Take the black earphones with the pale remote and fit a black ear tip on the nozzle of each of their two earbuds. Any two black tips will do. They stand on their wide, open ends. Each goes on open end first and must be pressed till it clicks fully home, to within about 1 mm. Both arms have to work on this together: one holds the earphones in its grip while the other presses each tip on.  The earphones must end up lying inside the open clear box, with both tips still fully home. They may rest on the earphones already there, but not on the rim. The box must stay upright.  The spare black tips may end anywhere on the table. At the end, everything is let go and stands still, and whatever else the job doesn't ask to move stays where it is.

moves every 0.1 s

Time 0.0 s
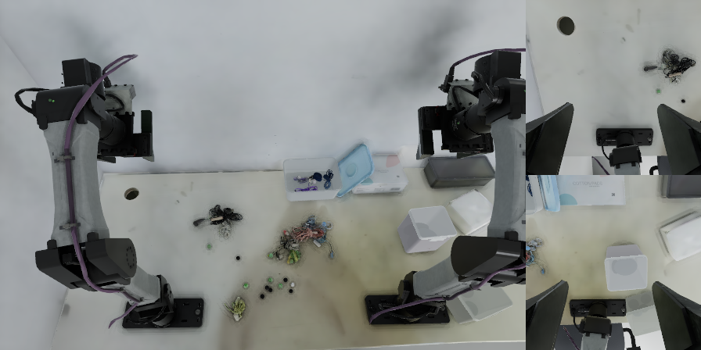C556 R599650366499588547600500502087 L421651364500588548600498503087

R493502501501497498460
R485505501501495496460
R463511499501487493467
R446513495503481490489
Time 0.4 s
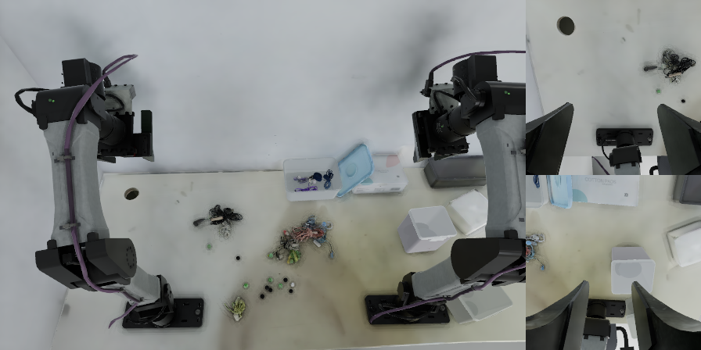C556 R590655367496590544599498514041 L421651364500588548600498503087

R434513490505477489494
R432512489507476488500
R433513492507476489500
R433516494507476489500
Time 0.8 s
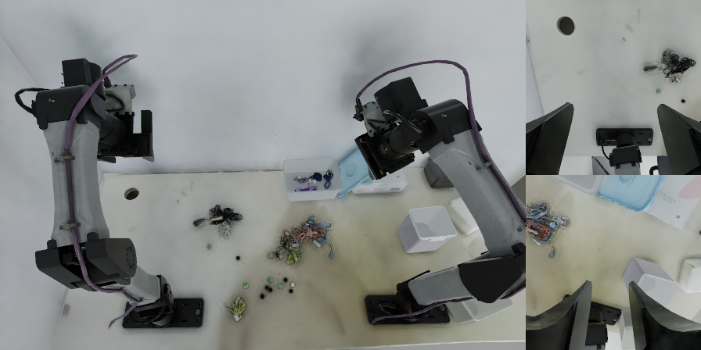C556 R564661361489590542587488548038 L421651364500588548600498503087

R433517495508476489500
R430521497507475489500
R429524498507474488500
R428525499507474488500
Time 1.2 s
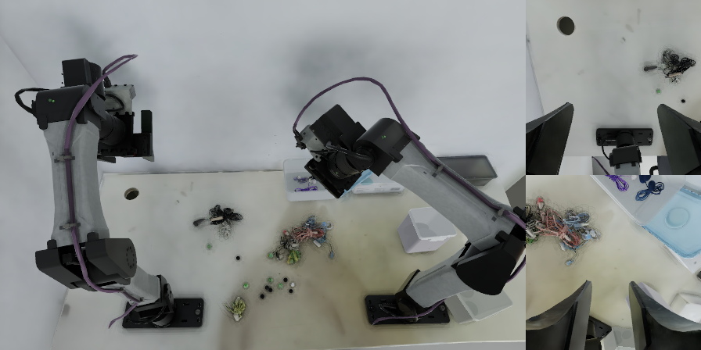C556 R539668356483590541565478573038 L421651364500588548600498503087

R429524498508472488500
R428522499509471488500
R425517500511470490500
R423514500512469491500
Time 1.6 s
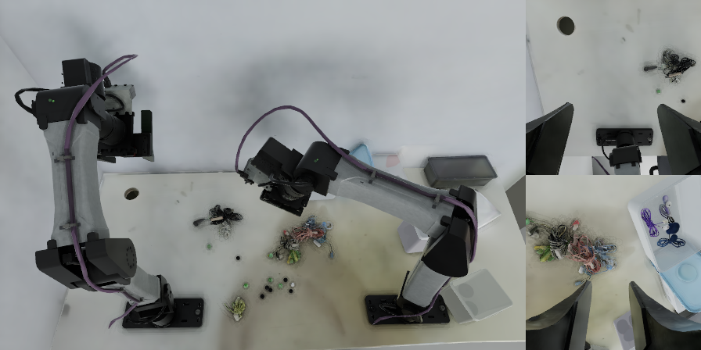C556 R515679352481590538534470589038 L421651364500588548600498503087

R423514499512468491500
R424515498512468491500
R424516498512468491500
R425517497512468491500
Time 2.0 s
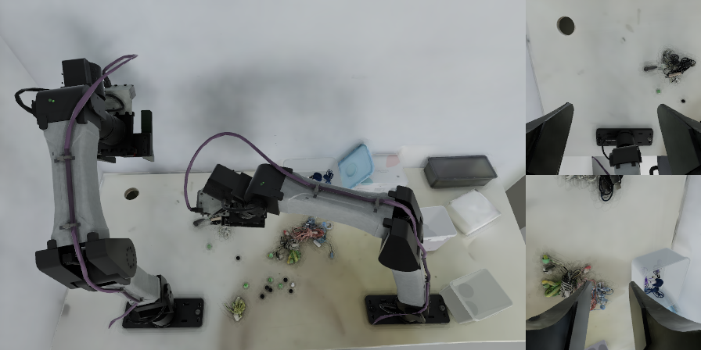C556 R489687348475589537500462592038 L421651364500588548600498503087

R427519499512471494500
R430522501512473495500
R447530507510482497500
R461536513508489499500
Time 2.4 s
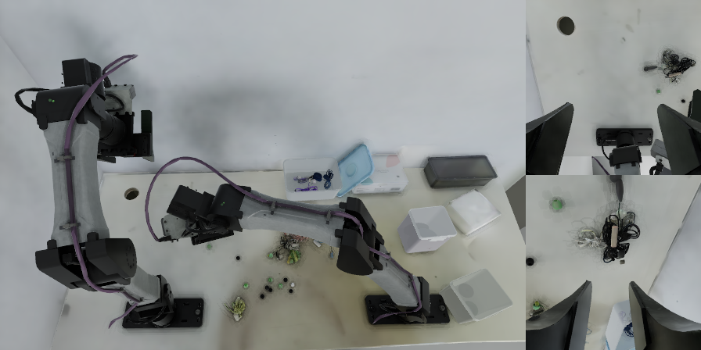C556 R468697347468588536476456586038 L421651364500588548600498503087

R481533513505495498500
R491526512504499498500
R497517509503500497500
R500513506502500497500
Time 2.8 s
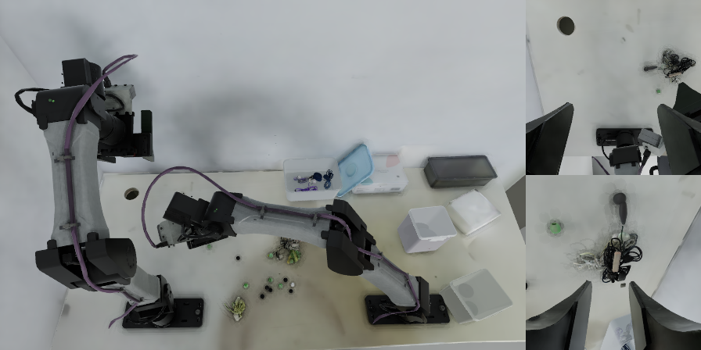C556 R464703348467587536473454585038 L421651364500588548600498503087

R502510505502500497500
R502508505502501497500
R502508505502501497500
R503508505502501497500
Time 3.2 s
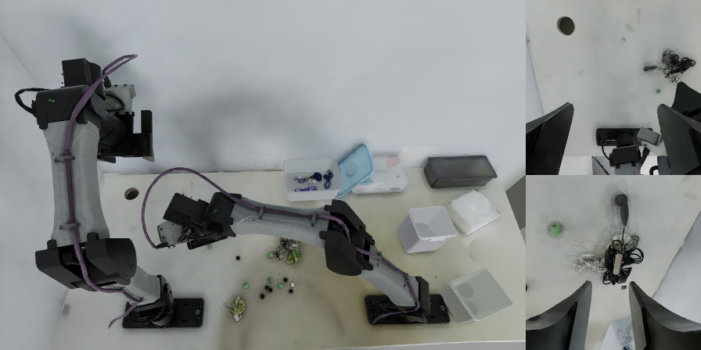C556 R464704348467587536472455585038 L421651364500588548600498503087

R503506505502501497500
R502503504
R501500503
R501498502
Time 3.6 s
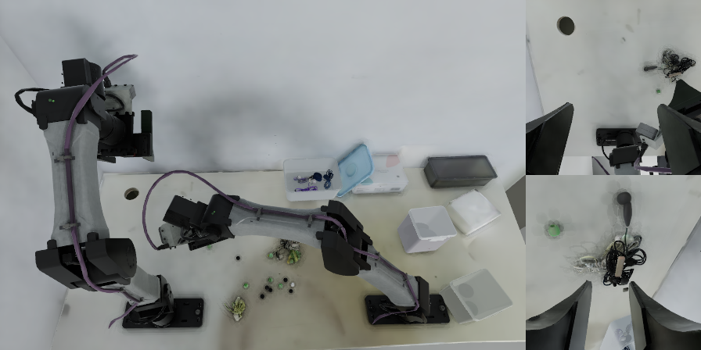C556 R465706349470587538472454584038 L421651364500588548600498503087

R500497502
R500497501
R500498500
hold
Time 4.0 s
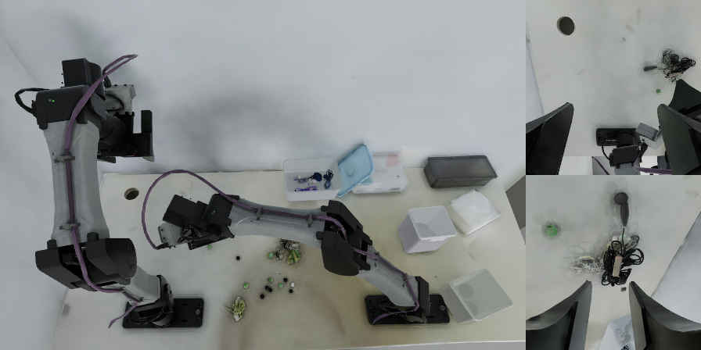C556 R464705349469587538472453584038 L421651364500588548600498503087

hold
R501501503498500503500
R500502506496501506500
R498508509496501505500
R495509508497500505500
R489509504498499505500
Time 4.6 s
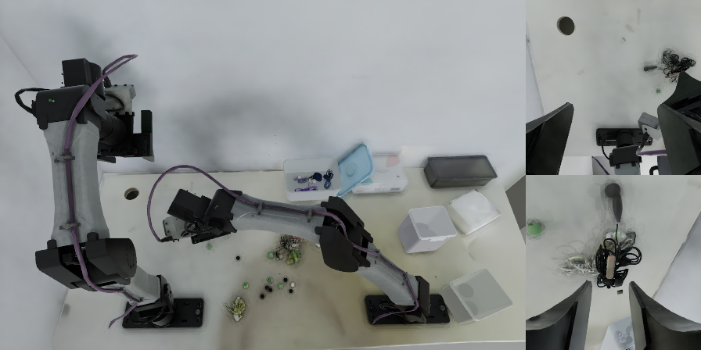C556 R466707354470587539475453585038 L421651364500588548600498503087

R487514500497497504500
R488518499497497503500
R489519500497497502500
R490515500497498503500
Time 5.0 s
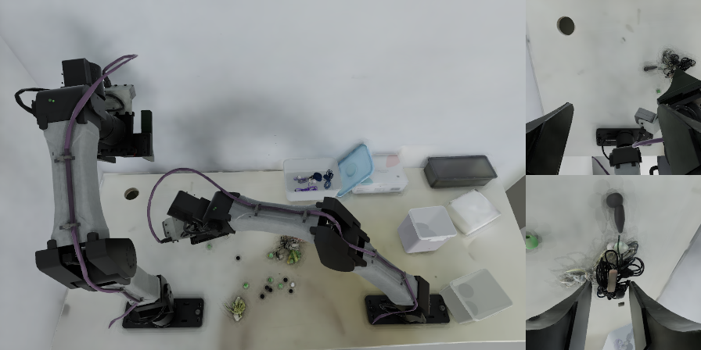C556 R464712355470587539474454585038 L421651364500588548600498503087

R490512500497498503500
R489509500497498504500
R489507499497498504500
R489505499497498504500
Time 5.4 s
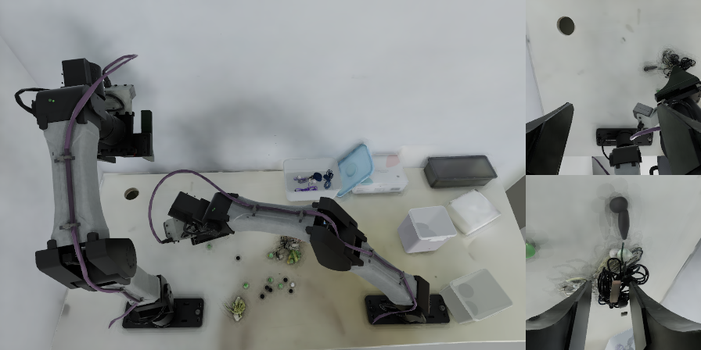C556 R464715356470588538474454585038 L421651364500588548600498503087

R490503498497498504500
R491502497497498504500
R492502497497498504500
R492502497498498504500
R492502497498498504500
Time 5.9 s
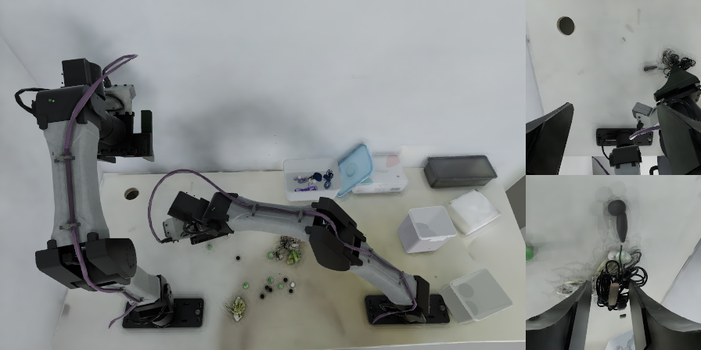C556 R463715356469587538474454585038 L421651364500588548600498503087

R492502497498499504500
R494503497498499503500
R497503497
R499503497
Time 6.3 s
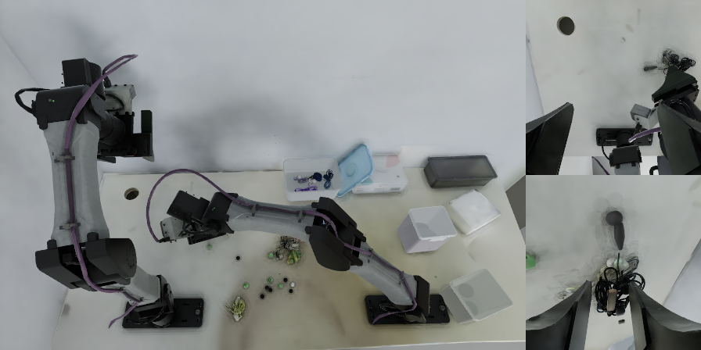C556 R461715355466587537475454585038 L421651364500588548600498503087

R501503498
R502502499
hold
hold
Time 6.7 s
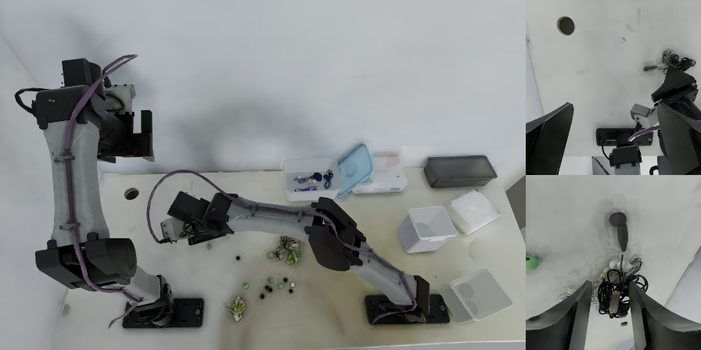C556 R461715355466587536475455586038 L421651364500588548600498503087

hold
hold
hold
R501498500500500500461 L500500500500500500460
R501498499500500499461 L500500500500500500460
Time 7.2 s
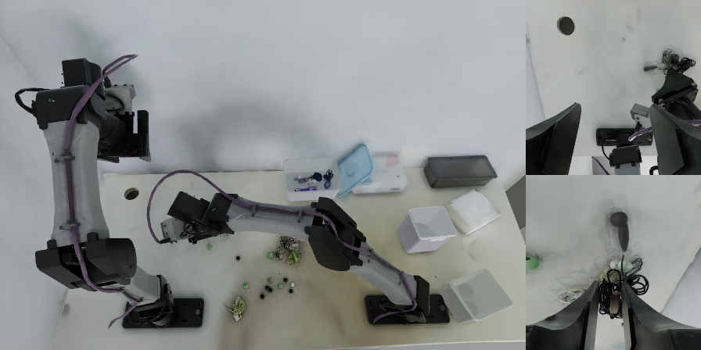C556 R462716355466587536475455586022 L421651364500588548600498503060

R501498500500500500478 L500500500500500500460
R501498500500500500478 L500500500500500500472
R501498499500500499478 L500500500500500500479
R502498499 L500500500500500500493
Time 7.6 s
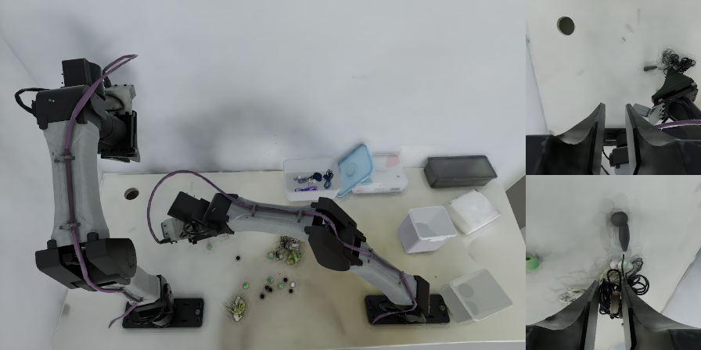C556 R462716355466587536474455586022 L421651364500588548600498503021

R502495499
R503493499
R505489498499500498490
R507485497499500497490 L500500501501501500500
R505468496499499498490 L505503499501507501500
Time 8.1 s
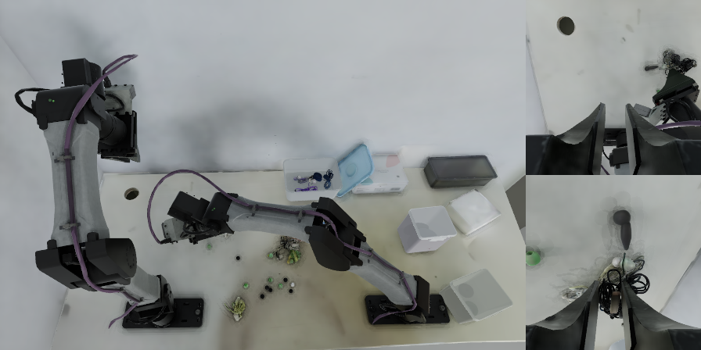C556 R463715355468588535474456586022 L421651364500588547600498503020

R502453496500498501490 L510507498501514501500
R507442491502492505490 L522517491501525501500
R517440484504486507490 L534521484502535501500
R540444474505477507490 L543524478503541500500
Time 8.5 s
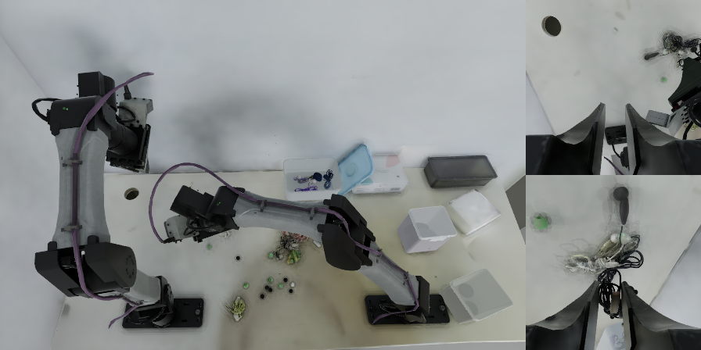C556 R469706352468589533467457584022 L427659361509590542598499481020

R547441470508471512490 L545524478505544500500
R555448468508468513490 L545526479505545499500
R554455467508466513490 L545528480505545498500
R556465467507465511490 L545529480505544497500
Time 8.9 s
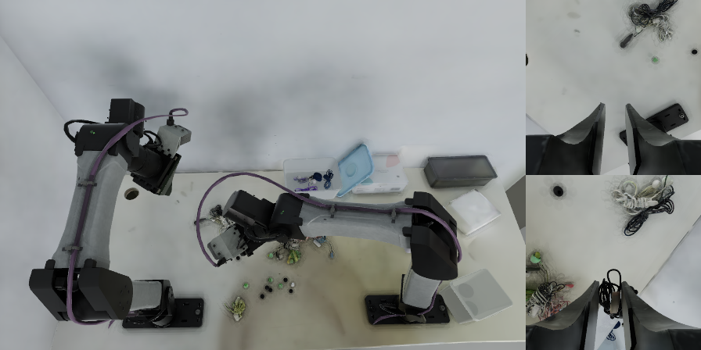C556 R494696341457587524446454570022 L440670354526591533581498441020

R560472467506465508490 L545529479506544496500
R563475465505465508490 L546529478506544495500
R564477462504465507490 L546529478507544494500
R565480461503466506490 L547529478507544493500
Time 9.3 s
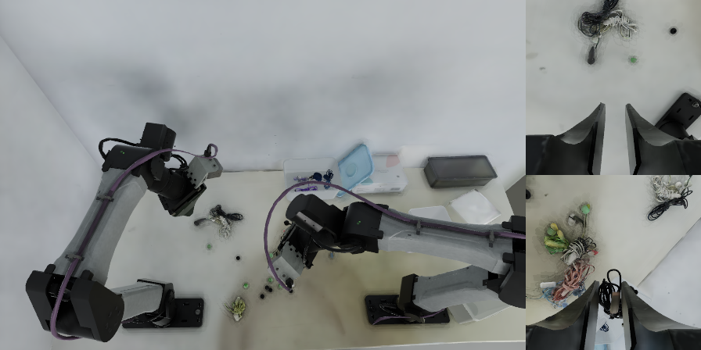C556 R517690332446583513431447549022 L453681347540590519548498413020

R566483461503467505490 L547530477507543492500
R552488470502475504490 L548530477507542491500
R539491476502482503490 L549530476506542490500
R519496484500488501490 L546530479506537490500
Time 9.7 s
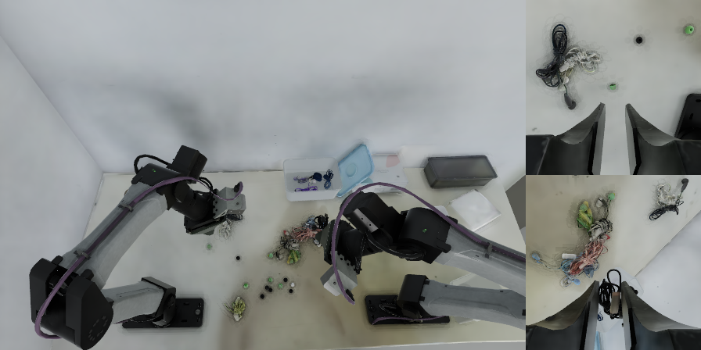C556 R533684327439579506427441533022 L467693340549587503507499400020

R508500489499493500490 L544531482505533490500
R503500492499496500490 L536535488503522491500
R501499494499497501490 L529538492502513493500
R501499494499497501490 L522539495500506495500
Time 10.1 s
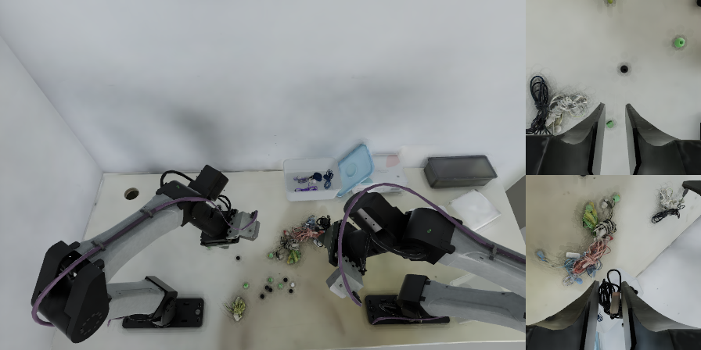C556 R534684326439579504425441531022 L476706335552585494485502401020

R501499494499497501490 L519537495499503496500
R501499494 L514529493497502497500
R501499494 L509523490496501498500
R501499495 L506512491497500498500
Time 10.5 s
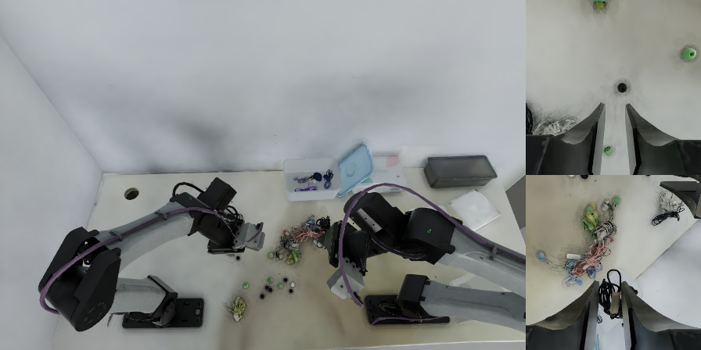C556 R534684325439579503425441531022 L479715334552585492482502402020

R501499496 L504506492497500498500
R501499498 L503502493496500499500
L502502493496500499500
L501502492496500499500
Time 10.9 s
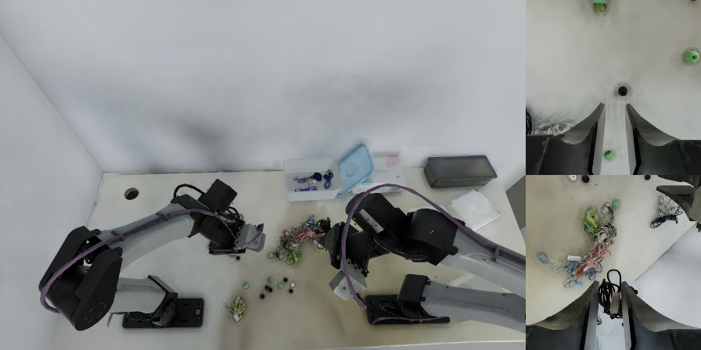C556 R534684324438579502425441530022 L479716334552585492482502402020

L502502492496500499500
L502502492496500499500
L501501493496500500500
L500501495
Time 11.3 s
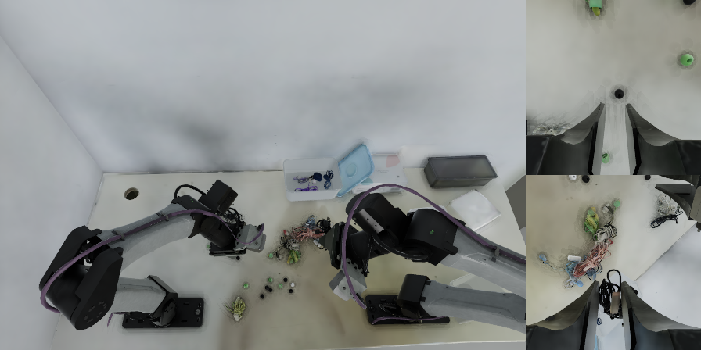C556 R534684324438579502425441530022 L480716333553584491482500402020

L500501496
L499500497
L499500498
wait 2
L502503501501500499500
L505506502502500499500
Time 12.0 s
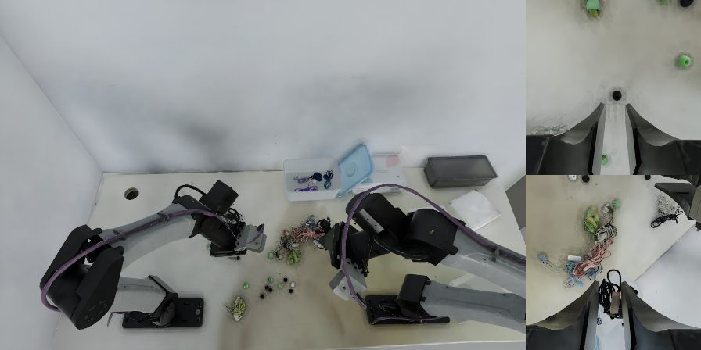C556 R534684325438579502425441530022 L480717332553584489482499402020

L505510501
L505510503
L505509505503499499500
L505508506503499498500
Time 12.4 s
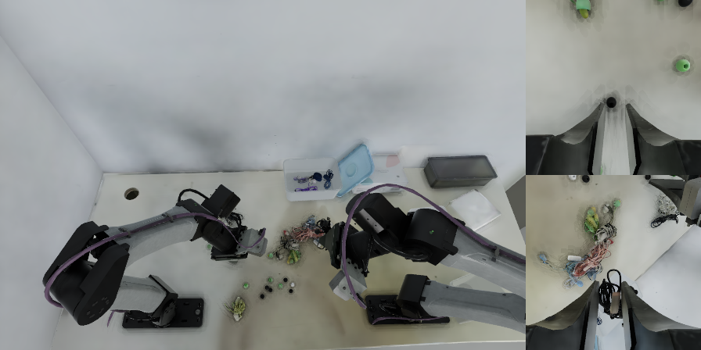C556 R534684325438579502425441530022 L481720331553584488482497402020

L504506506503500498500
L502505504502500499500
L500506502
L500506502
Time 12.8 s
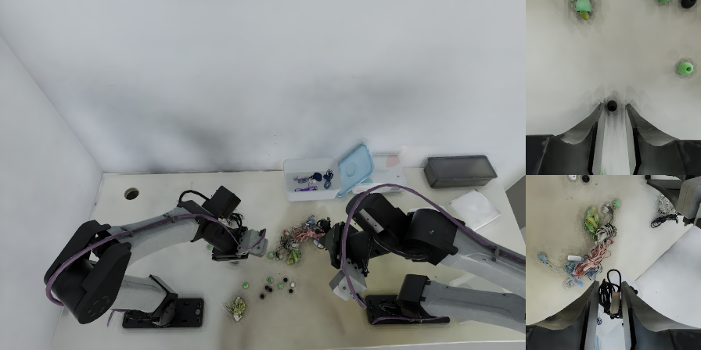C556 R535684325438579502425441530022 L481721331553584488482498402020

L500506502
L499506502
L499506502
L499506502
L499506502
L499506502
L499506502
L499506502
L499506502
L499506502
L499506502
L499506502
L499504501501500501480
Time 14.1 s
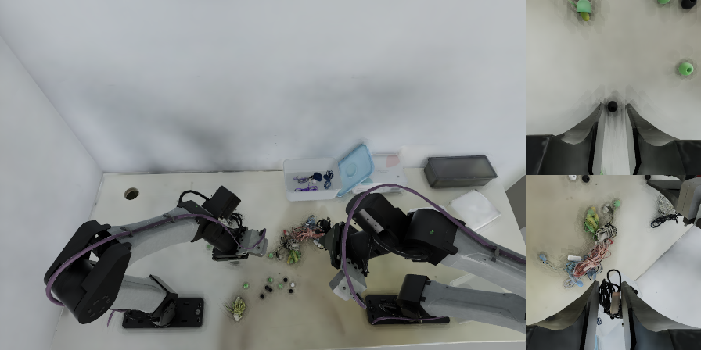C556 R535684325438579502425441530022 L481721331554584489482499402014

L500502501501500501480
L499502500500500501492
L499502500
L498502500
L498502499
L494498496499501503498
L491494492497501504498
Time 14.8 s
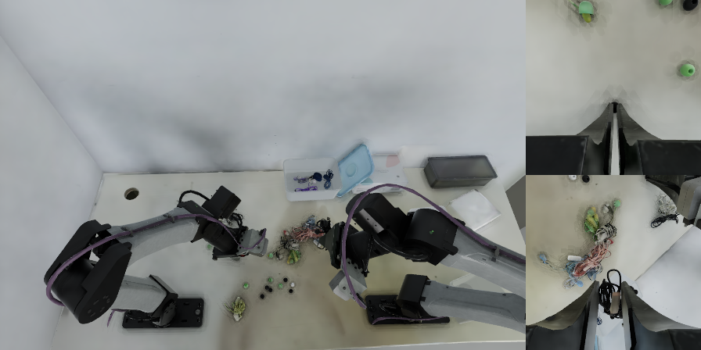C556 R535684325438579502425441530022 L481721331554584489482498402004

L487477492497502505498
L482459493498503505498
L494443503506509501498
L506436510514515497498
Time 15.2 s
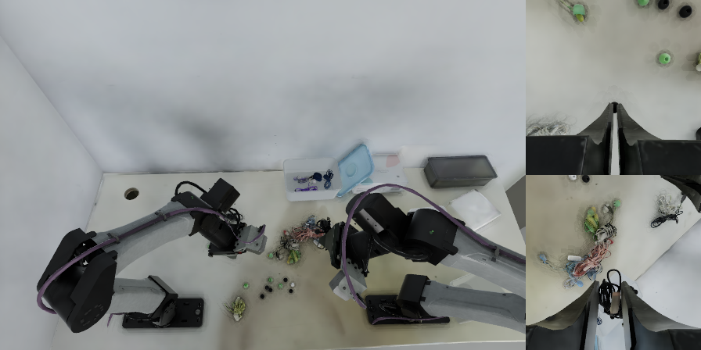C556 R535684325438579502425441530022 L481710330552584486478498403004

L522442509519523496498
L534449505523530497498
L542453502525534497498
L544455505527534497498
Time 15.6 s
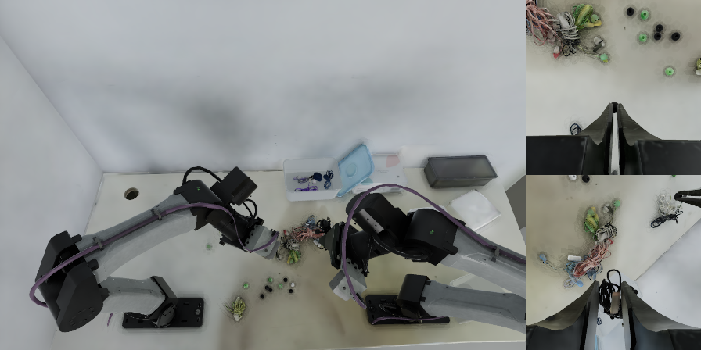C556 R535684325438579502425441530022 L494693330554583486450518415004

L544457507527533496498
L545456507527533495498
L547455508527533494498
L548454509527532493498
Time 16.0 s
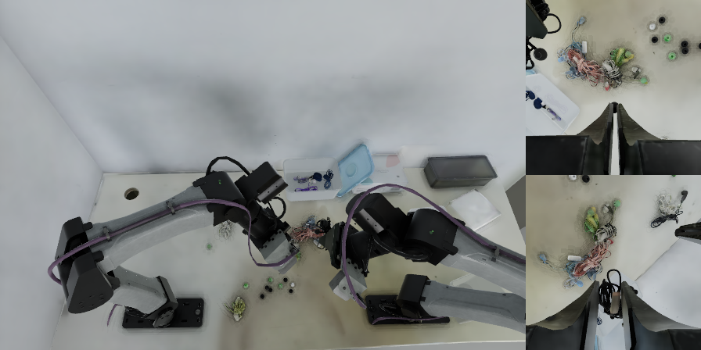C556 R535684325438579502425441530022 L511680329554582484427538443004

L547463508524526493498
L545470508520520493498
L533484507514512496498
L524491508510506498498
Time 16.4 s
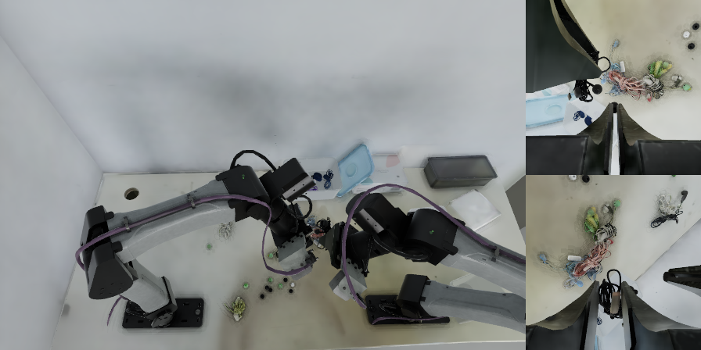C556 R535684325438579502425441530022 L524675328555582483419547464004

L514493509509502498498
L510490511508501497498
L508487512508500496498
L508487512508500496498
L507487512508500496498
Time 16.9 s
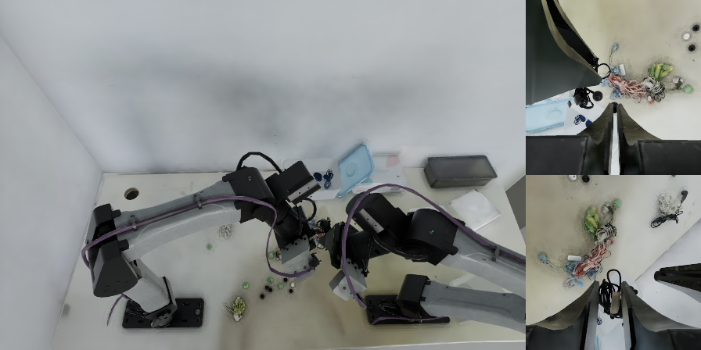C556 R535684325438579502425441530022 L525676327554583483418546466004

L508487512508500496498
L507489511507500496498
L506492508505500497498
L504496505503500498498
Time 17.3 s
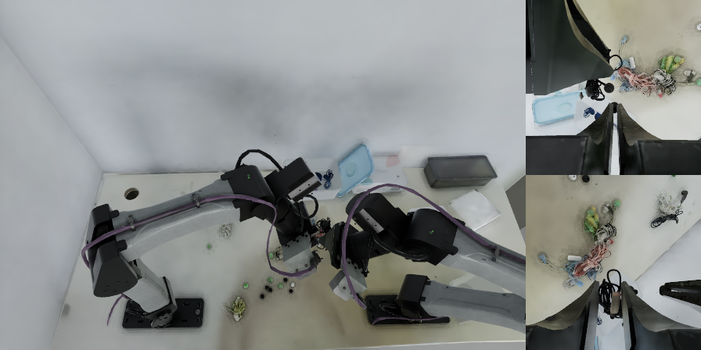C556 R535684325438579502425441530022 L527673330556582487419550469004

L502498503
hold
hold
hold
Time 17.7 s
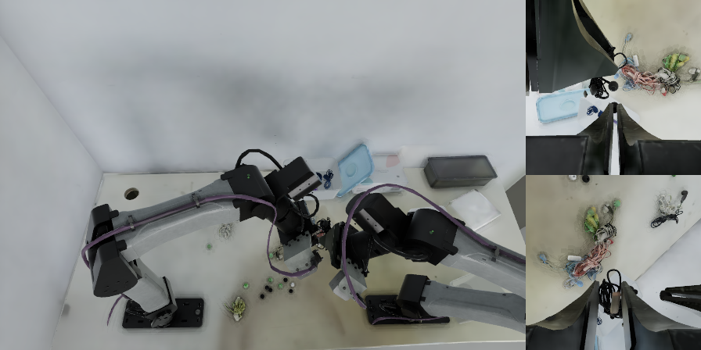C556 R535684325438579502425441530022 L527672330556582488420551470004

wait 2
L502503499
L505505500
L507507500
L506507499
L504507498
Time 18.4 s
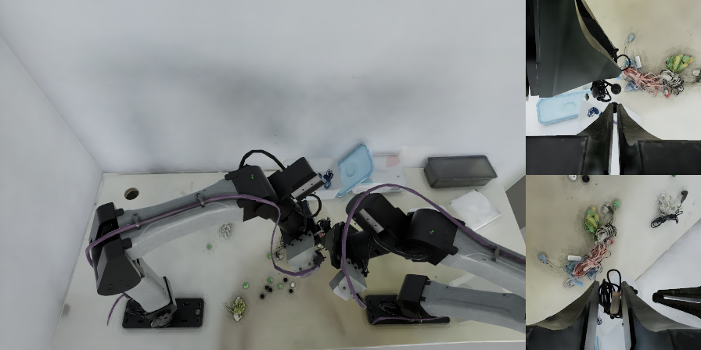C556 R535684325438579502425441530022 L529674331557582488420551470004

L503508497
L502511497
L500512497
L498513497498499503498
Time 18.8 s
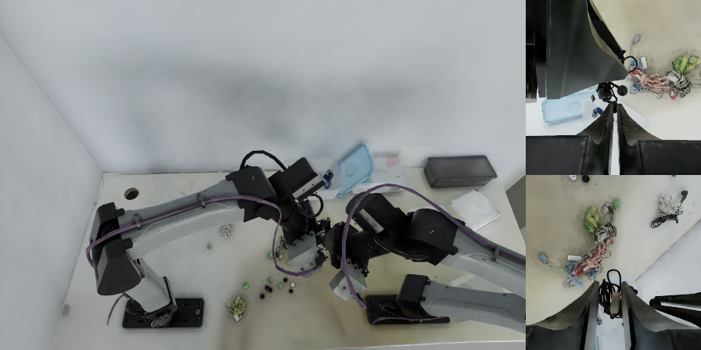C556 R535684325438579502425441530022 L530673331559580489421554471004

L497512496498499503498
L497512496498499504498
L497512496498499503498
L496512496498499503498
L496511497498499503498
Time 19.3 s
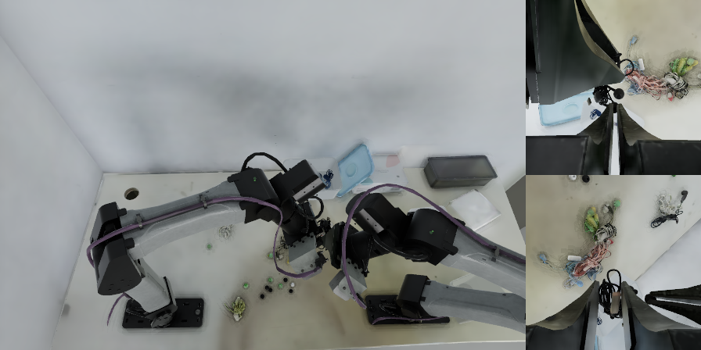C556 R535684325438579502425441530022 L530675331557581488420552470004

L497506498
L499502499
L499502499
L499502499
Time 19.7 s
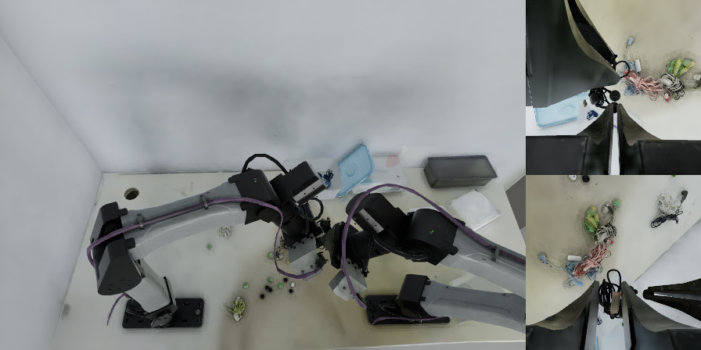C556 R535684325438579502425441530022 L530676331557582488420551469004

hold
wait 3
L501501500
L502501499
L502502499
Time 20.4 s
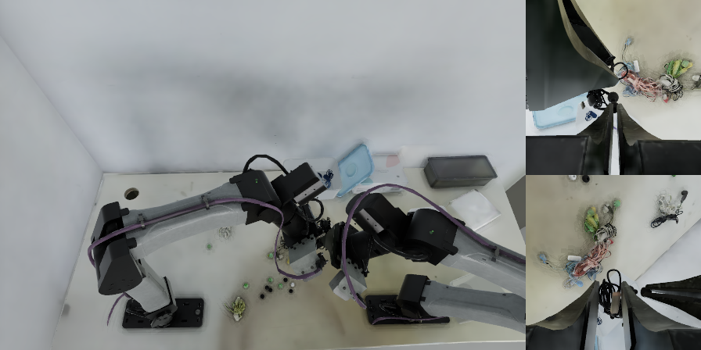C556 R535684325438579502425441530022 L530677330556582488419550469004

L502501499
L502501500
L502501501
L502501502
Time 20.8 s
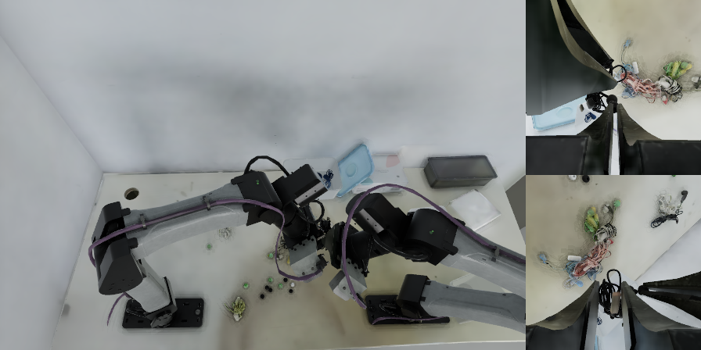C556 R535684325438579502425441530022 L530677330556582488419550469004

L502501504
L503502505
L503503505
L502504505
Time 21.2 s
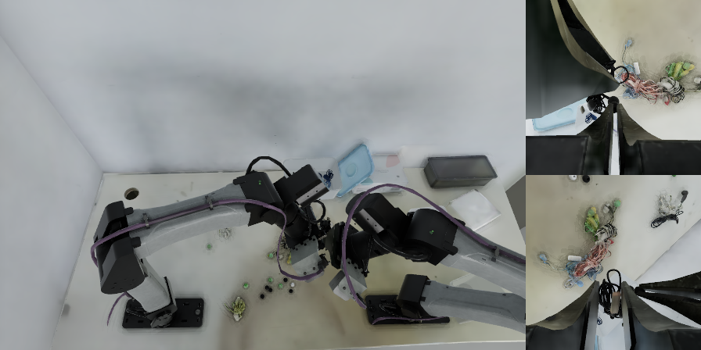C556 R535684325438579502425441530022 L531678330556582488419550469004

L503504506
L503506506
L504507506
L503507505
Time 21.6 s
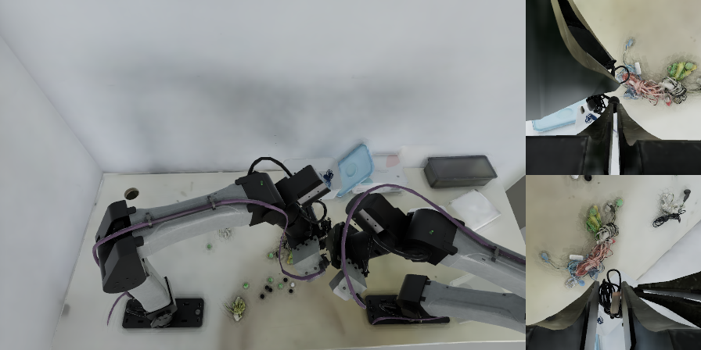C556 R535685325439579502425442530022 L532679331556582488419551469004

R498498499 L502507505
R498497499 L501506504
R497497499 L501506503
R497497499 L500505503
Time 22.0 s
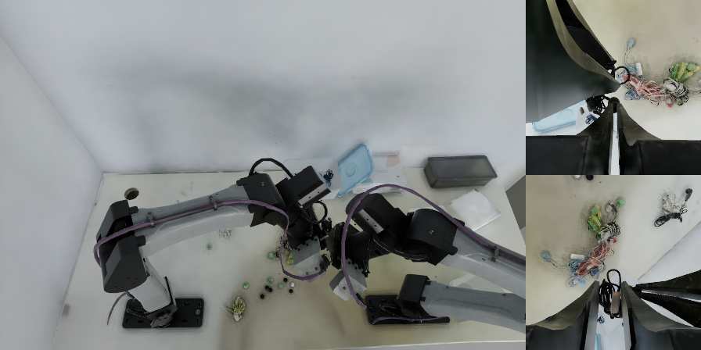C556 R535685325440580502424442531022 L532680331556582489420551469004

R497497499 L500504502
R497497500 L500504503
R498497500 L500504502
R498497500 L500504502
R497497500 L500503502
R497497500 L500503502
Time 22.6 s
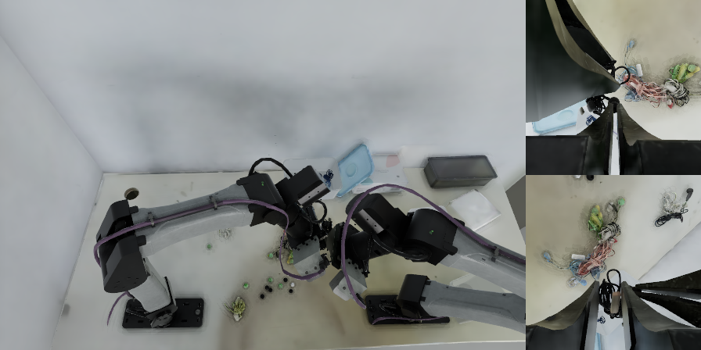C556 R536685325440580502424442531022 L532680331557581488420551470004

R497497500 L500503502
R497496500 L499503502
R497496500 L499502502
R497496501 L499502502
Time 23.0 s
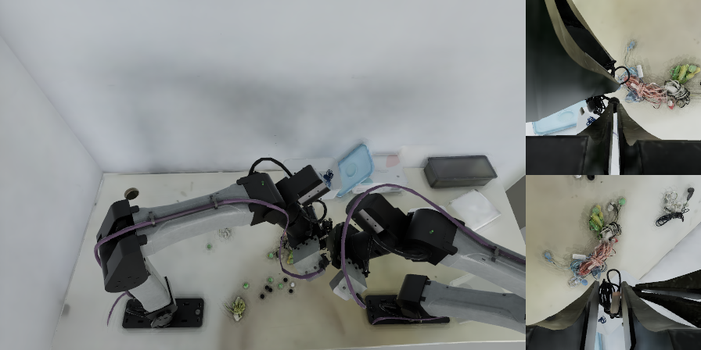C556 R536685325440580502424443532022 L532680331557581487420552470004

R497496501 L499502502
R497496501 L499502502
R497496500 L498502501
R497496500 L498502501
R497496500 L498502501
R497496500 L498502501
R497497500 L498502501
R497497500 L498502501
R497497500 L498502501
R497497500 L499501500
R497497500
R497497500
R497497500
R497497500 L497500499499500501517
R497497500 L496499498499500502517
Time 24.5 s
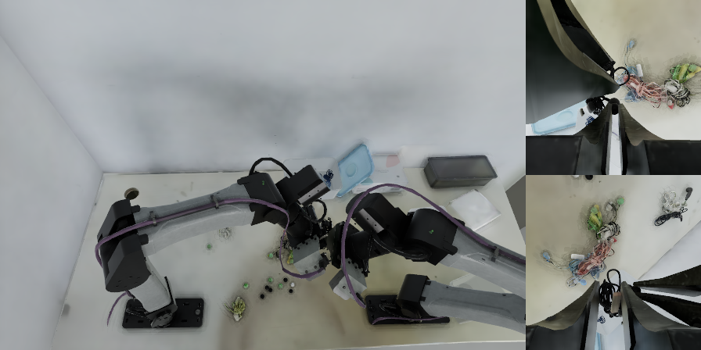C556 R535685325439579502425441531022 L532681332556582488419551469012

R498498500 L492495495499499502513
R503501500 L489488490498499502500
R503501500 L480476488497495502500
R503501500 L471465486495491502500
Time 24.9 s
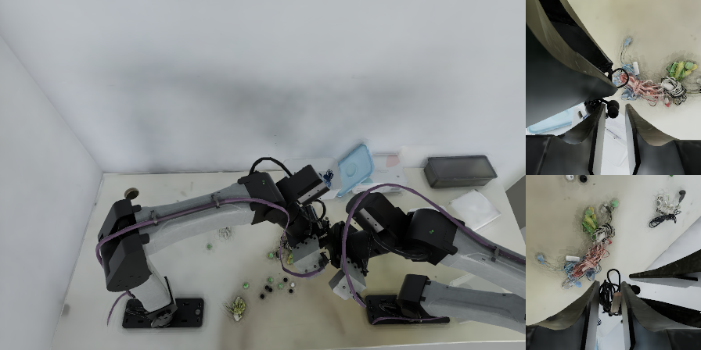C556 R533684325437577501426439529021 L531681332555583488419549468020

R504502500 L464469483491480502500
R508505501499503496490 L460476481489471501500
R513512501498505493490 L457493477485464502500
R515515500497505492490 L457506474482460502500
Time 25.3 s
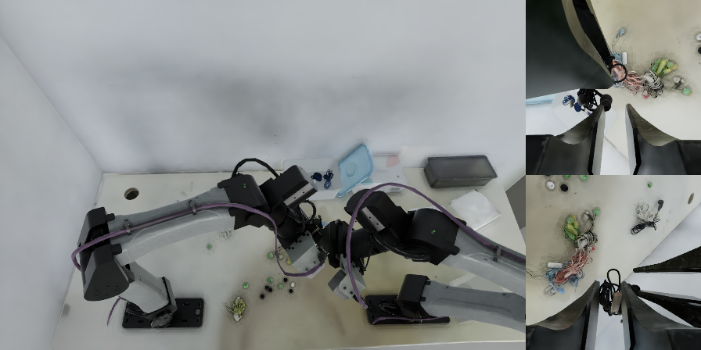C556 R530680324431573499429434524021 L524677331560580496431548445021

R518517501497507490490 L453518471479457505500
R520517504498508490490 L445527469476455508500
R521518506498509489490 L437535466473454511500
R519516506498508490490 L440535464474455509500
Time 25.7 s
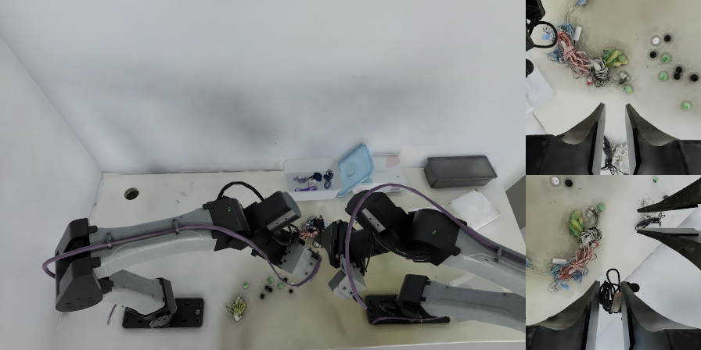C556 R532681325434575502428436527021 L508691324550586504458528414020

R513514500497504493490 L462513471481456497500
R507511497497501496490 L472503475484455490500
R503508496497500498490 L479502477486455486500
R501506496 L484503479486455484500
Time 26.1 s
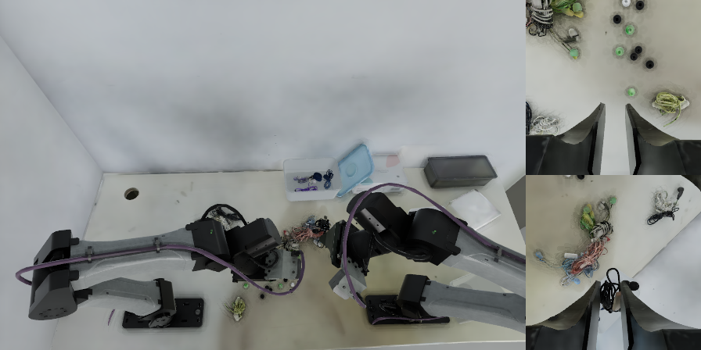C556 R534683325438578503426440530019 L492701315543590510498512401020

R500505497498499499481 L494503481488460482500
R500504498499499500481 L502502483489464480500
R499503498499499500481 L520503487494476480500
R499502499 L534505491497485480500
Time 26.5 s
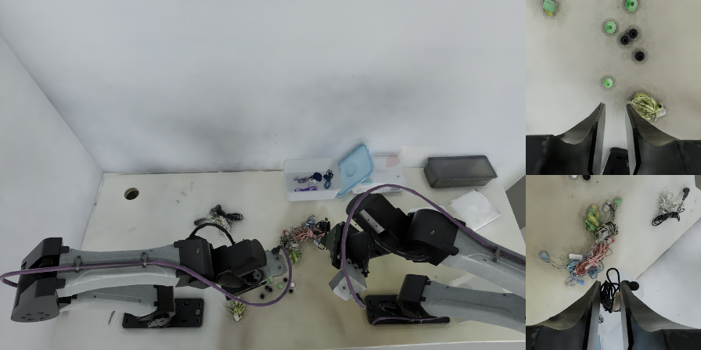C556 R535684325439579503425441531019 L486710309542589517530504405020

R498499499 L543506494499493483500
R498498499 L546509494500497485500
R498499499 L539504494500500488500
R498499499 L531499494501501489500
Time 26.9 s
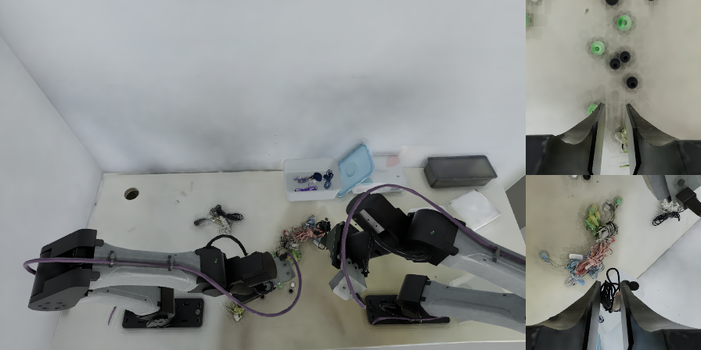C556 R535684325439579503425441531019 L491719308541589517534503406020

R498499499 L526490496501501489500
R498499499 L523486496501501489500
R498499500 L521484496501501489500
R498499500 L520483496500501489500
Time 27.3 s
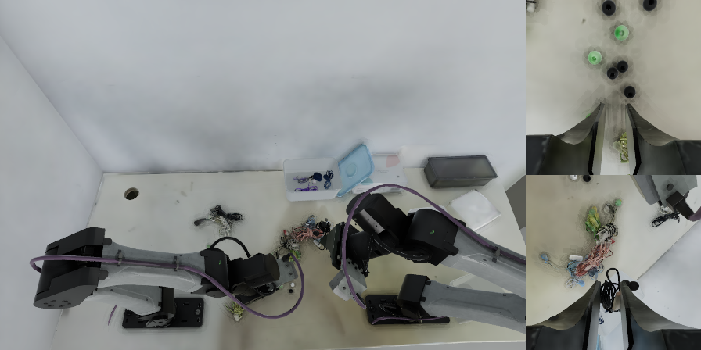C556 R535684324439579502425441531019 L493720308542589518534503406020

L518484496500501490500
L517484496500501490500
L516485496500501491500
L513486497500500492500
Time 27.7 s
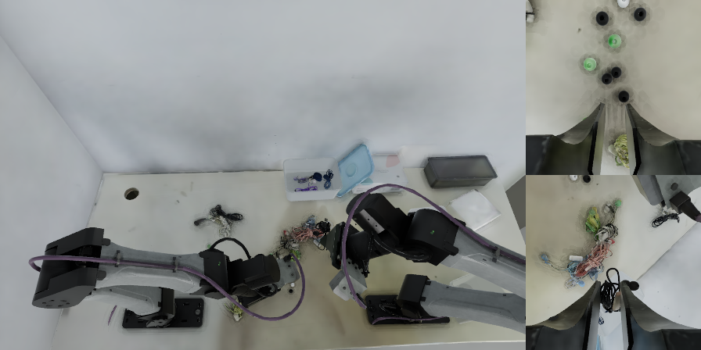C556 R535684324438579502425441531019 L495719307547587518533501406020

L510488499500500494500
L507492500500500497500
R499498501 L504495500
L504496500
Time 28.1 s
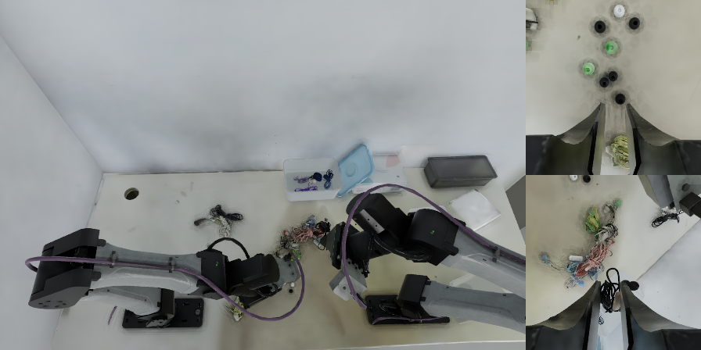C556 R535684324438579502425441531019 L497717307549585518533500406020

L504496500
R499498500 L502497500
hold
hold
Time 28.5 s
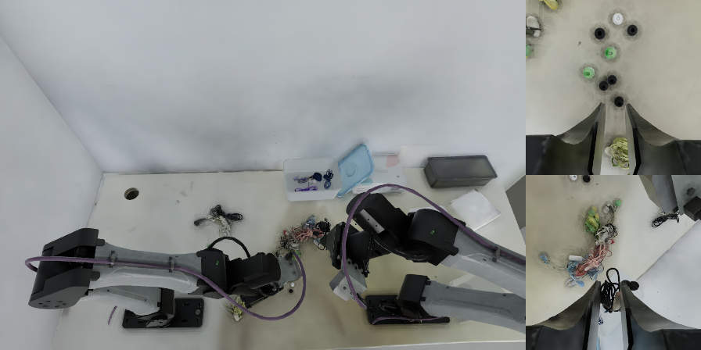C556 R535684324438579502425441531019 L498716307550584518533500406020

L498501500
L498501500
L498502499
L498501500
L498501500
L498501500
L498501500
L498502500
L501503499500500500500
L503505499500500498500
L503508498
L503511498
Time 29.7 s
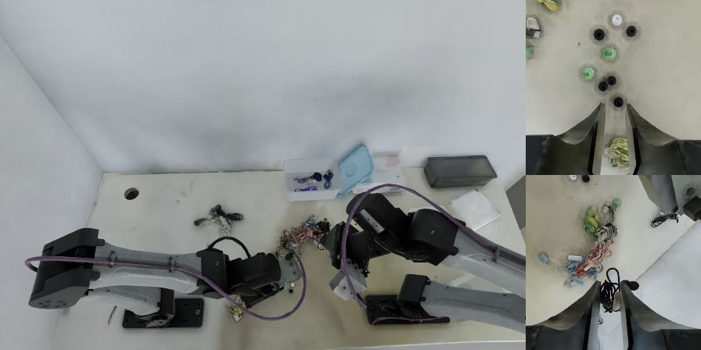C556 R535684324438579502425441531019 L499716307551584518533500406020

L502514497
L500516498
L496517498500499502500
L495517498
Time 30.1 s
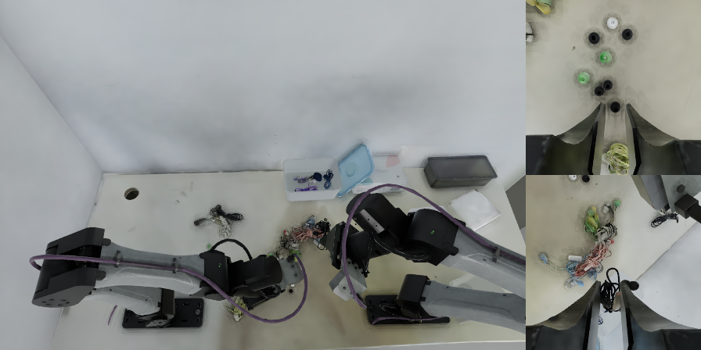C556 R535684324438579502425441531019 L499718307551584517532500405020

L495515499
L495513500
L495511501
L496510501
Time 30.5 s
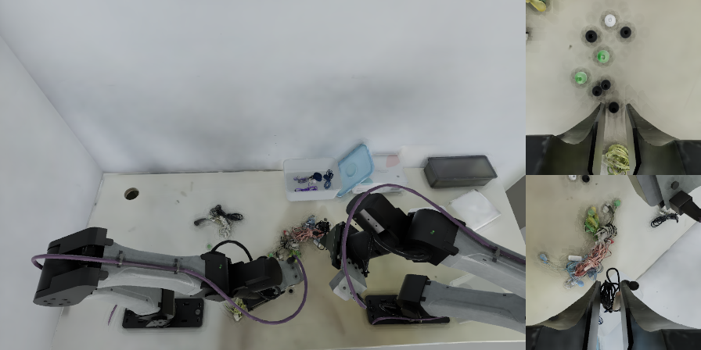C556 R535684324438579502425441531019 L499719306551584517532500405020

L495510501
L496508501
L499504501
L500502501
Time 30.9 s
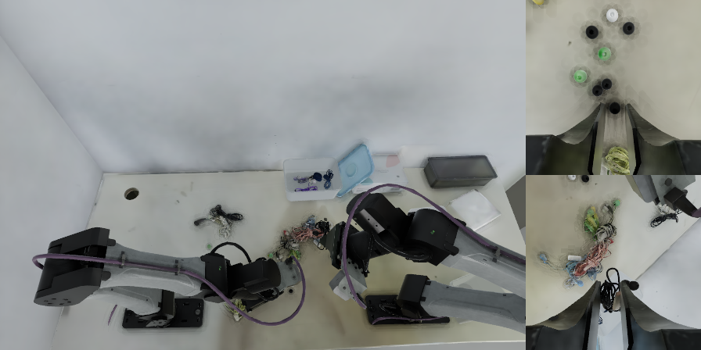C556 R535684325438579502426441531019 L498721306551584518533500406020

L499502500
L498503500
L497503500
L497502500
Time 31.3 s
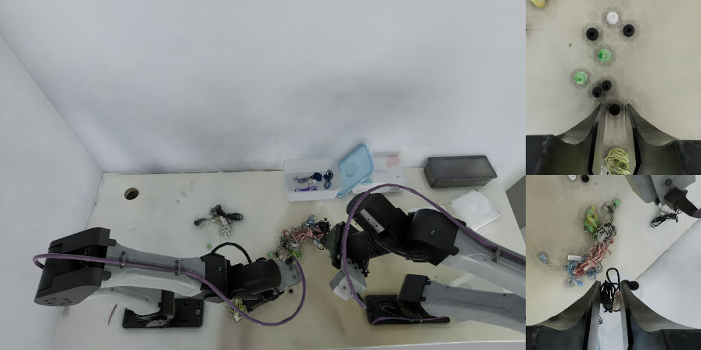C556 R535684325438579502426441531019 L499721306551584518534500406020

L497503500
L497503500
L497502500
L497502500
L497502500500500502480
L497502500500500502480
L495503501500500503492
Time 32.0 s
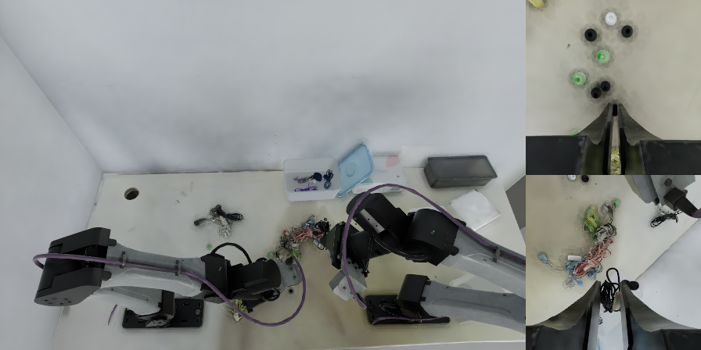C556 R535684325438579502426441531019 L499721306552584518534499406005

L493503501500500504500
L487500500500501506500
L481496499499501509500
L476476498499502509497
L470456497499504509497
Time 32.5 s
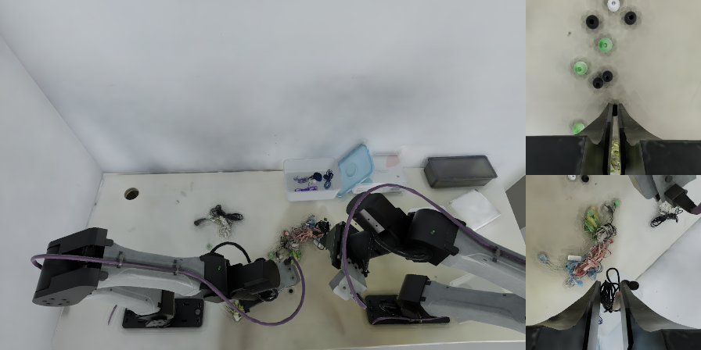C556 R535684325438579502426441531019 L494720306546587517533501406005

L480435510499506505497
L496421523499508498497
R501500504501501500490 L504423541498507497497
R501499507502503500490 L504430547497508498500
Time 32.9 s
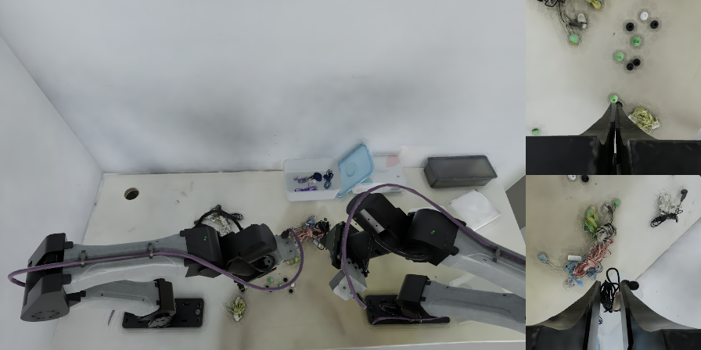C556 R535684325438578502426441531019 L494699317546587520535503406000

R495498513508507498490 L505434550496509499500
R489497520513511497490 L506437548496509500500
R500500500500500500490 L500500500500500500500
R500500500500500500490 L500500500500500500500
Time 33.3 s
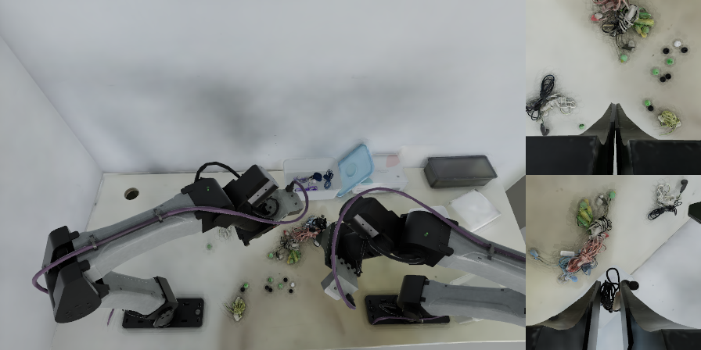C556 R533684327440579509426440531019 L494689330542589519535503407000

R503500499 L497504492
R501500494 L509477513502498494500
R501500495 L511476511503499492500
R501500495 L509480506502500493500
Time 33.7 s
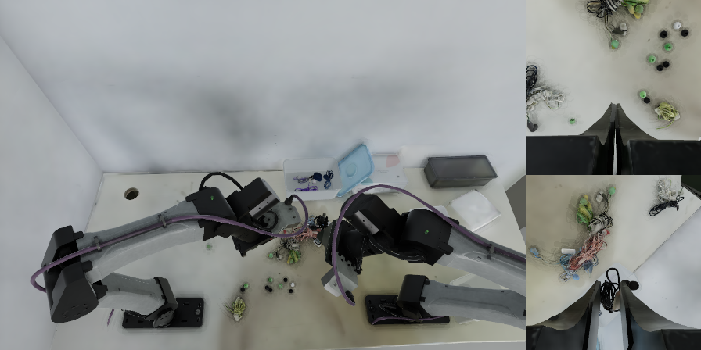C556 R533684328440579509427440532019 L493692329539590517536502407000

R501500495 L509481506502500493500
R501500495 L509481506502500493500
R502500496 L508483505502500494500
R502500497 L505488502501501496500
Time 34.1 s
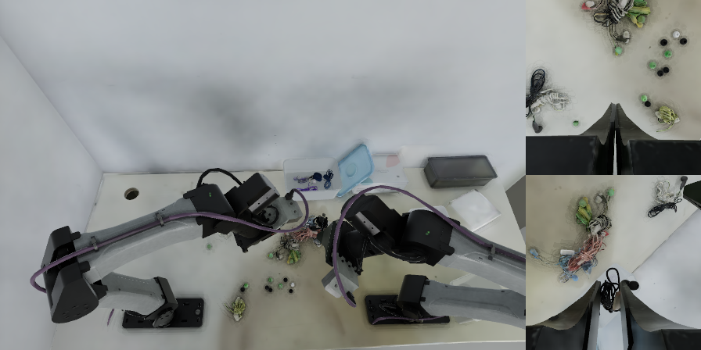C556 R533684327439579509427440531019 L494689331542589519537503407000

R502501498 L502493500501501497500
R502502498 L501496499
R502502498 L501497498
R501502499 L501498498
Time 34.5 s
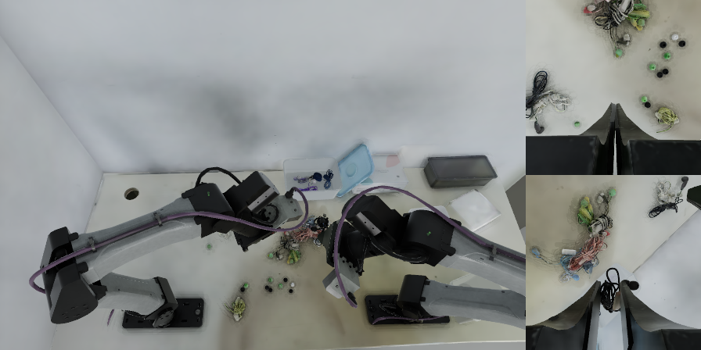C556 R533684327440579509426440531019 L495688331543588520537503407000

L501499498
hold
hold
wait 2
R509501495498498498490 L504504499501491499519
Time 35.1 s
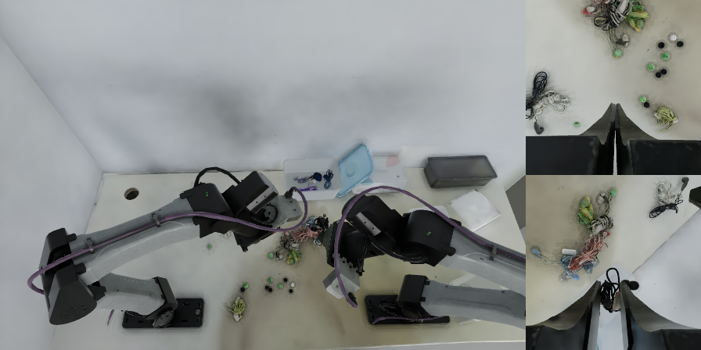C556 R534684327440579508426440530019 L495687331544587520537502407002

R517500491497497497490 L508506498502482498519
R529493489498497497490 L515516487503471497515
R537486490498498498490 L519527476504464497500
R533483494500500500490 L521535467503457496500
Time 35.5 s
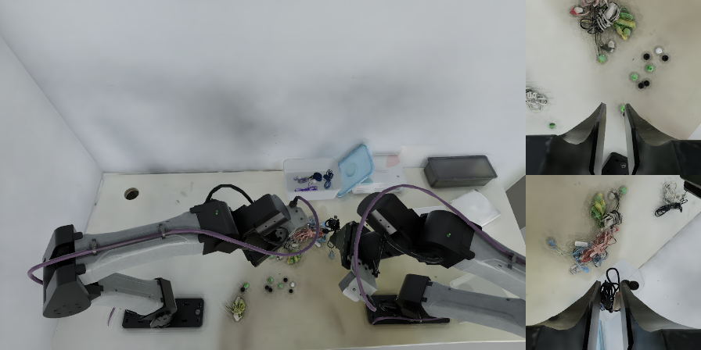C556 R542681325440580507425441530019 L500691322542586528552502415019

R526485496500500501490 L521537467503452496500
R514494497 L525540468502450495500
R506497500499500499490 L526543468502450495500
L526540481502459495500
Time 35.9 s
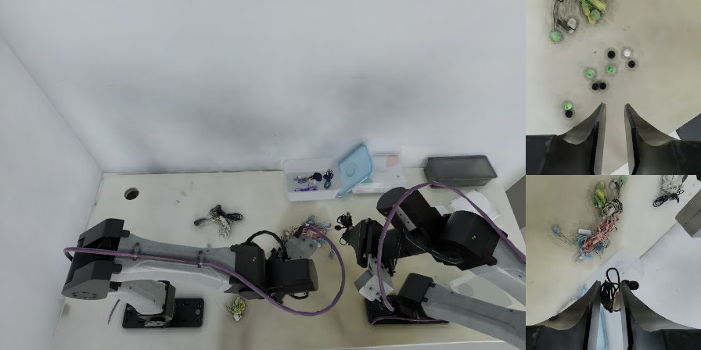C556 R546677325439578509426439529019 L508704306529587539579502438019

L529533492503469494500
L527525510505480494500
L525524519506489495500
L515520521506493498500
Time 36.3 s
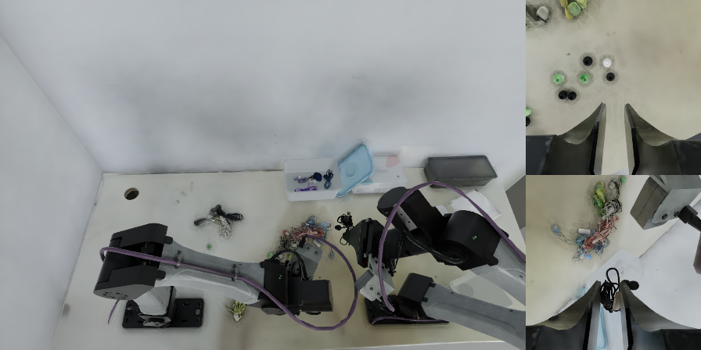C556 R547677325439578509426439529019 L515713304526586543588498452019

L507518521506494501500
R499502500 L499515517506495503500
L496513513506496504500
L494511512506497505500
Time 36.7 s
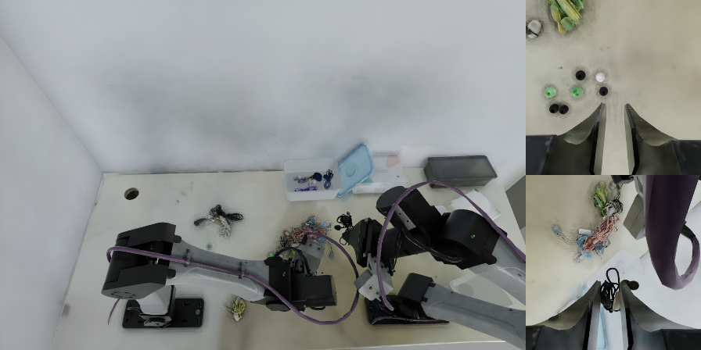C556 R546677325439579508426440530019 L518714306527586544589496454019

L493511511506497505500
L492511511506497505500
L493510511506497505500
L493509510505498505500
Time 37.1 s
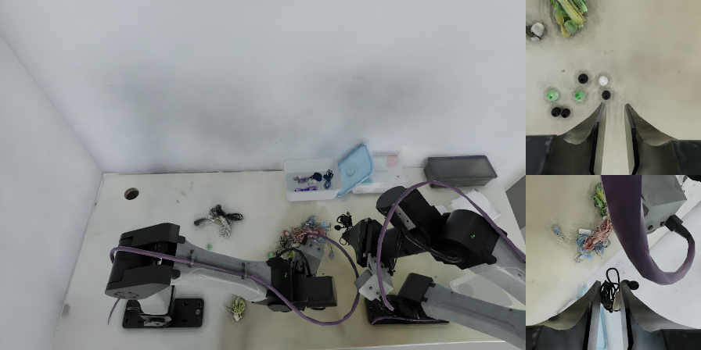C556 R546677325439579508426440530019 L517716308525585546589499455019

L494506508503498503500
L495503505
L496502502
L497502499
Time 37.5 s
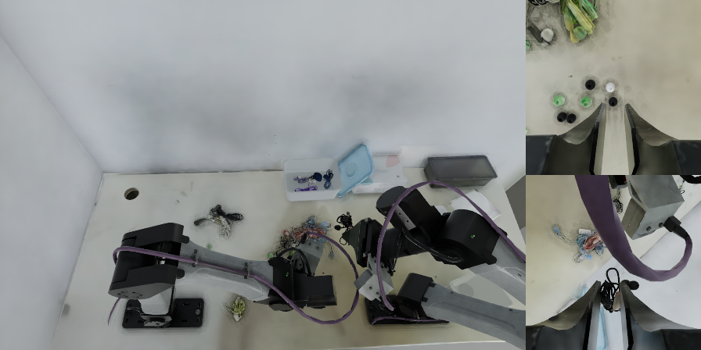C556 R546677325439579508426440530019 L516717309523584549590501456019

L498501499
L498501499
L499501499
L499500499
hold
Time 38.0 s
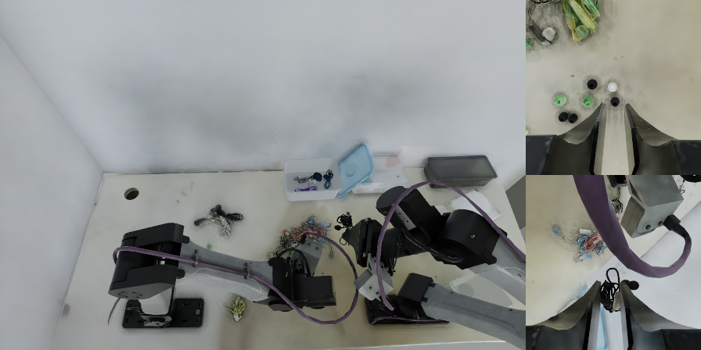C556 R546677325439579508426440530019 L516717309522584549590502456019

hold
L501502499
L503504499500500499500
L502507499
L502509499
L502511499
L503508499
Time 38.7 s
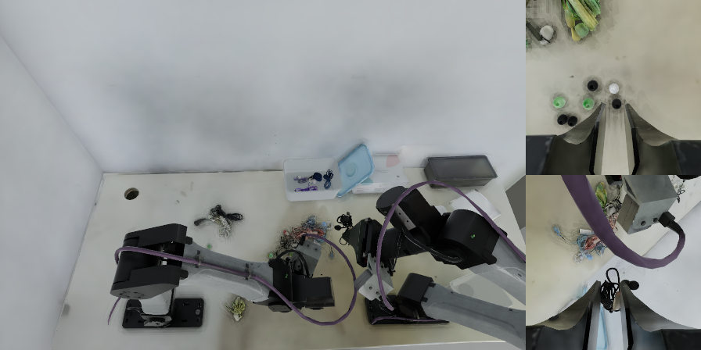C556 R546677325439579508426440530019 L515719309522584549590502456019

L503506499
L502505499500500500500
L501505499
L502504499
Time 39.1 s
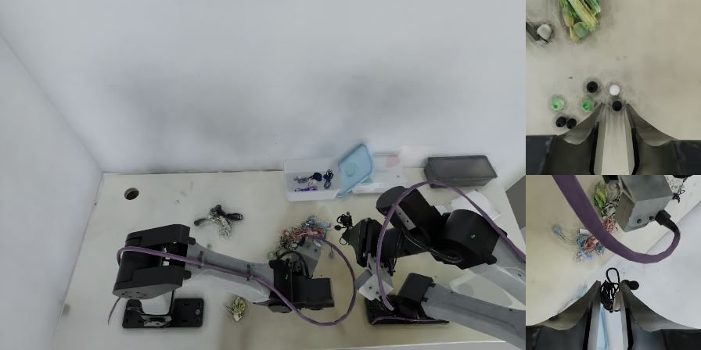C556 R546677325439579508426440530019 L515720309521585549590503456019

L502502499
L502502499
L502502499
L502502499
L502502499
L502502499
L502502500
hold
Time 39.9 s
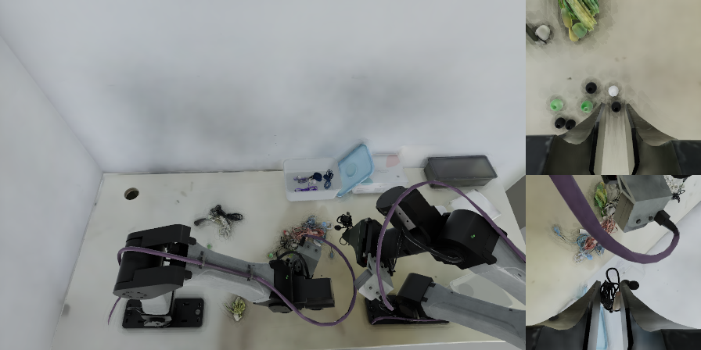C556 R546677325439579508426440530019 L515721309522584549590502456019

hold
hold
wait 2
L500501500499500500481
L500501499499500500481
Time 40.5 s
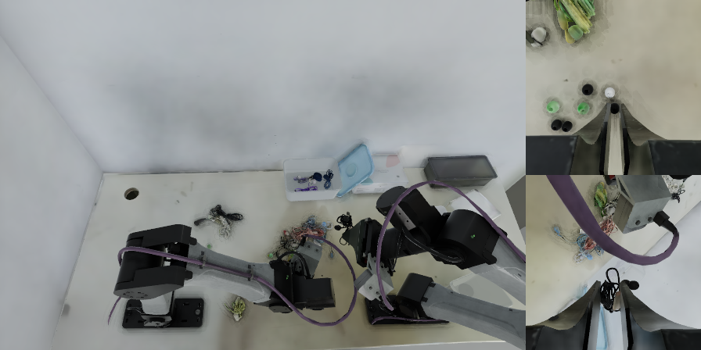C556 R546677325439579508426440530019 L517721309523584549590501456006

L497501499499500501492
L495501499
L495501499
L495501499
L496501499
L496501499
L495501499
L494502499500500503498
L489497499500500505498
L485491498500500506498
L480472494499503508498
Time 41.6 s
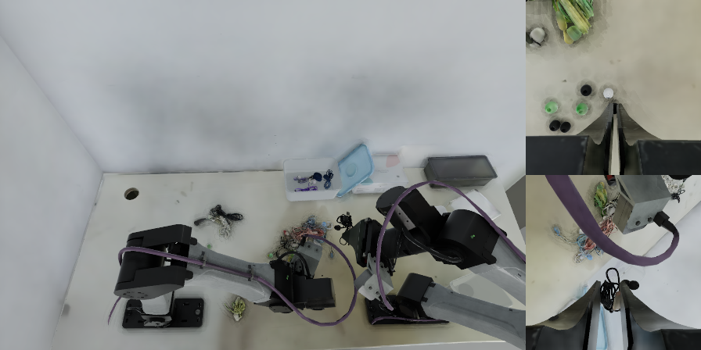C556 R546677325439579508426440530019 L516721309522584549590502457004

L476452491499506509498
R500499504501502500490 L479433502497512505498
R501498507502504501490 L489418513495517498498
R490496514507506501490 L487419531493522495498
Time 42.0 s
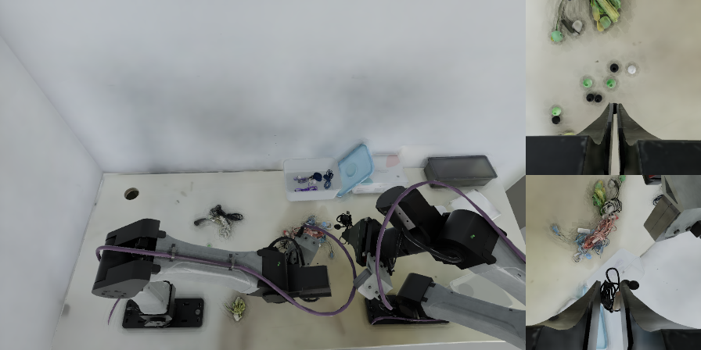C556 R546677326439578510427439531019 L509706312520587544586506450004

R480495520512507501490 L482426546492524497498
R457498522519506499490 L477433551493527498498
R440501525525506498490 L478433548493530498498
R429503529530507497490 L478432546494532497498
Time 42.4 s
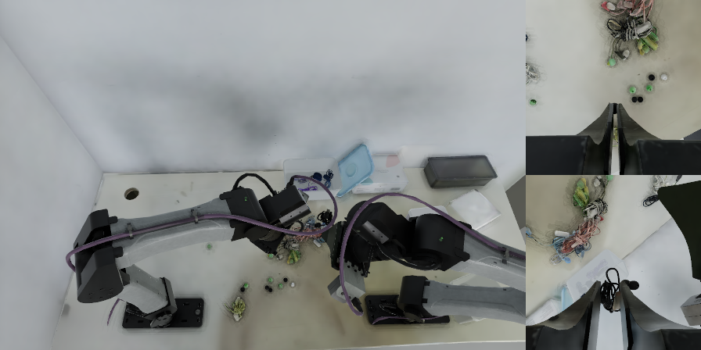C556 R532680327443580520422440518019 L501689332524591533579501439004

R426501535534509498490 L478429546495532496498
R429499535534509499490 L484433547497529495498
R432498530533507498490 L489443546498526496498
R446491522526505500490 L507462528499519496498
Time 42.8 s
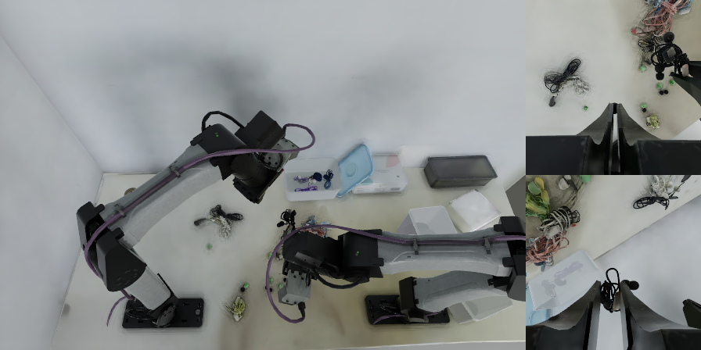C556 R512691333455578543415448505019 L495670352532591526568497427004

R456485516520503502490 L523475512501513495498
R473479511513502504490 L529484495501510496498
R485481507508501504490 L531487490502509495498
R492483504506500503490 L523486492502506494498
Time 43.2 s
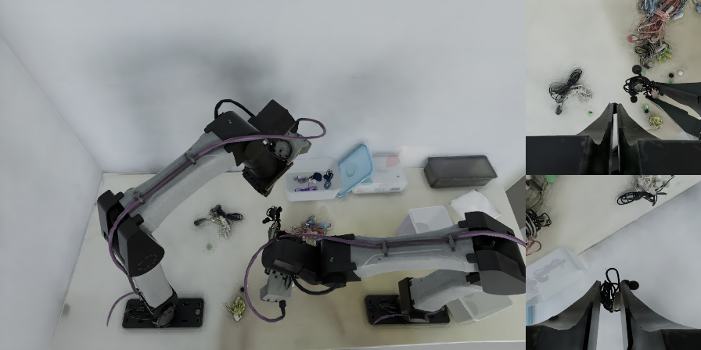C556 R505691336455573551415447501019 L500670354532592521562496422004

R493485502505499502490 L515484495503504494498
R494486502504499502490 L511482499503502493498
R494486502504500501490 L510482499503502493498
R494487502504500501490 L510482499503502493498
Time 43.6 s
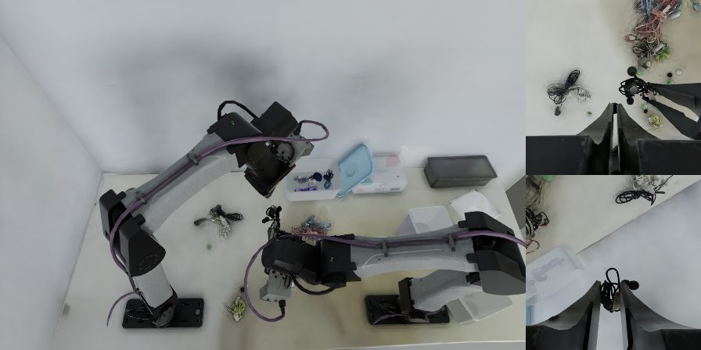C556 R504691336455573552415447500019 L501670353533592521562496421004

R494487502504500501490 L510482499503502493498
R496490501503500501490 L509484498503502494498
R498494501 L507489497502502496498
L504493498501501497498
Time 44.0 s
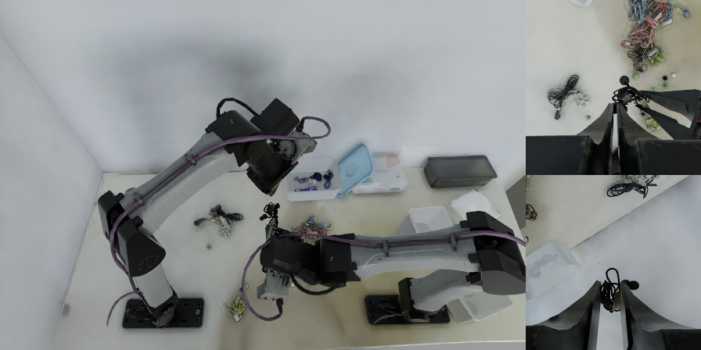C556 R503688336454570554416446499019 L503667353536591522560495420004

L502494500
L500496501
R501502499 L500496501
R501502499 L500497501
R501502499 L500497501
R501502500 L499497501
R501502500 L500497501
L500497501
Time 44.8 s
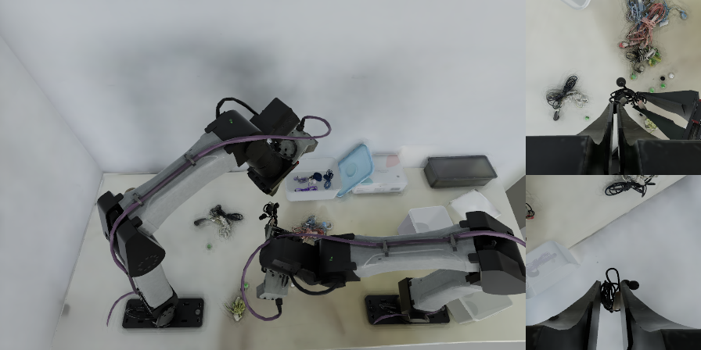C556 R503687336453570554416446499019 L504667353537590522560495420004

L500498501
L500498501
hold
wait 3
L505503503501500499498
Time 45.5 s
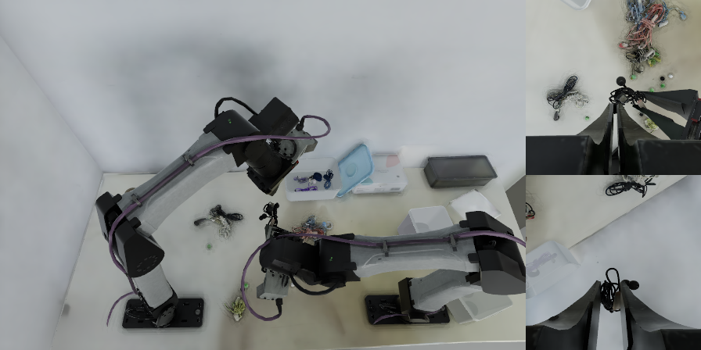C556 R503687336454570554416446499019 L504666353538590522560495420004

L510506505502500498498
L513509505
L514513504
L509519499
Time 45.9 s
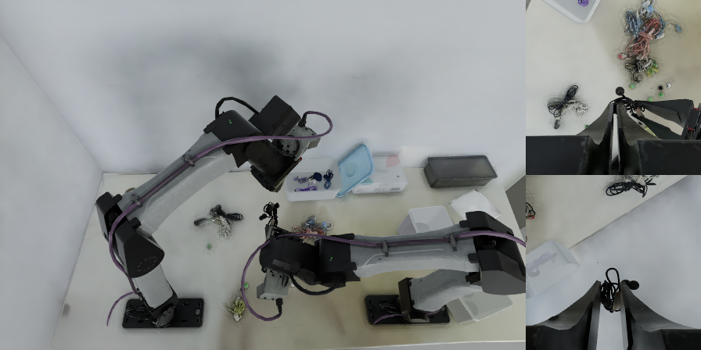C556 R503687336454570554416446499019 L507665355542587526560495420004

L505523497498500503498
L501525497498500504498
L500521497498500504498
L500519496499500503498
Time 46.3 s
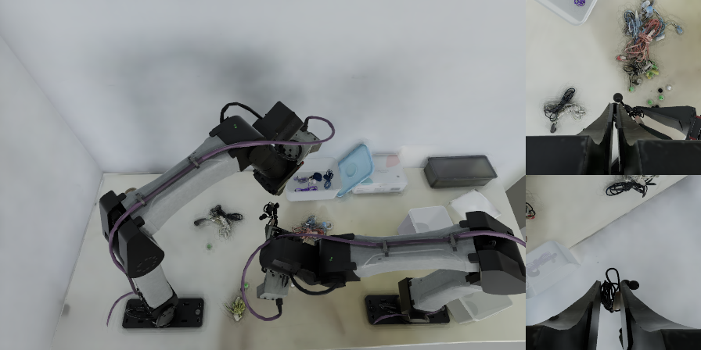C556 R503687336454570554416446499019 L508669354541588525560494420004

L499517496499500503498
L497517495499501504498
L497516495499501504498
L497514495499501504498
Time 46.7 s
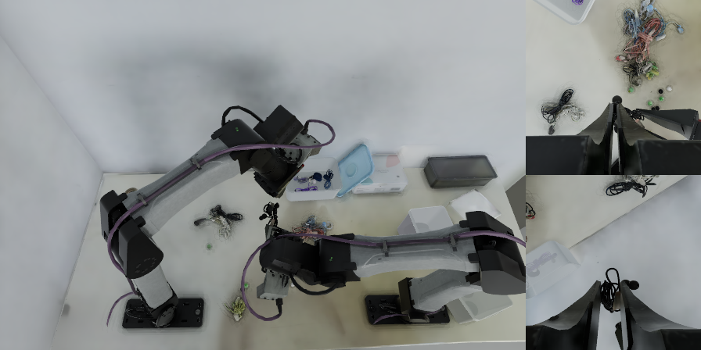C556 R503687336454570554416446499019 L508671354541588524560494420004

L496513495499501504498
L497511496499500503498
L496511496499500504498
L496511496499500504498
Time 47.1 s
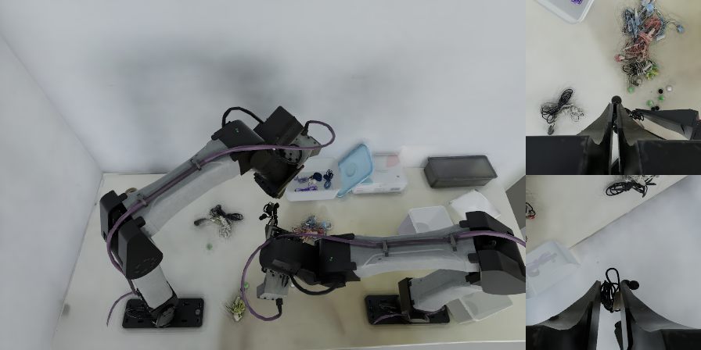C556 R503687336454570554416446499019 L508671354541588524560494420004

L496511496499500504498
L497509497499500503498
L498506499
L499503500
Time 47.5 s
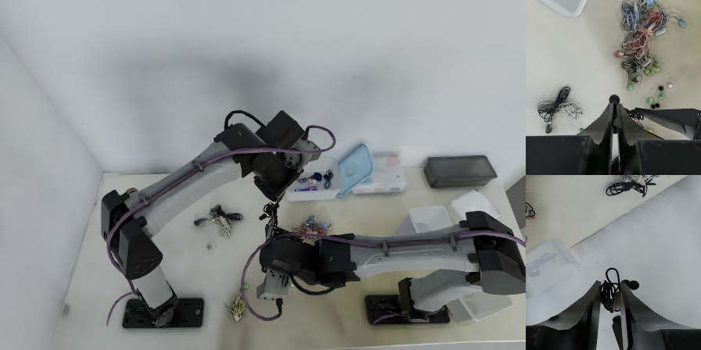C556 R503687336454570554416446499019 L507674352539589522560494420004

L499501501
hold
hold
hold
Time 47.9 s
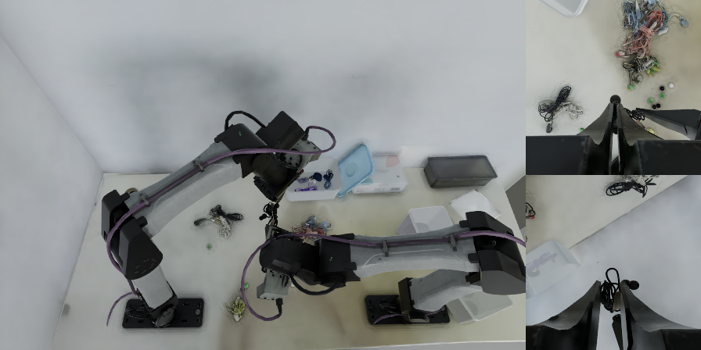C556 R503687336454570554416446499019 L507674352538589523560494420004

L500501500
L500501499
L500502498
L500502498
L501502498
L501502499
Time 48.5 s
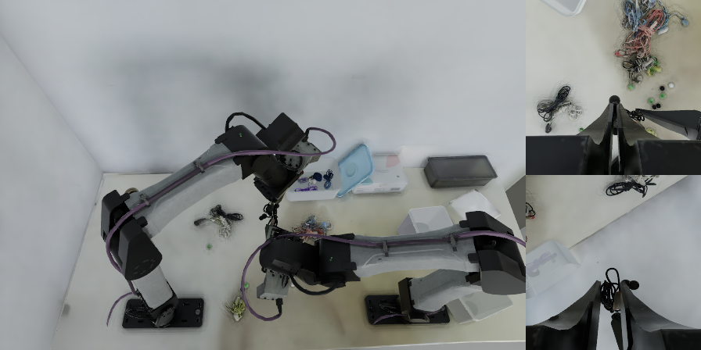C556 R503687336454570554416446499019 L507675352538590522560494420004

L501503500
L501504500501500499498
L501505500
L501506500
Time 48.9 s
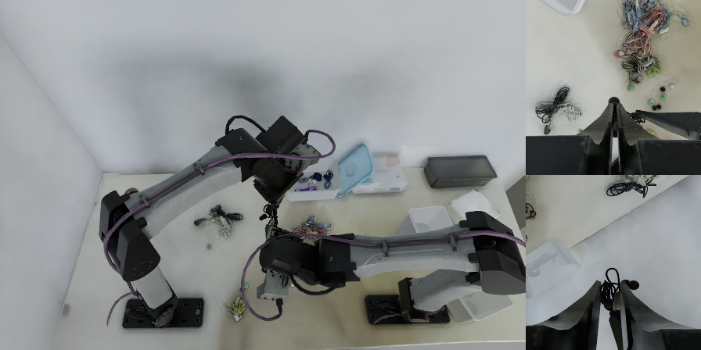C556 R503688336454571554416446499019 L507676352539589523560494420003

L501506501
L501508500
L500509500
R499498501 L499509500500501501498
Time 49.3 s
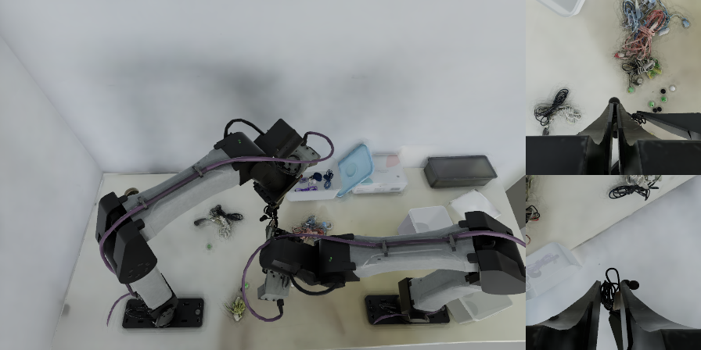C556 R503688336454572553415447499019 L507677351540589524560494420003

R499496501 L499507500
R499496501 L500506500
R499496501 L499506500
R499496501 L499506500
R499496501 L499506500
R499496501 L500506500
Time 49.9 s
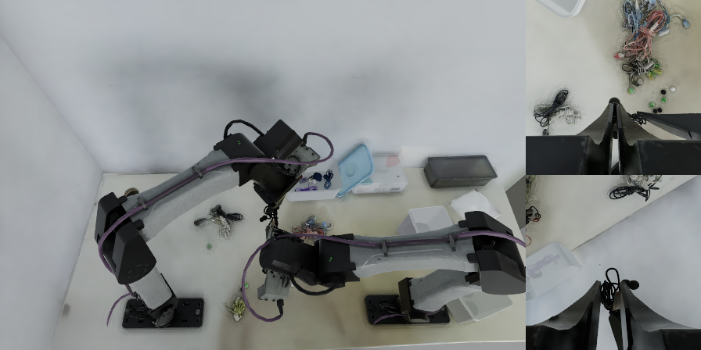C556 R503689336455572553415447499019 L507678351540589524560494420003

R499496501 L499506500
R499496501 L499505500
R499496501 L499505500
R499496501 L499504500
R499496501 L499504500
R499496501 L499504500
R499496501 L499504500
R499496501 L499504500
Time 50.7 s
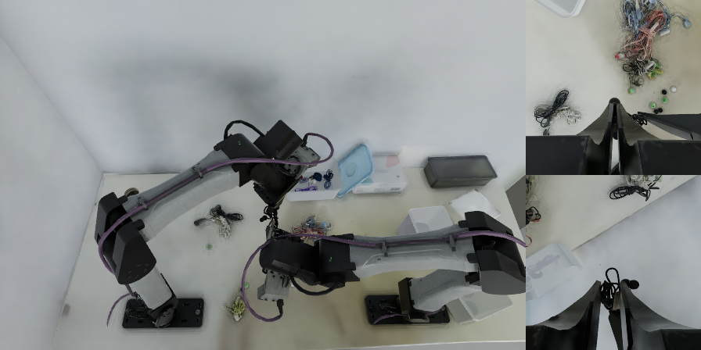C556 R503689336455572553415447499019 L507678352540589524560495420003

R499497501 L499503500
R499497501 L499504500
R499497501 L499503499
R499497501 L500503499
R499497501 L499503499
R499497501 L499502499
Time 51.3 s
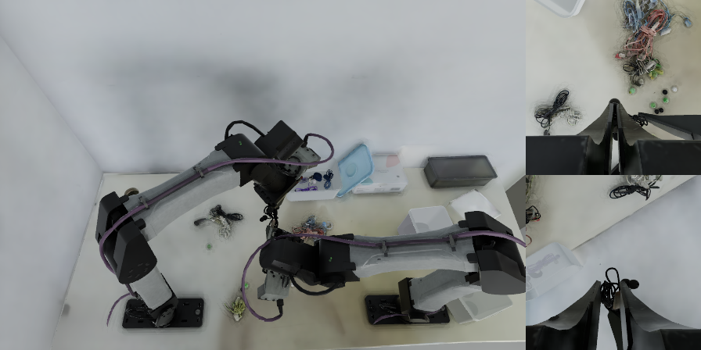C556 R503689336455572553415447499019 L507679352539589524560495420003

R499497501
R499497501
R499497501
R499497501 L498500498498499501517
R499497501 L497499497498500502517
R499498501 L495493496497500503513
R502501500 L492483494497500502500
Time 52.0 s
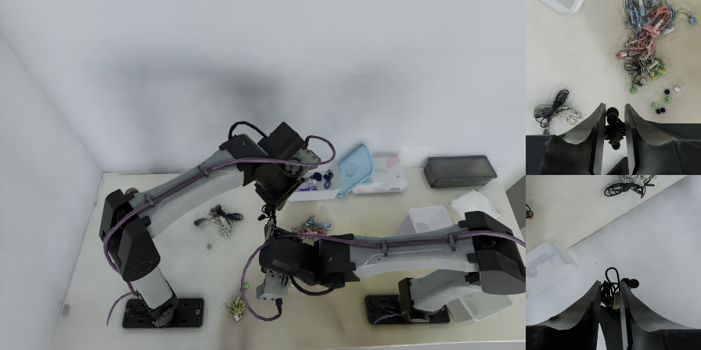C556 R502687336453570554416446497019 L507681352537590522560496420019

R503502499 L483462495499499500500
R503502499 L473446496501498498500
R505506498497501498490 L452441503505495495500
R505509497496501497490 L433443510509492493500
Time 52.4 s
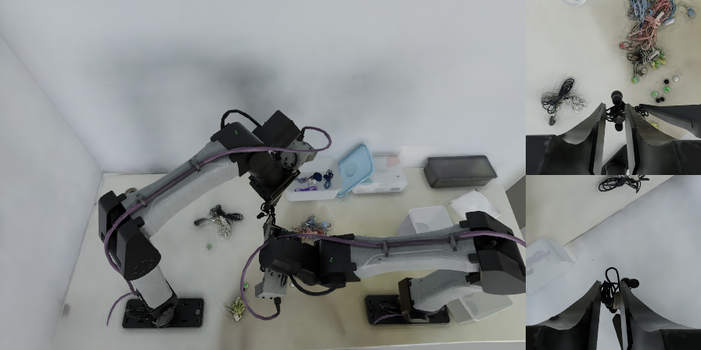C556 R501685337452568556417444497018 L502672353536590523562495421019

R510512500491504498490 L416446514512488492500
R516518504486507497490 L406452515514486493500
R522519514479515500490 L429463509511490493500
R526519523472521503490 L450472505509493494500
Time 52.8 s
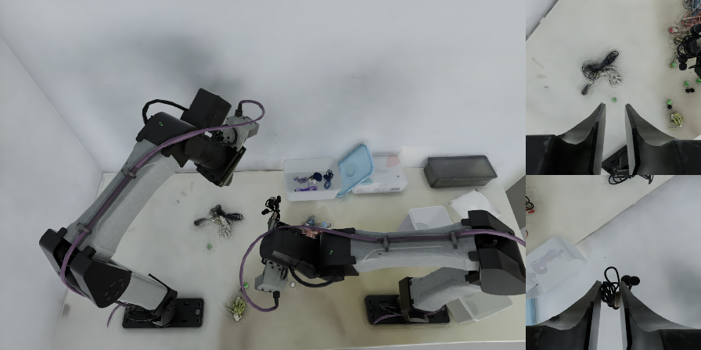C556 R506686342457571556419442511018 L473662359533586539576501434020

R528519528468526505490 L477480500506498495500
R528523527465527506490 L492483496504501495500
R527529524464527506490 L499482494504502494500
R526535522463527506490 L500482494505502494500
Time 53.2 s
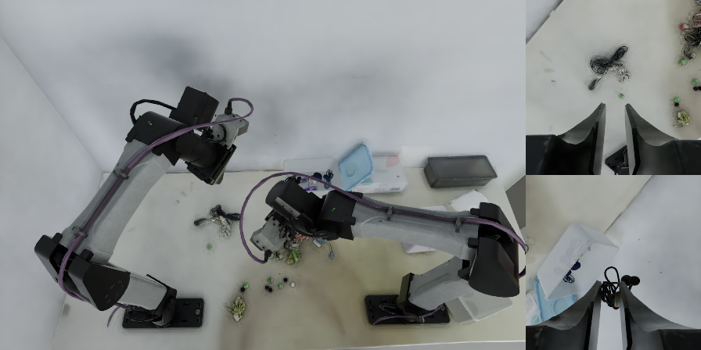C556 R514684358465578552437439548018 L470662359532587539576501435020

R525535520462527506490 L500481495505501494500
R523532518463528508490 L500481495505501494500
R521530517463529510490 L500483496505501494500
R521530515463529511490 L500486497504501495500
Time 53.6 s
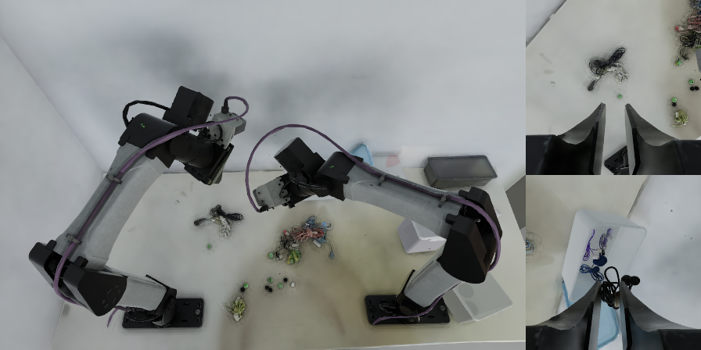C556 R523686372471586543465449578018 L469659358535584541576500435020

R519530516464529512490 L501491499503501497500
R519529516465528512490 L502495501
R510530517470523511490 L502497503
R502532518474518510490 L501497503
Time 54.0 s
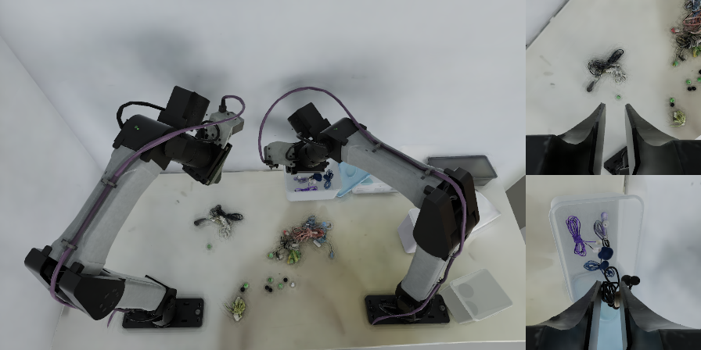C556 R529688387473589536498462592018 L470658358537583542575500434020

R493533510479509507490 L501498503
R488533504482503504490 L501499502
R489528493484500503490 L501500502
R491524488486499503490 L501500502
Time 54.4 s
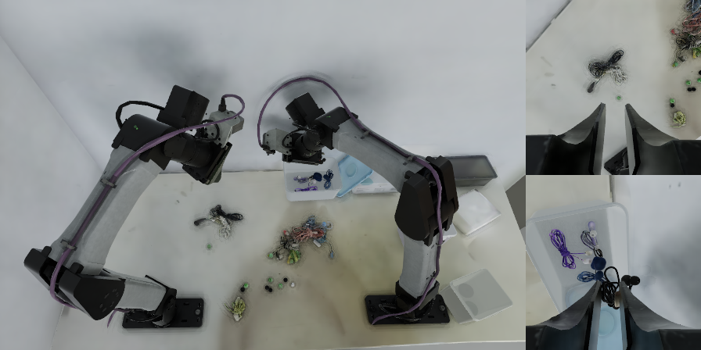C556 R528691393473590533505467594018 L470657358537583542575500434020

R495522484486498502490
R496522483487498502490
R496522484487498502490
R496522484487498502490
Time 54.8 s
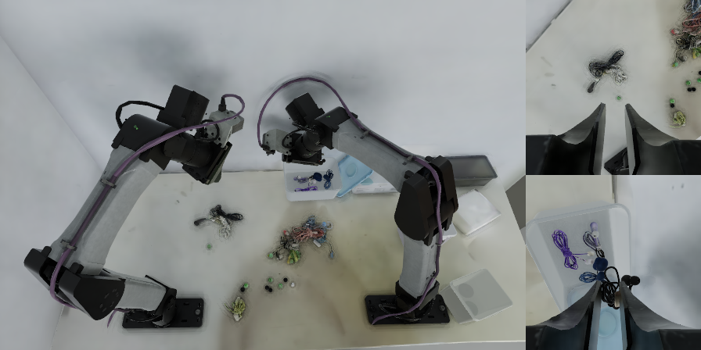C556 R528692393472591531505469595018 L470657358537583542575500434020

R496521485488498502490
R497516488490499502490
R497509492494499502490
R498503495497499501490
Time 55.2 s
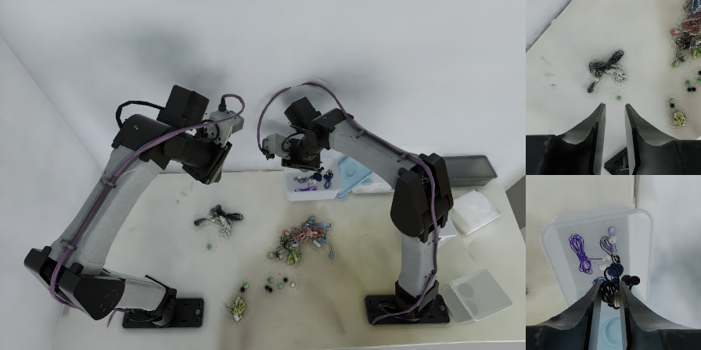C556 R527696390471593523505477597018 L470657358537583542575500434020

R499501498
hold
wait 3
R499504503501501501490
R497508506503502501490
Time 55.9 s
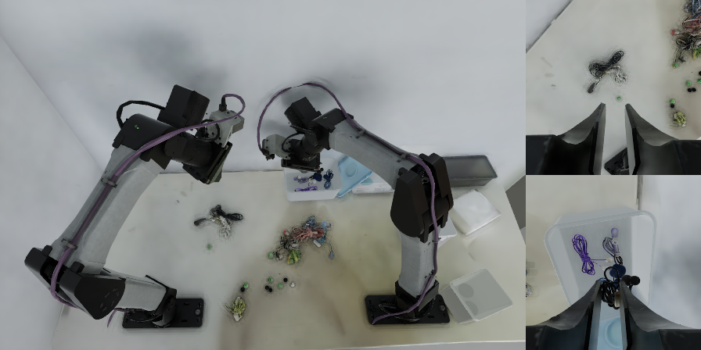C556 R527696389471593522504478598018 L470657358537583542575500434020

R497519507503503502490
R497528508503504502490
R496530508503503501490
R495528509503502501490
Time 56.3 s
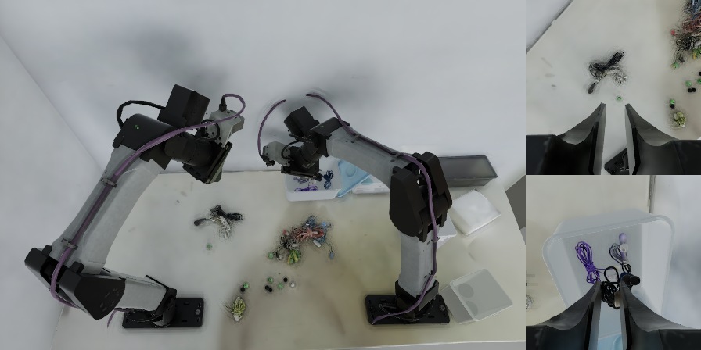C556 R527705388472594521506480598018 L470657358537583542575500434020

R495524509504502501490
R496520508504501501490
R497514506503501501490
R498509506503501500490
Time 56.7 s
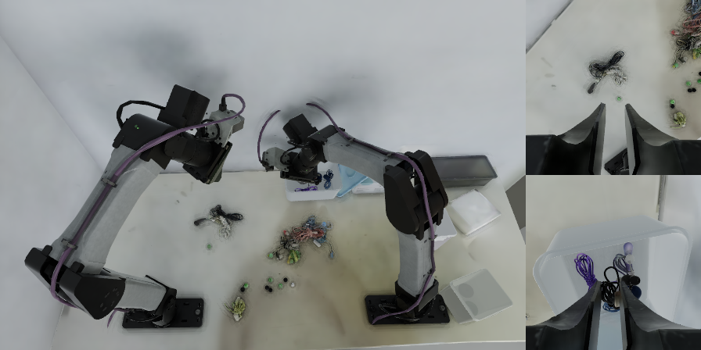C556 R527711389472594521507481598018 L470657358537583542575500434020

R498506505503501500490
R499504504503501500490
R499504504
R499503504
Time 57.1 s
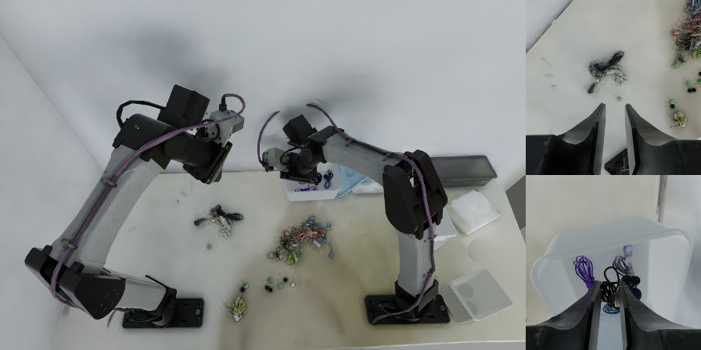C556 R527711389472594521507480598018 L470657358537583542575500434020

R499503504
R499503504
R499502503
R499501503
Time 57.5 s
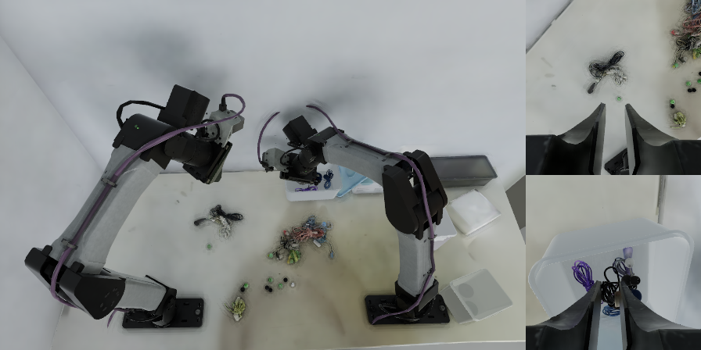C556 R527712389471593522508480598018 L470657358537583542575500434020

R500500503
R500499503
hold
hold
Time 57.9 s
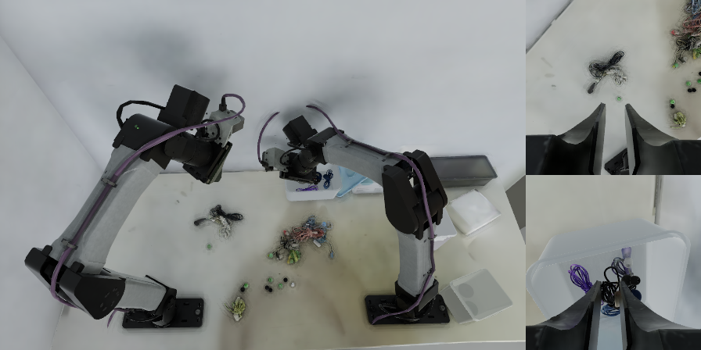C556 R526712390471593523508479597018 L470657358537583542575500434020

hold
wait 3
R500500500500500500515
R500500500500500500515
R500500500500500500513
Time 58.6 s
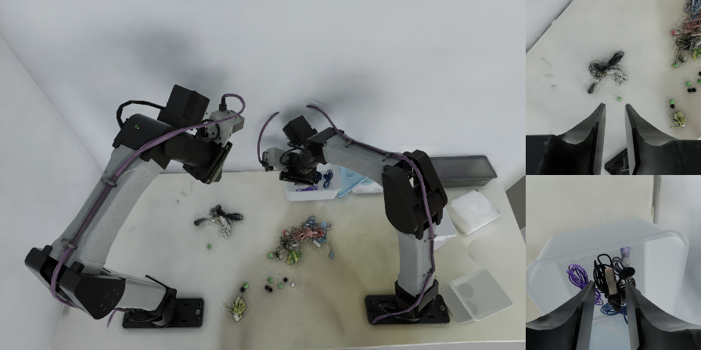C556 R527712390471593523508478597031 L470657358537583542575500434020

hold
hold
hold
hold
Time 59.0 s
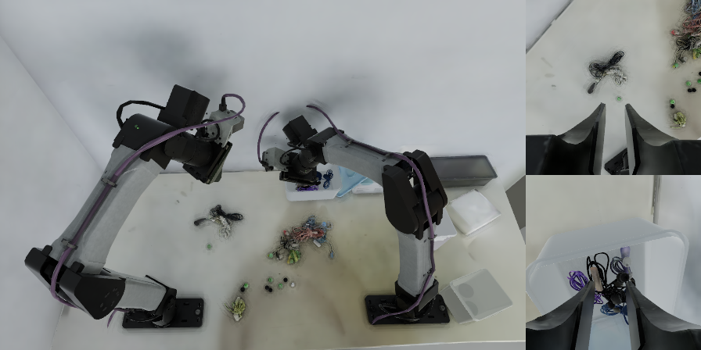C556 R527712390472593523508478597032 L470657358537583542575500434020

R500500499
R501500498
R503498495498499499500
R506495492497499498500
R509480487496499498500
R513466483495499497500
R515446482497499498500
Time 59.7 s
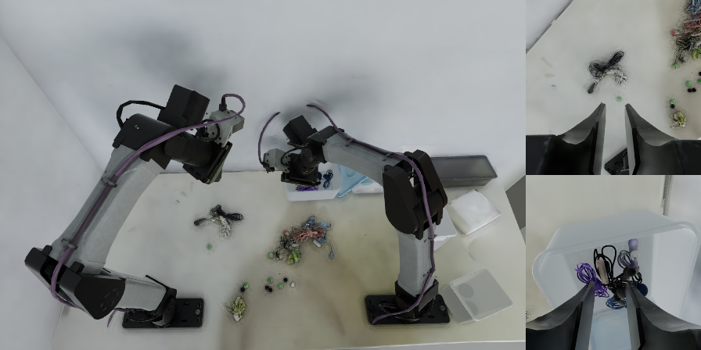C556 R528710388474595519508482598032 L470657358537583542575500434020

R516428482
R523420479502499502500
R530420475503499503500
R531436476503499502500
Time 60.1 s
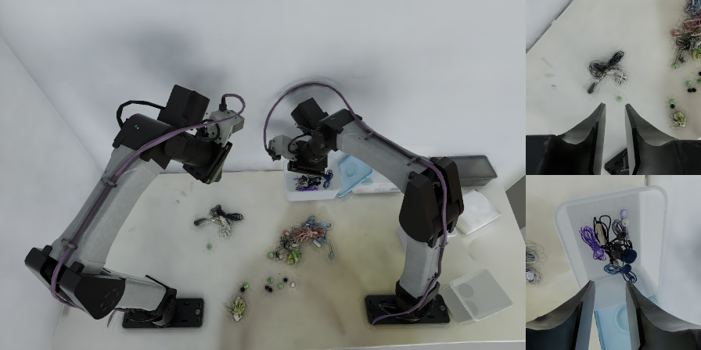C556 R533692385473594522509479597032 L470657358537583542575500434020

R525451480502499502500
R516468485
R509478489
R506481491
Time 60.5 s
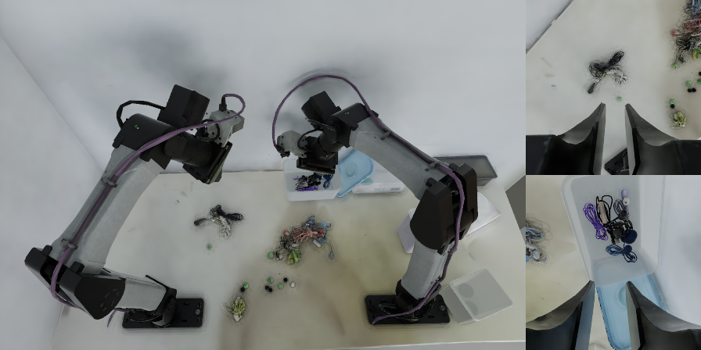C556 R537687382474594522509479597032 L470657358537583542575500434020

R505480493502498502500
R504480494502498503500
R504480494502499503500
R503481495502499503500
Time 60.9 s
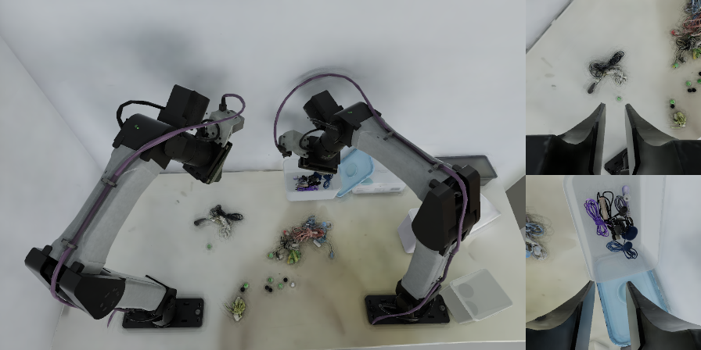C556 R538684382474594523509479597032 L470657358537583542575500434020

R501486496502499503500
R499494497
R499501498
R499504499
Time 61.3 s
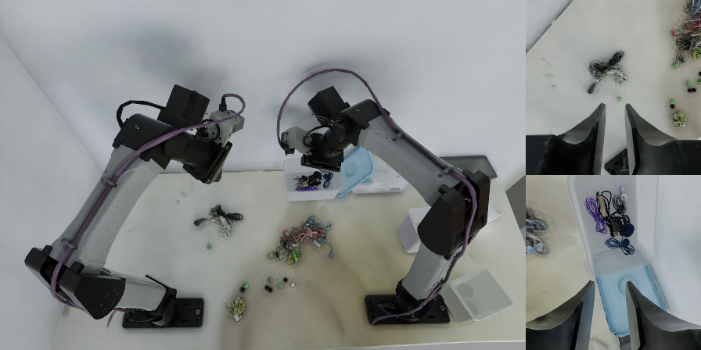C556 R539681381471593524508477597032 L470657358537583542575500434020

R499504500
R500504501
R500504501
R500504501
R500504501
R500504500
R499504500
R500504500
R500504500
R500504500
R500504500
R499503501
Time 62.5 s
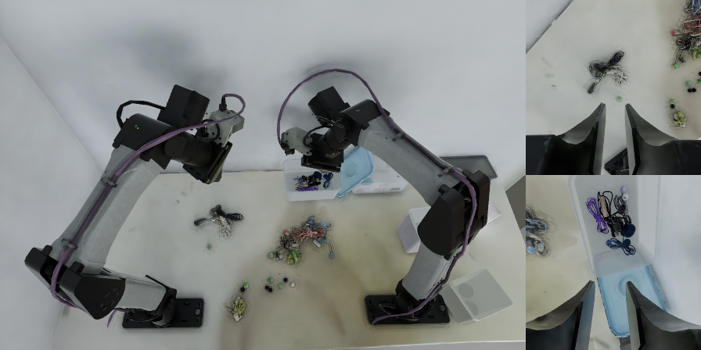C556 R539681380471593524508478597032 L470657358537583542575500434020

R499502501
R499502501
R499502501
R499502501
R499502501
R499501501
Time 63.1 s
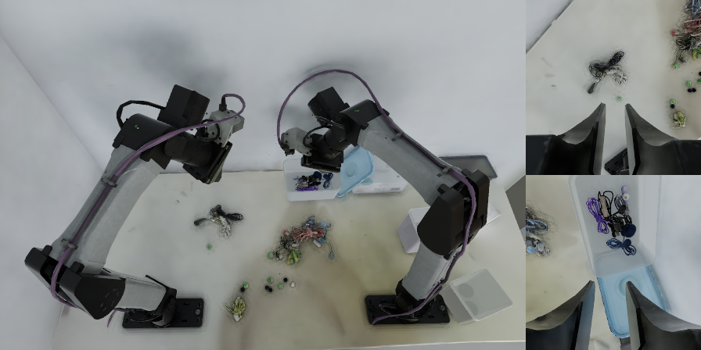C556 R539681380471593523508478597032 L470657358537583542575500434020

done
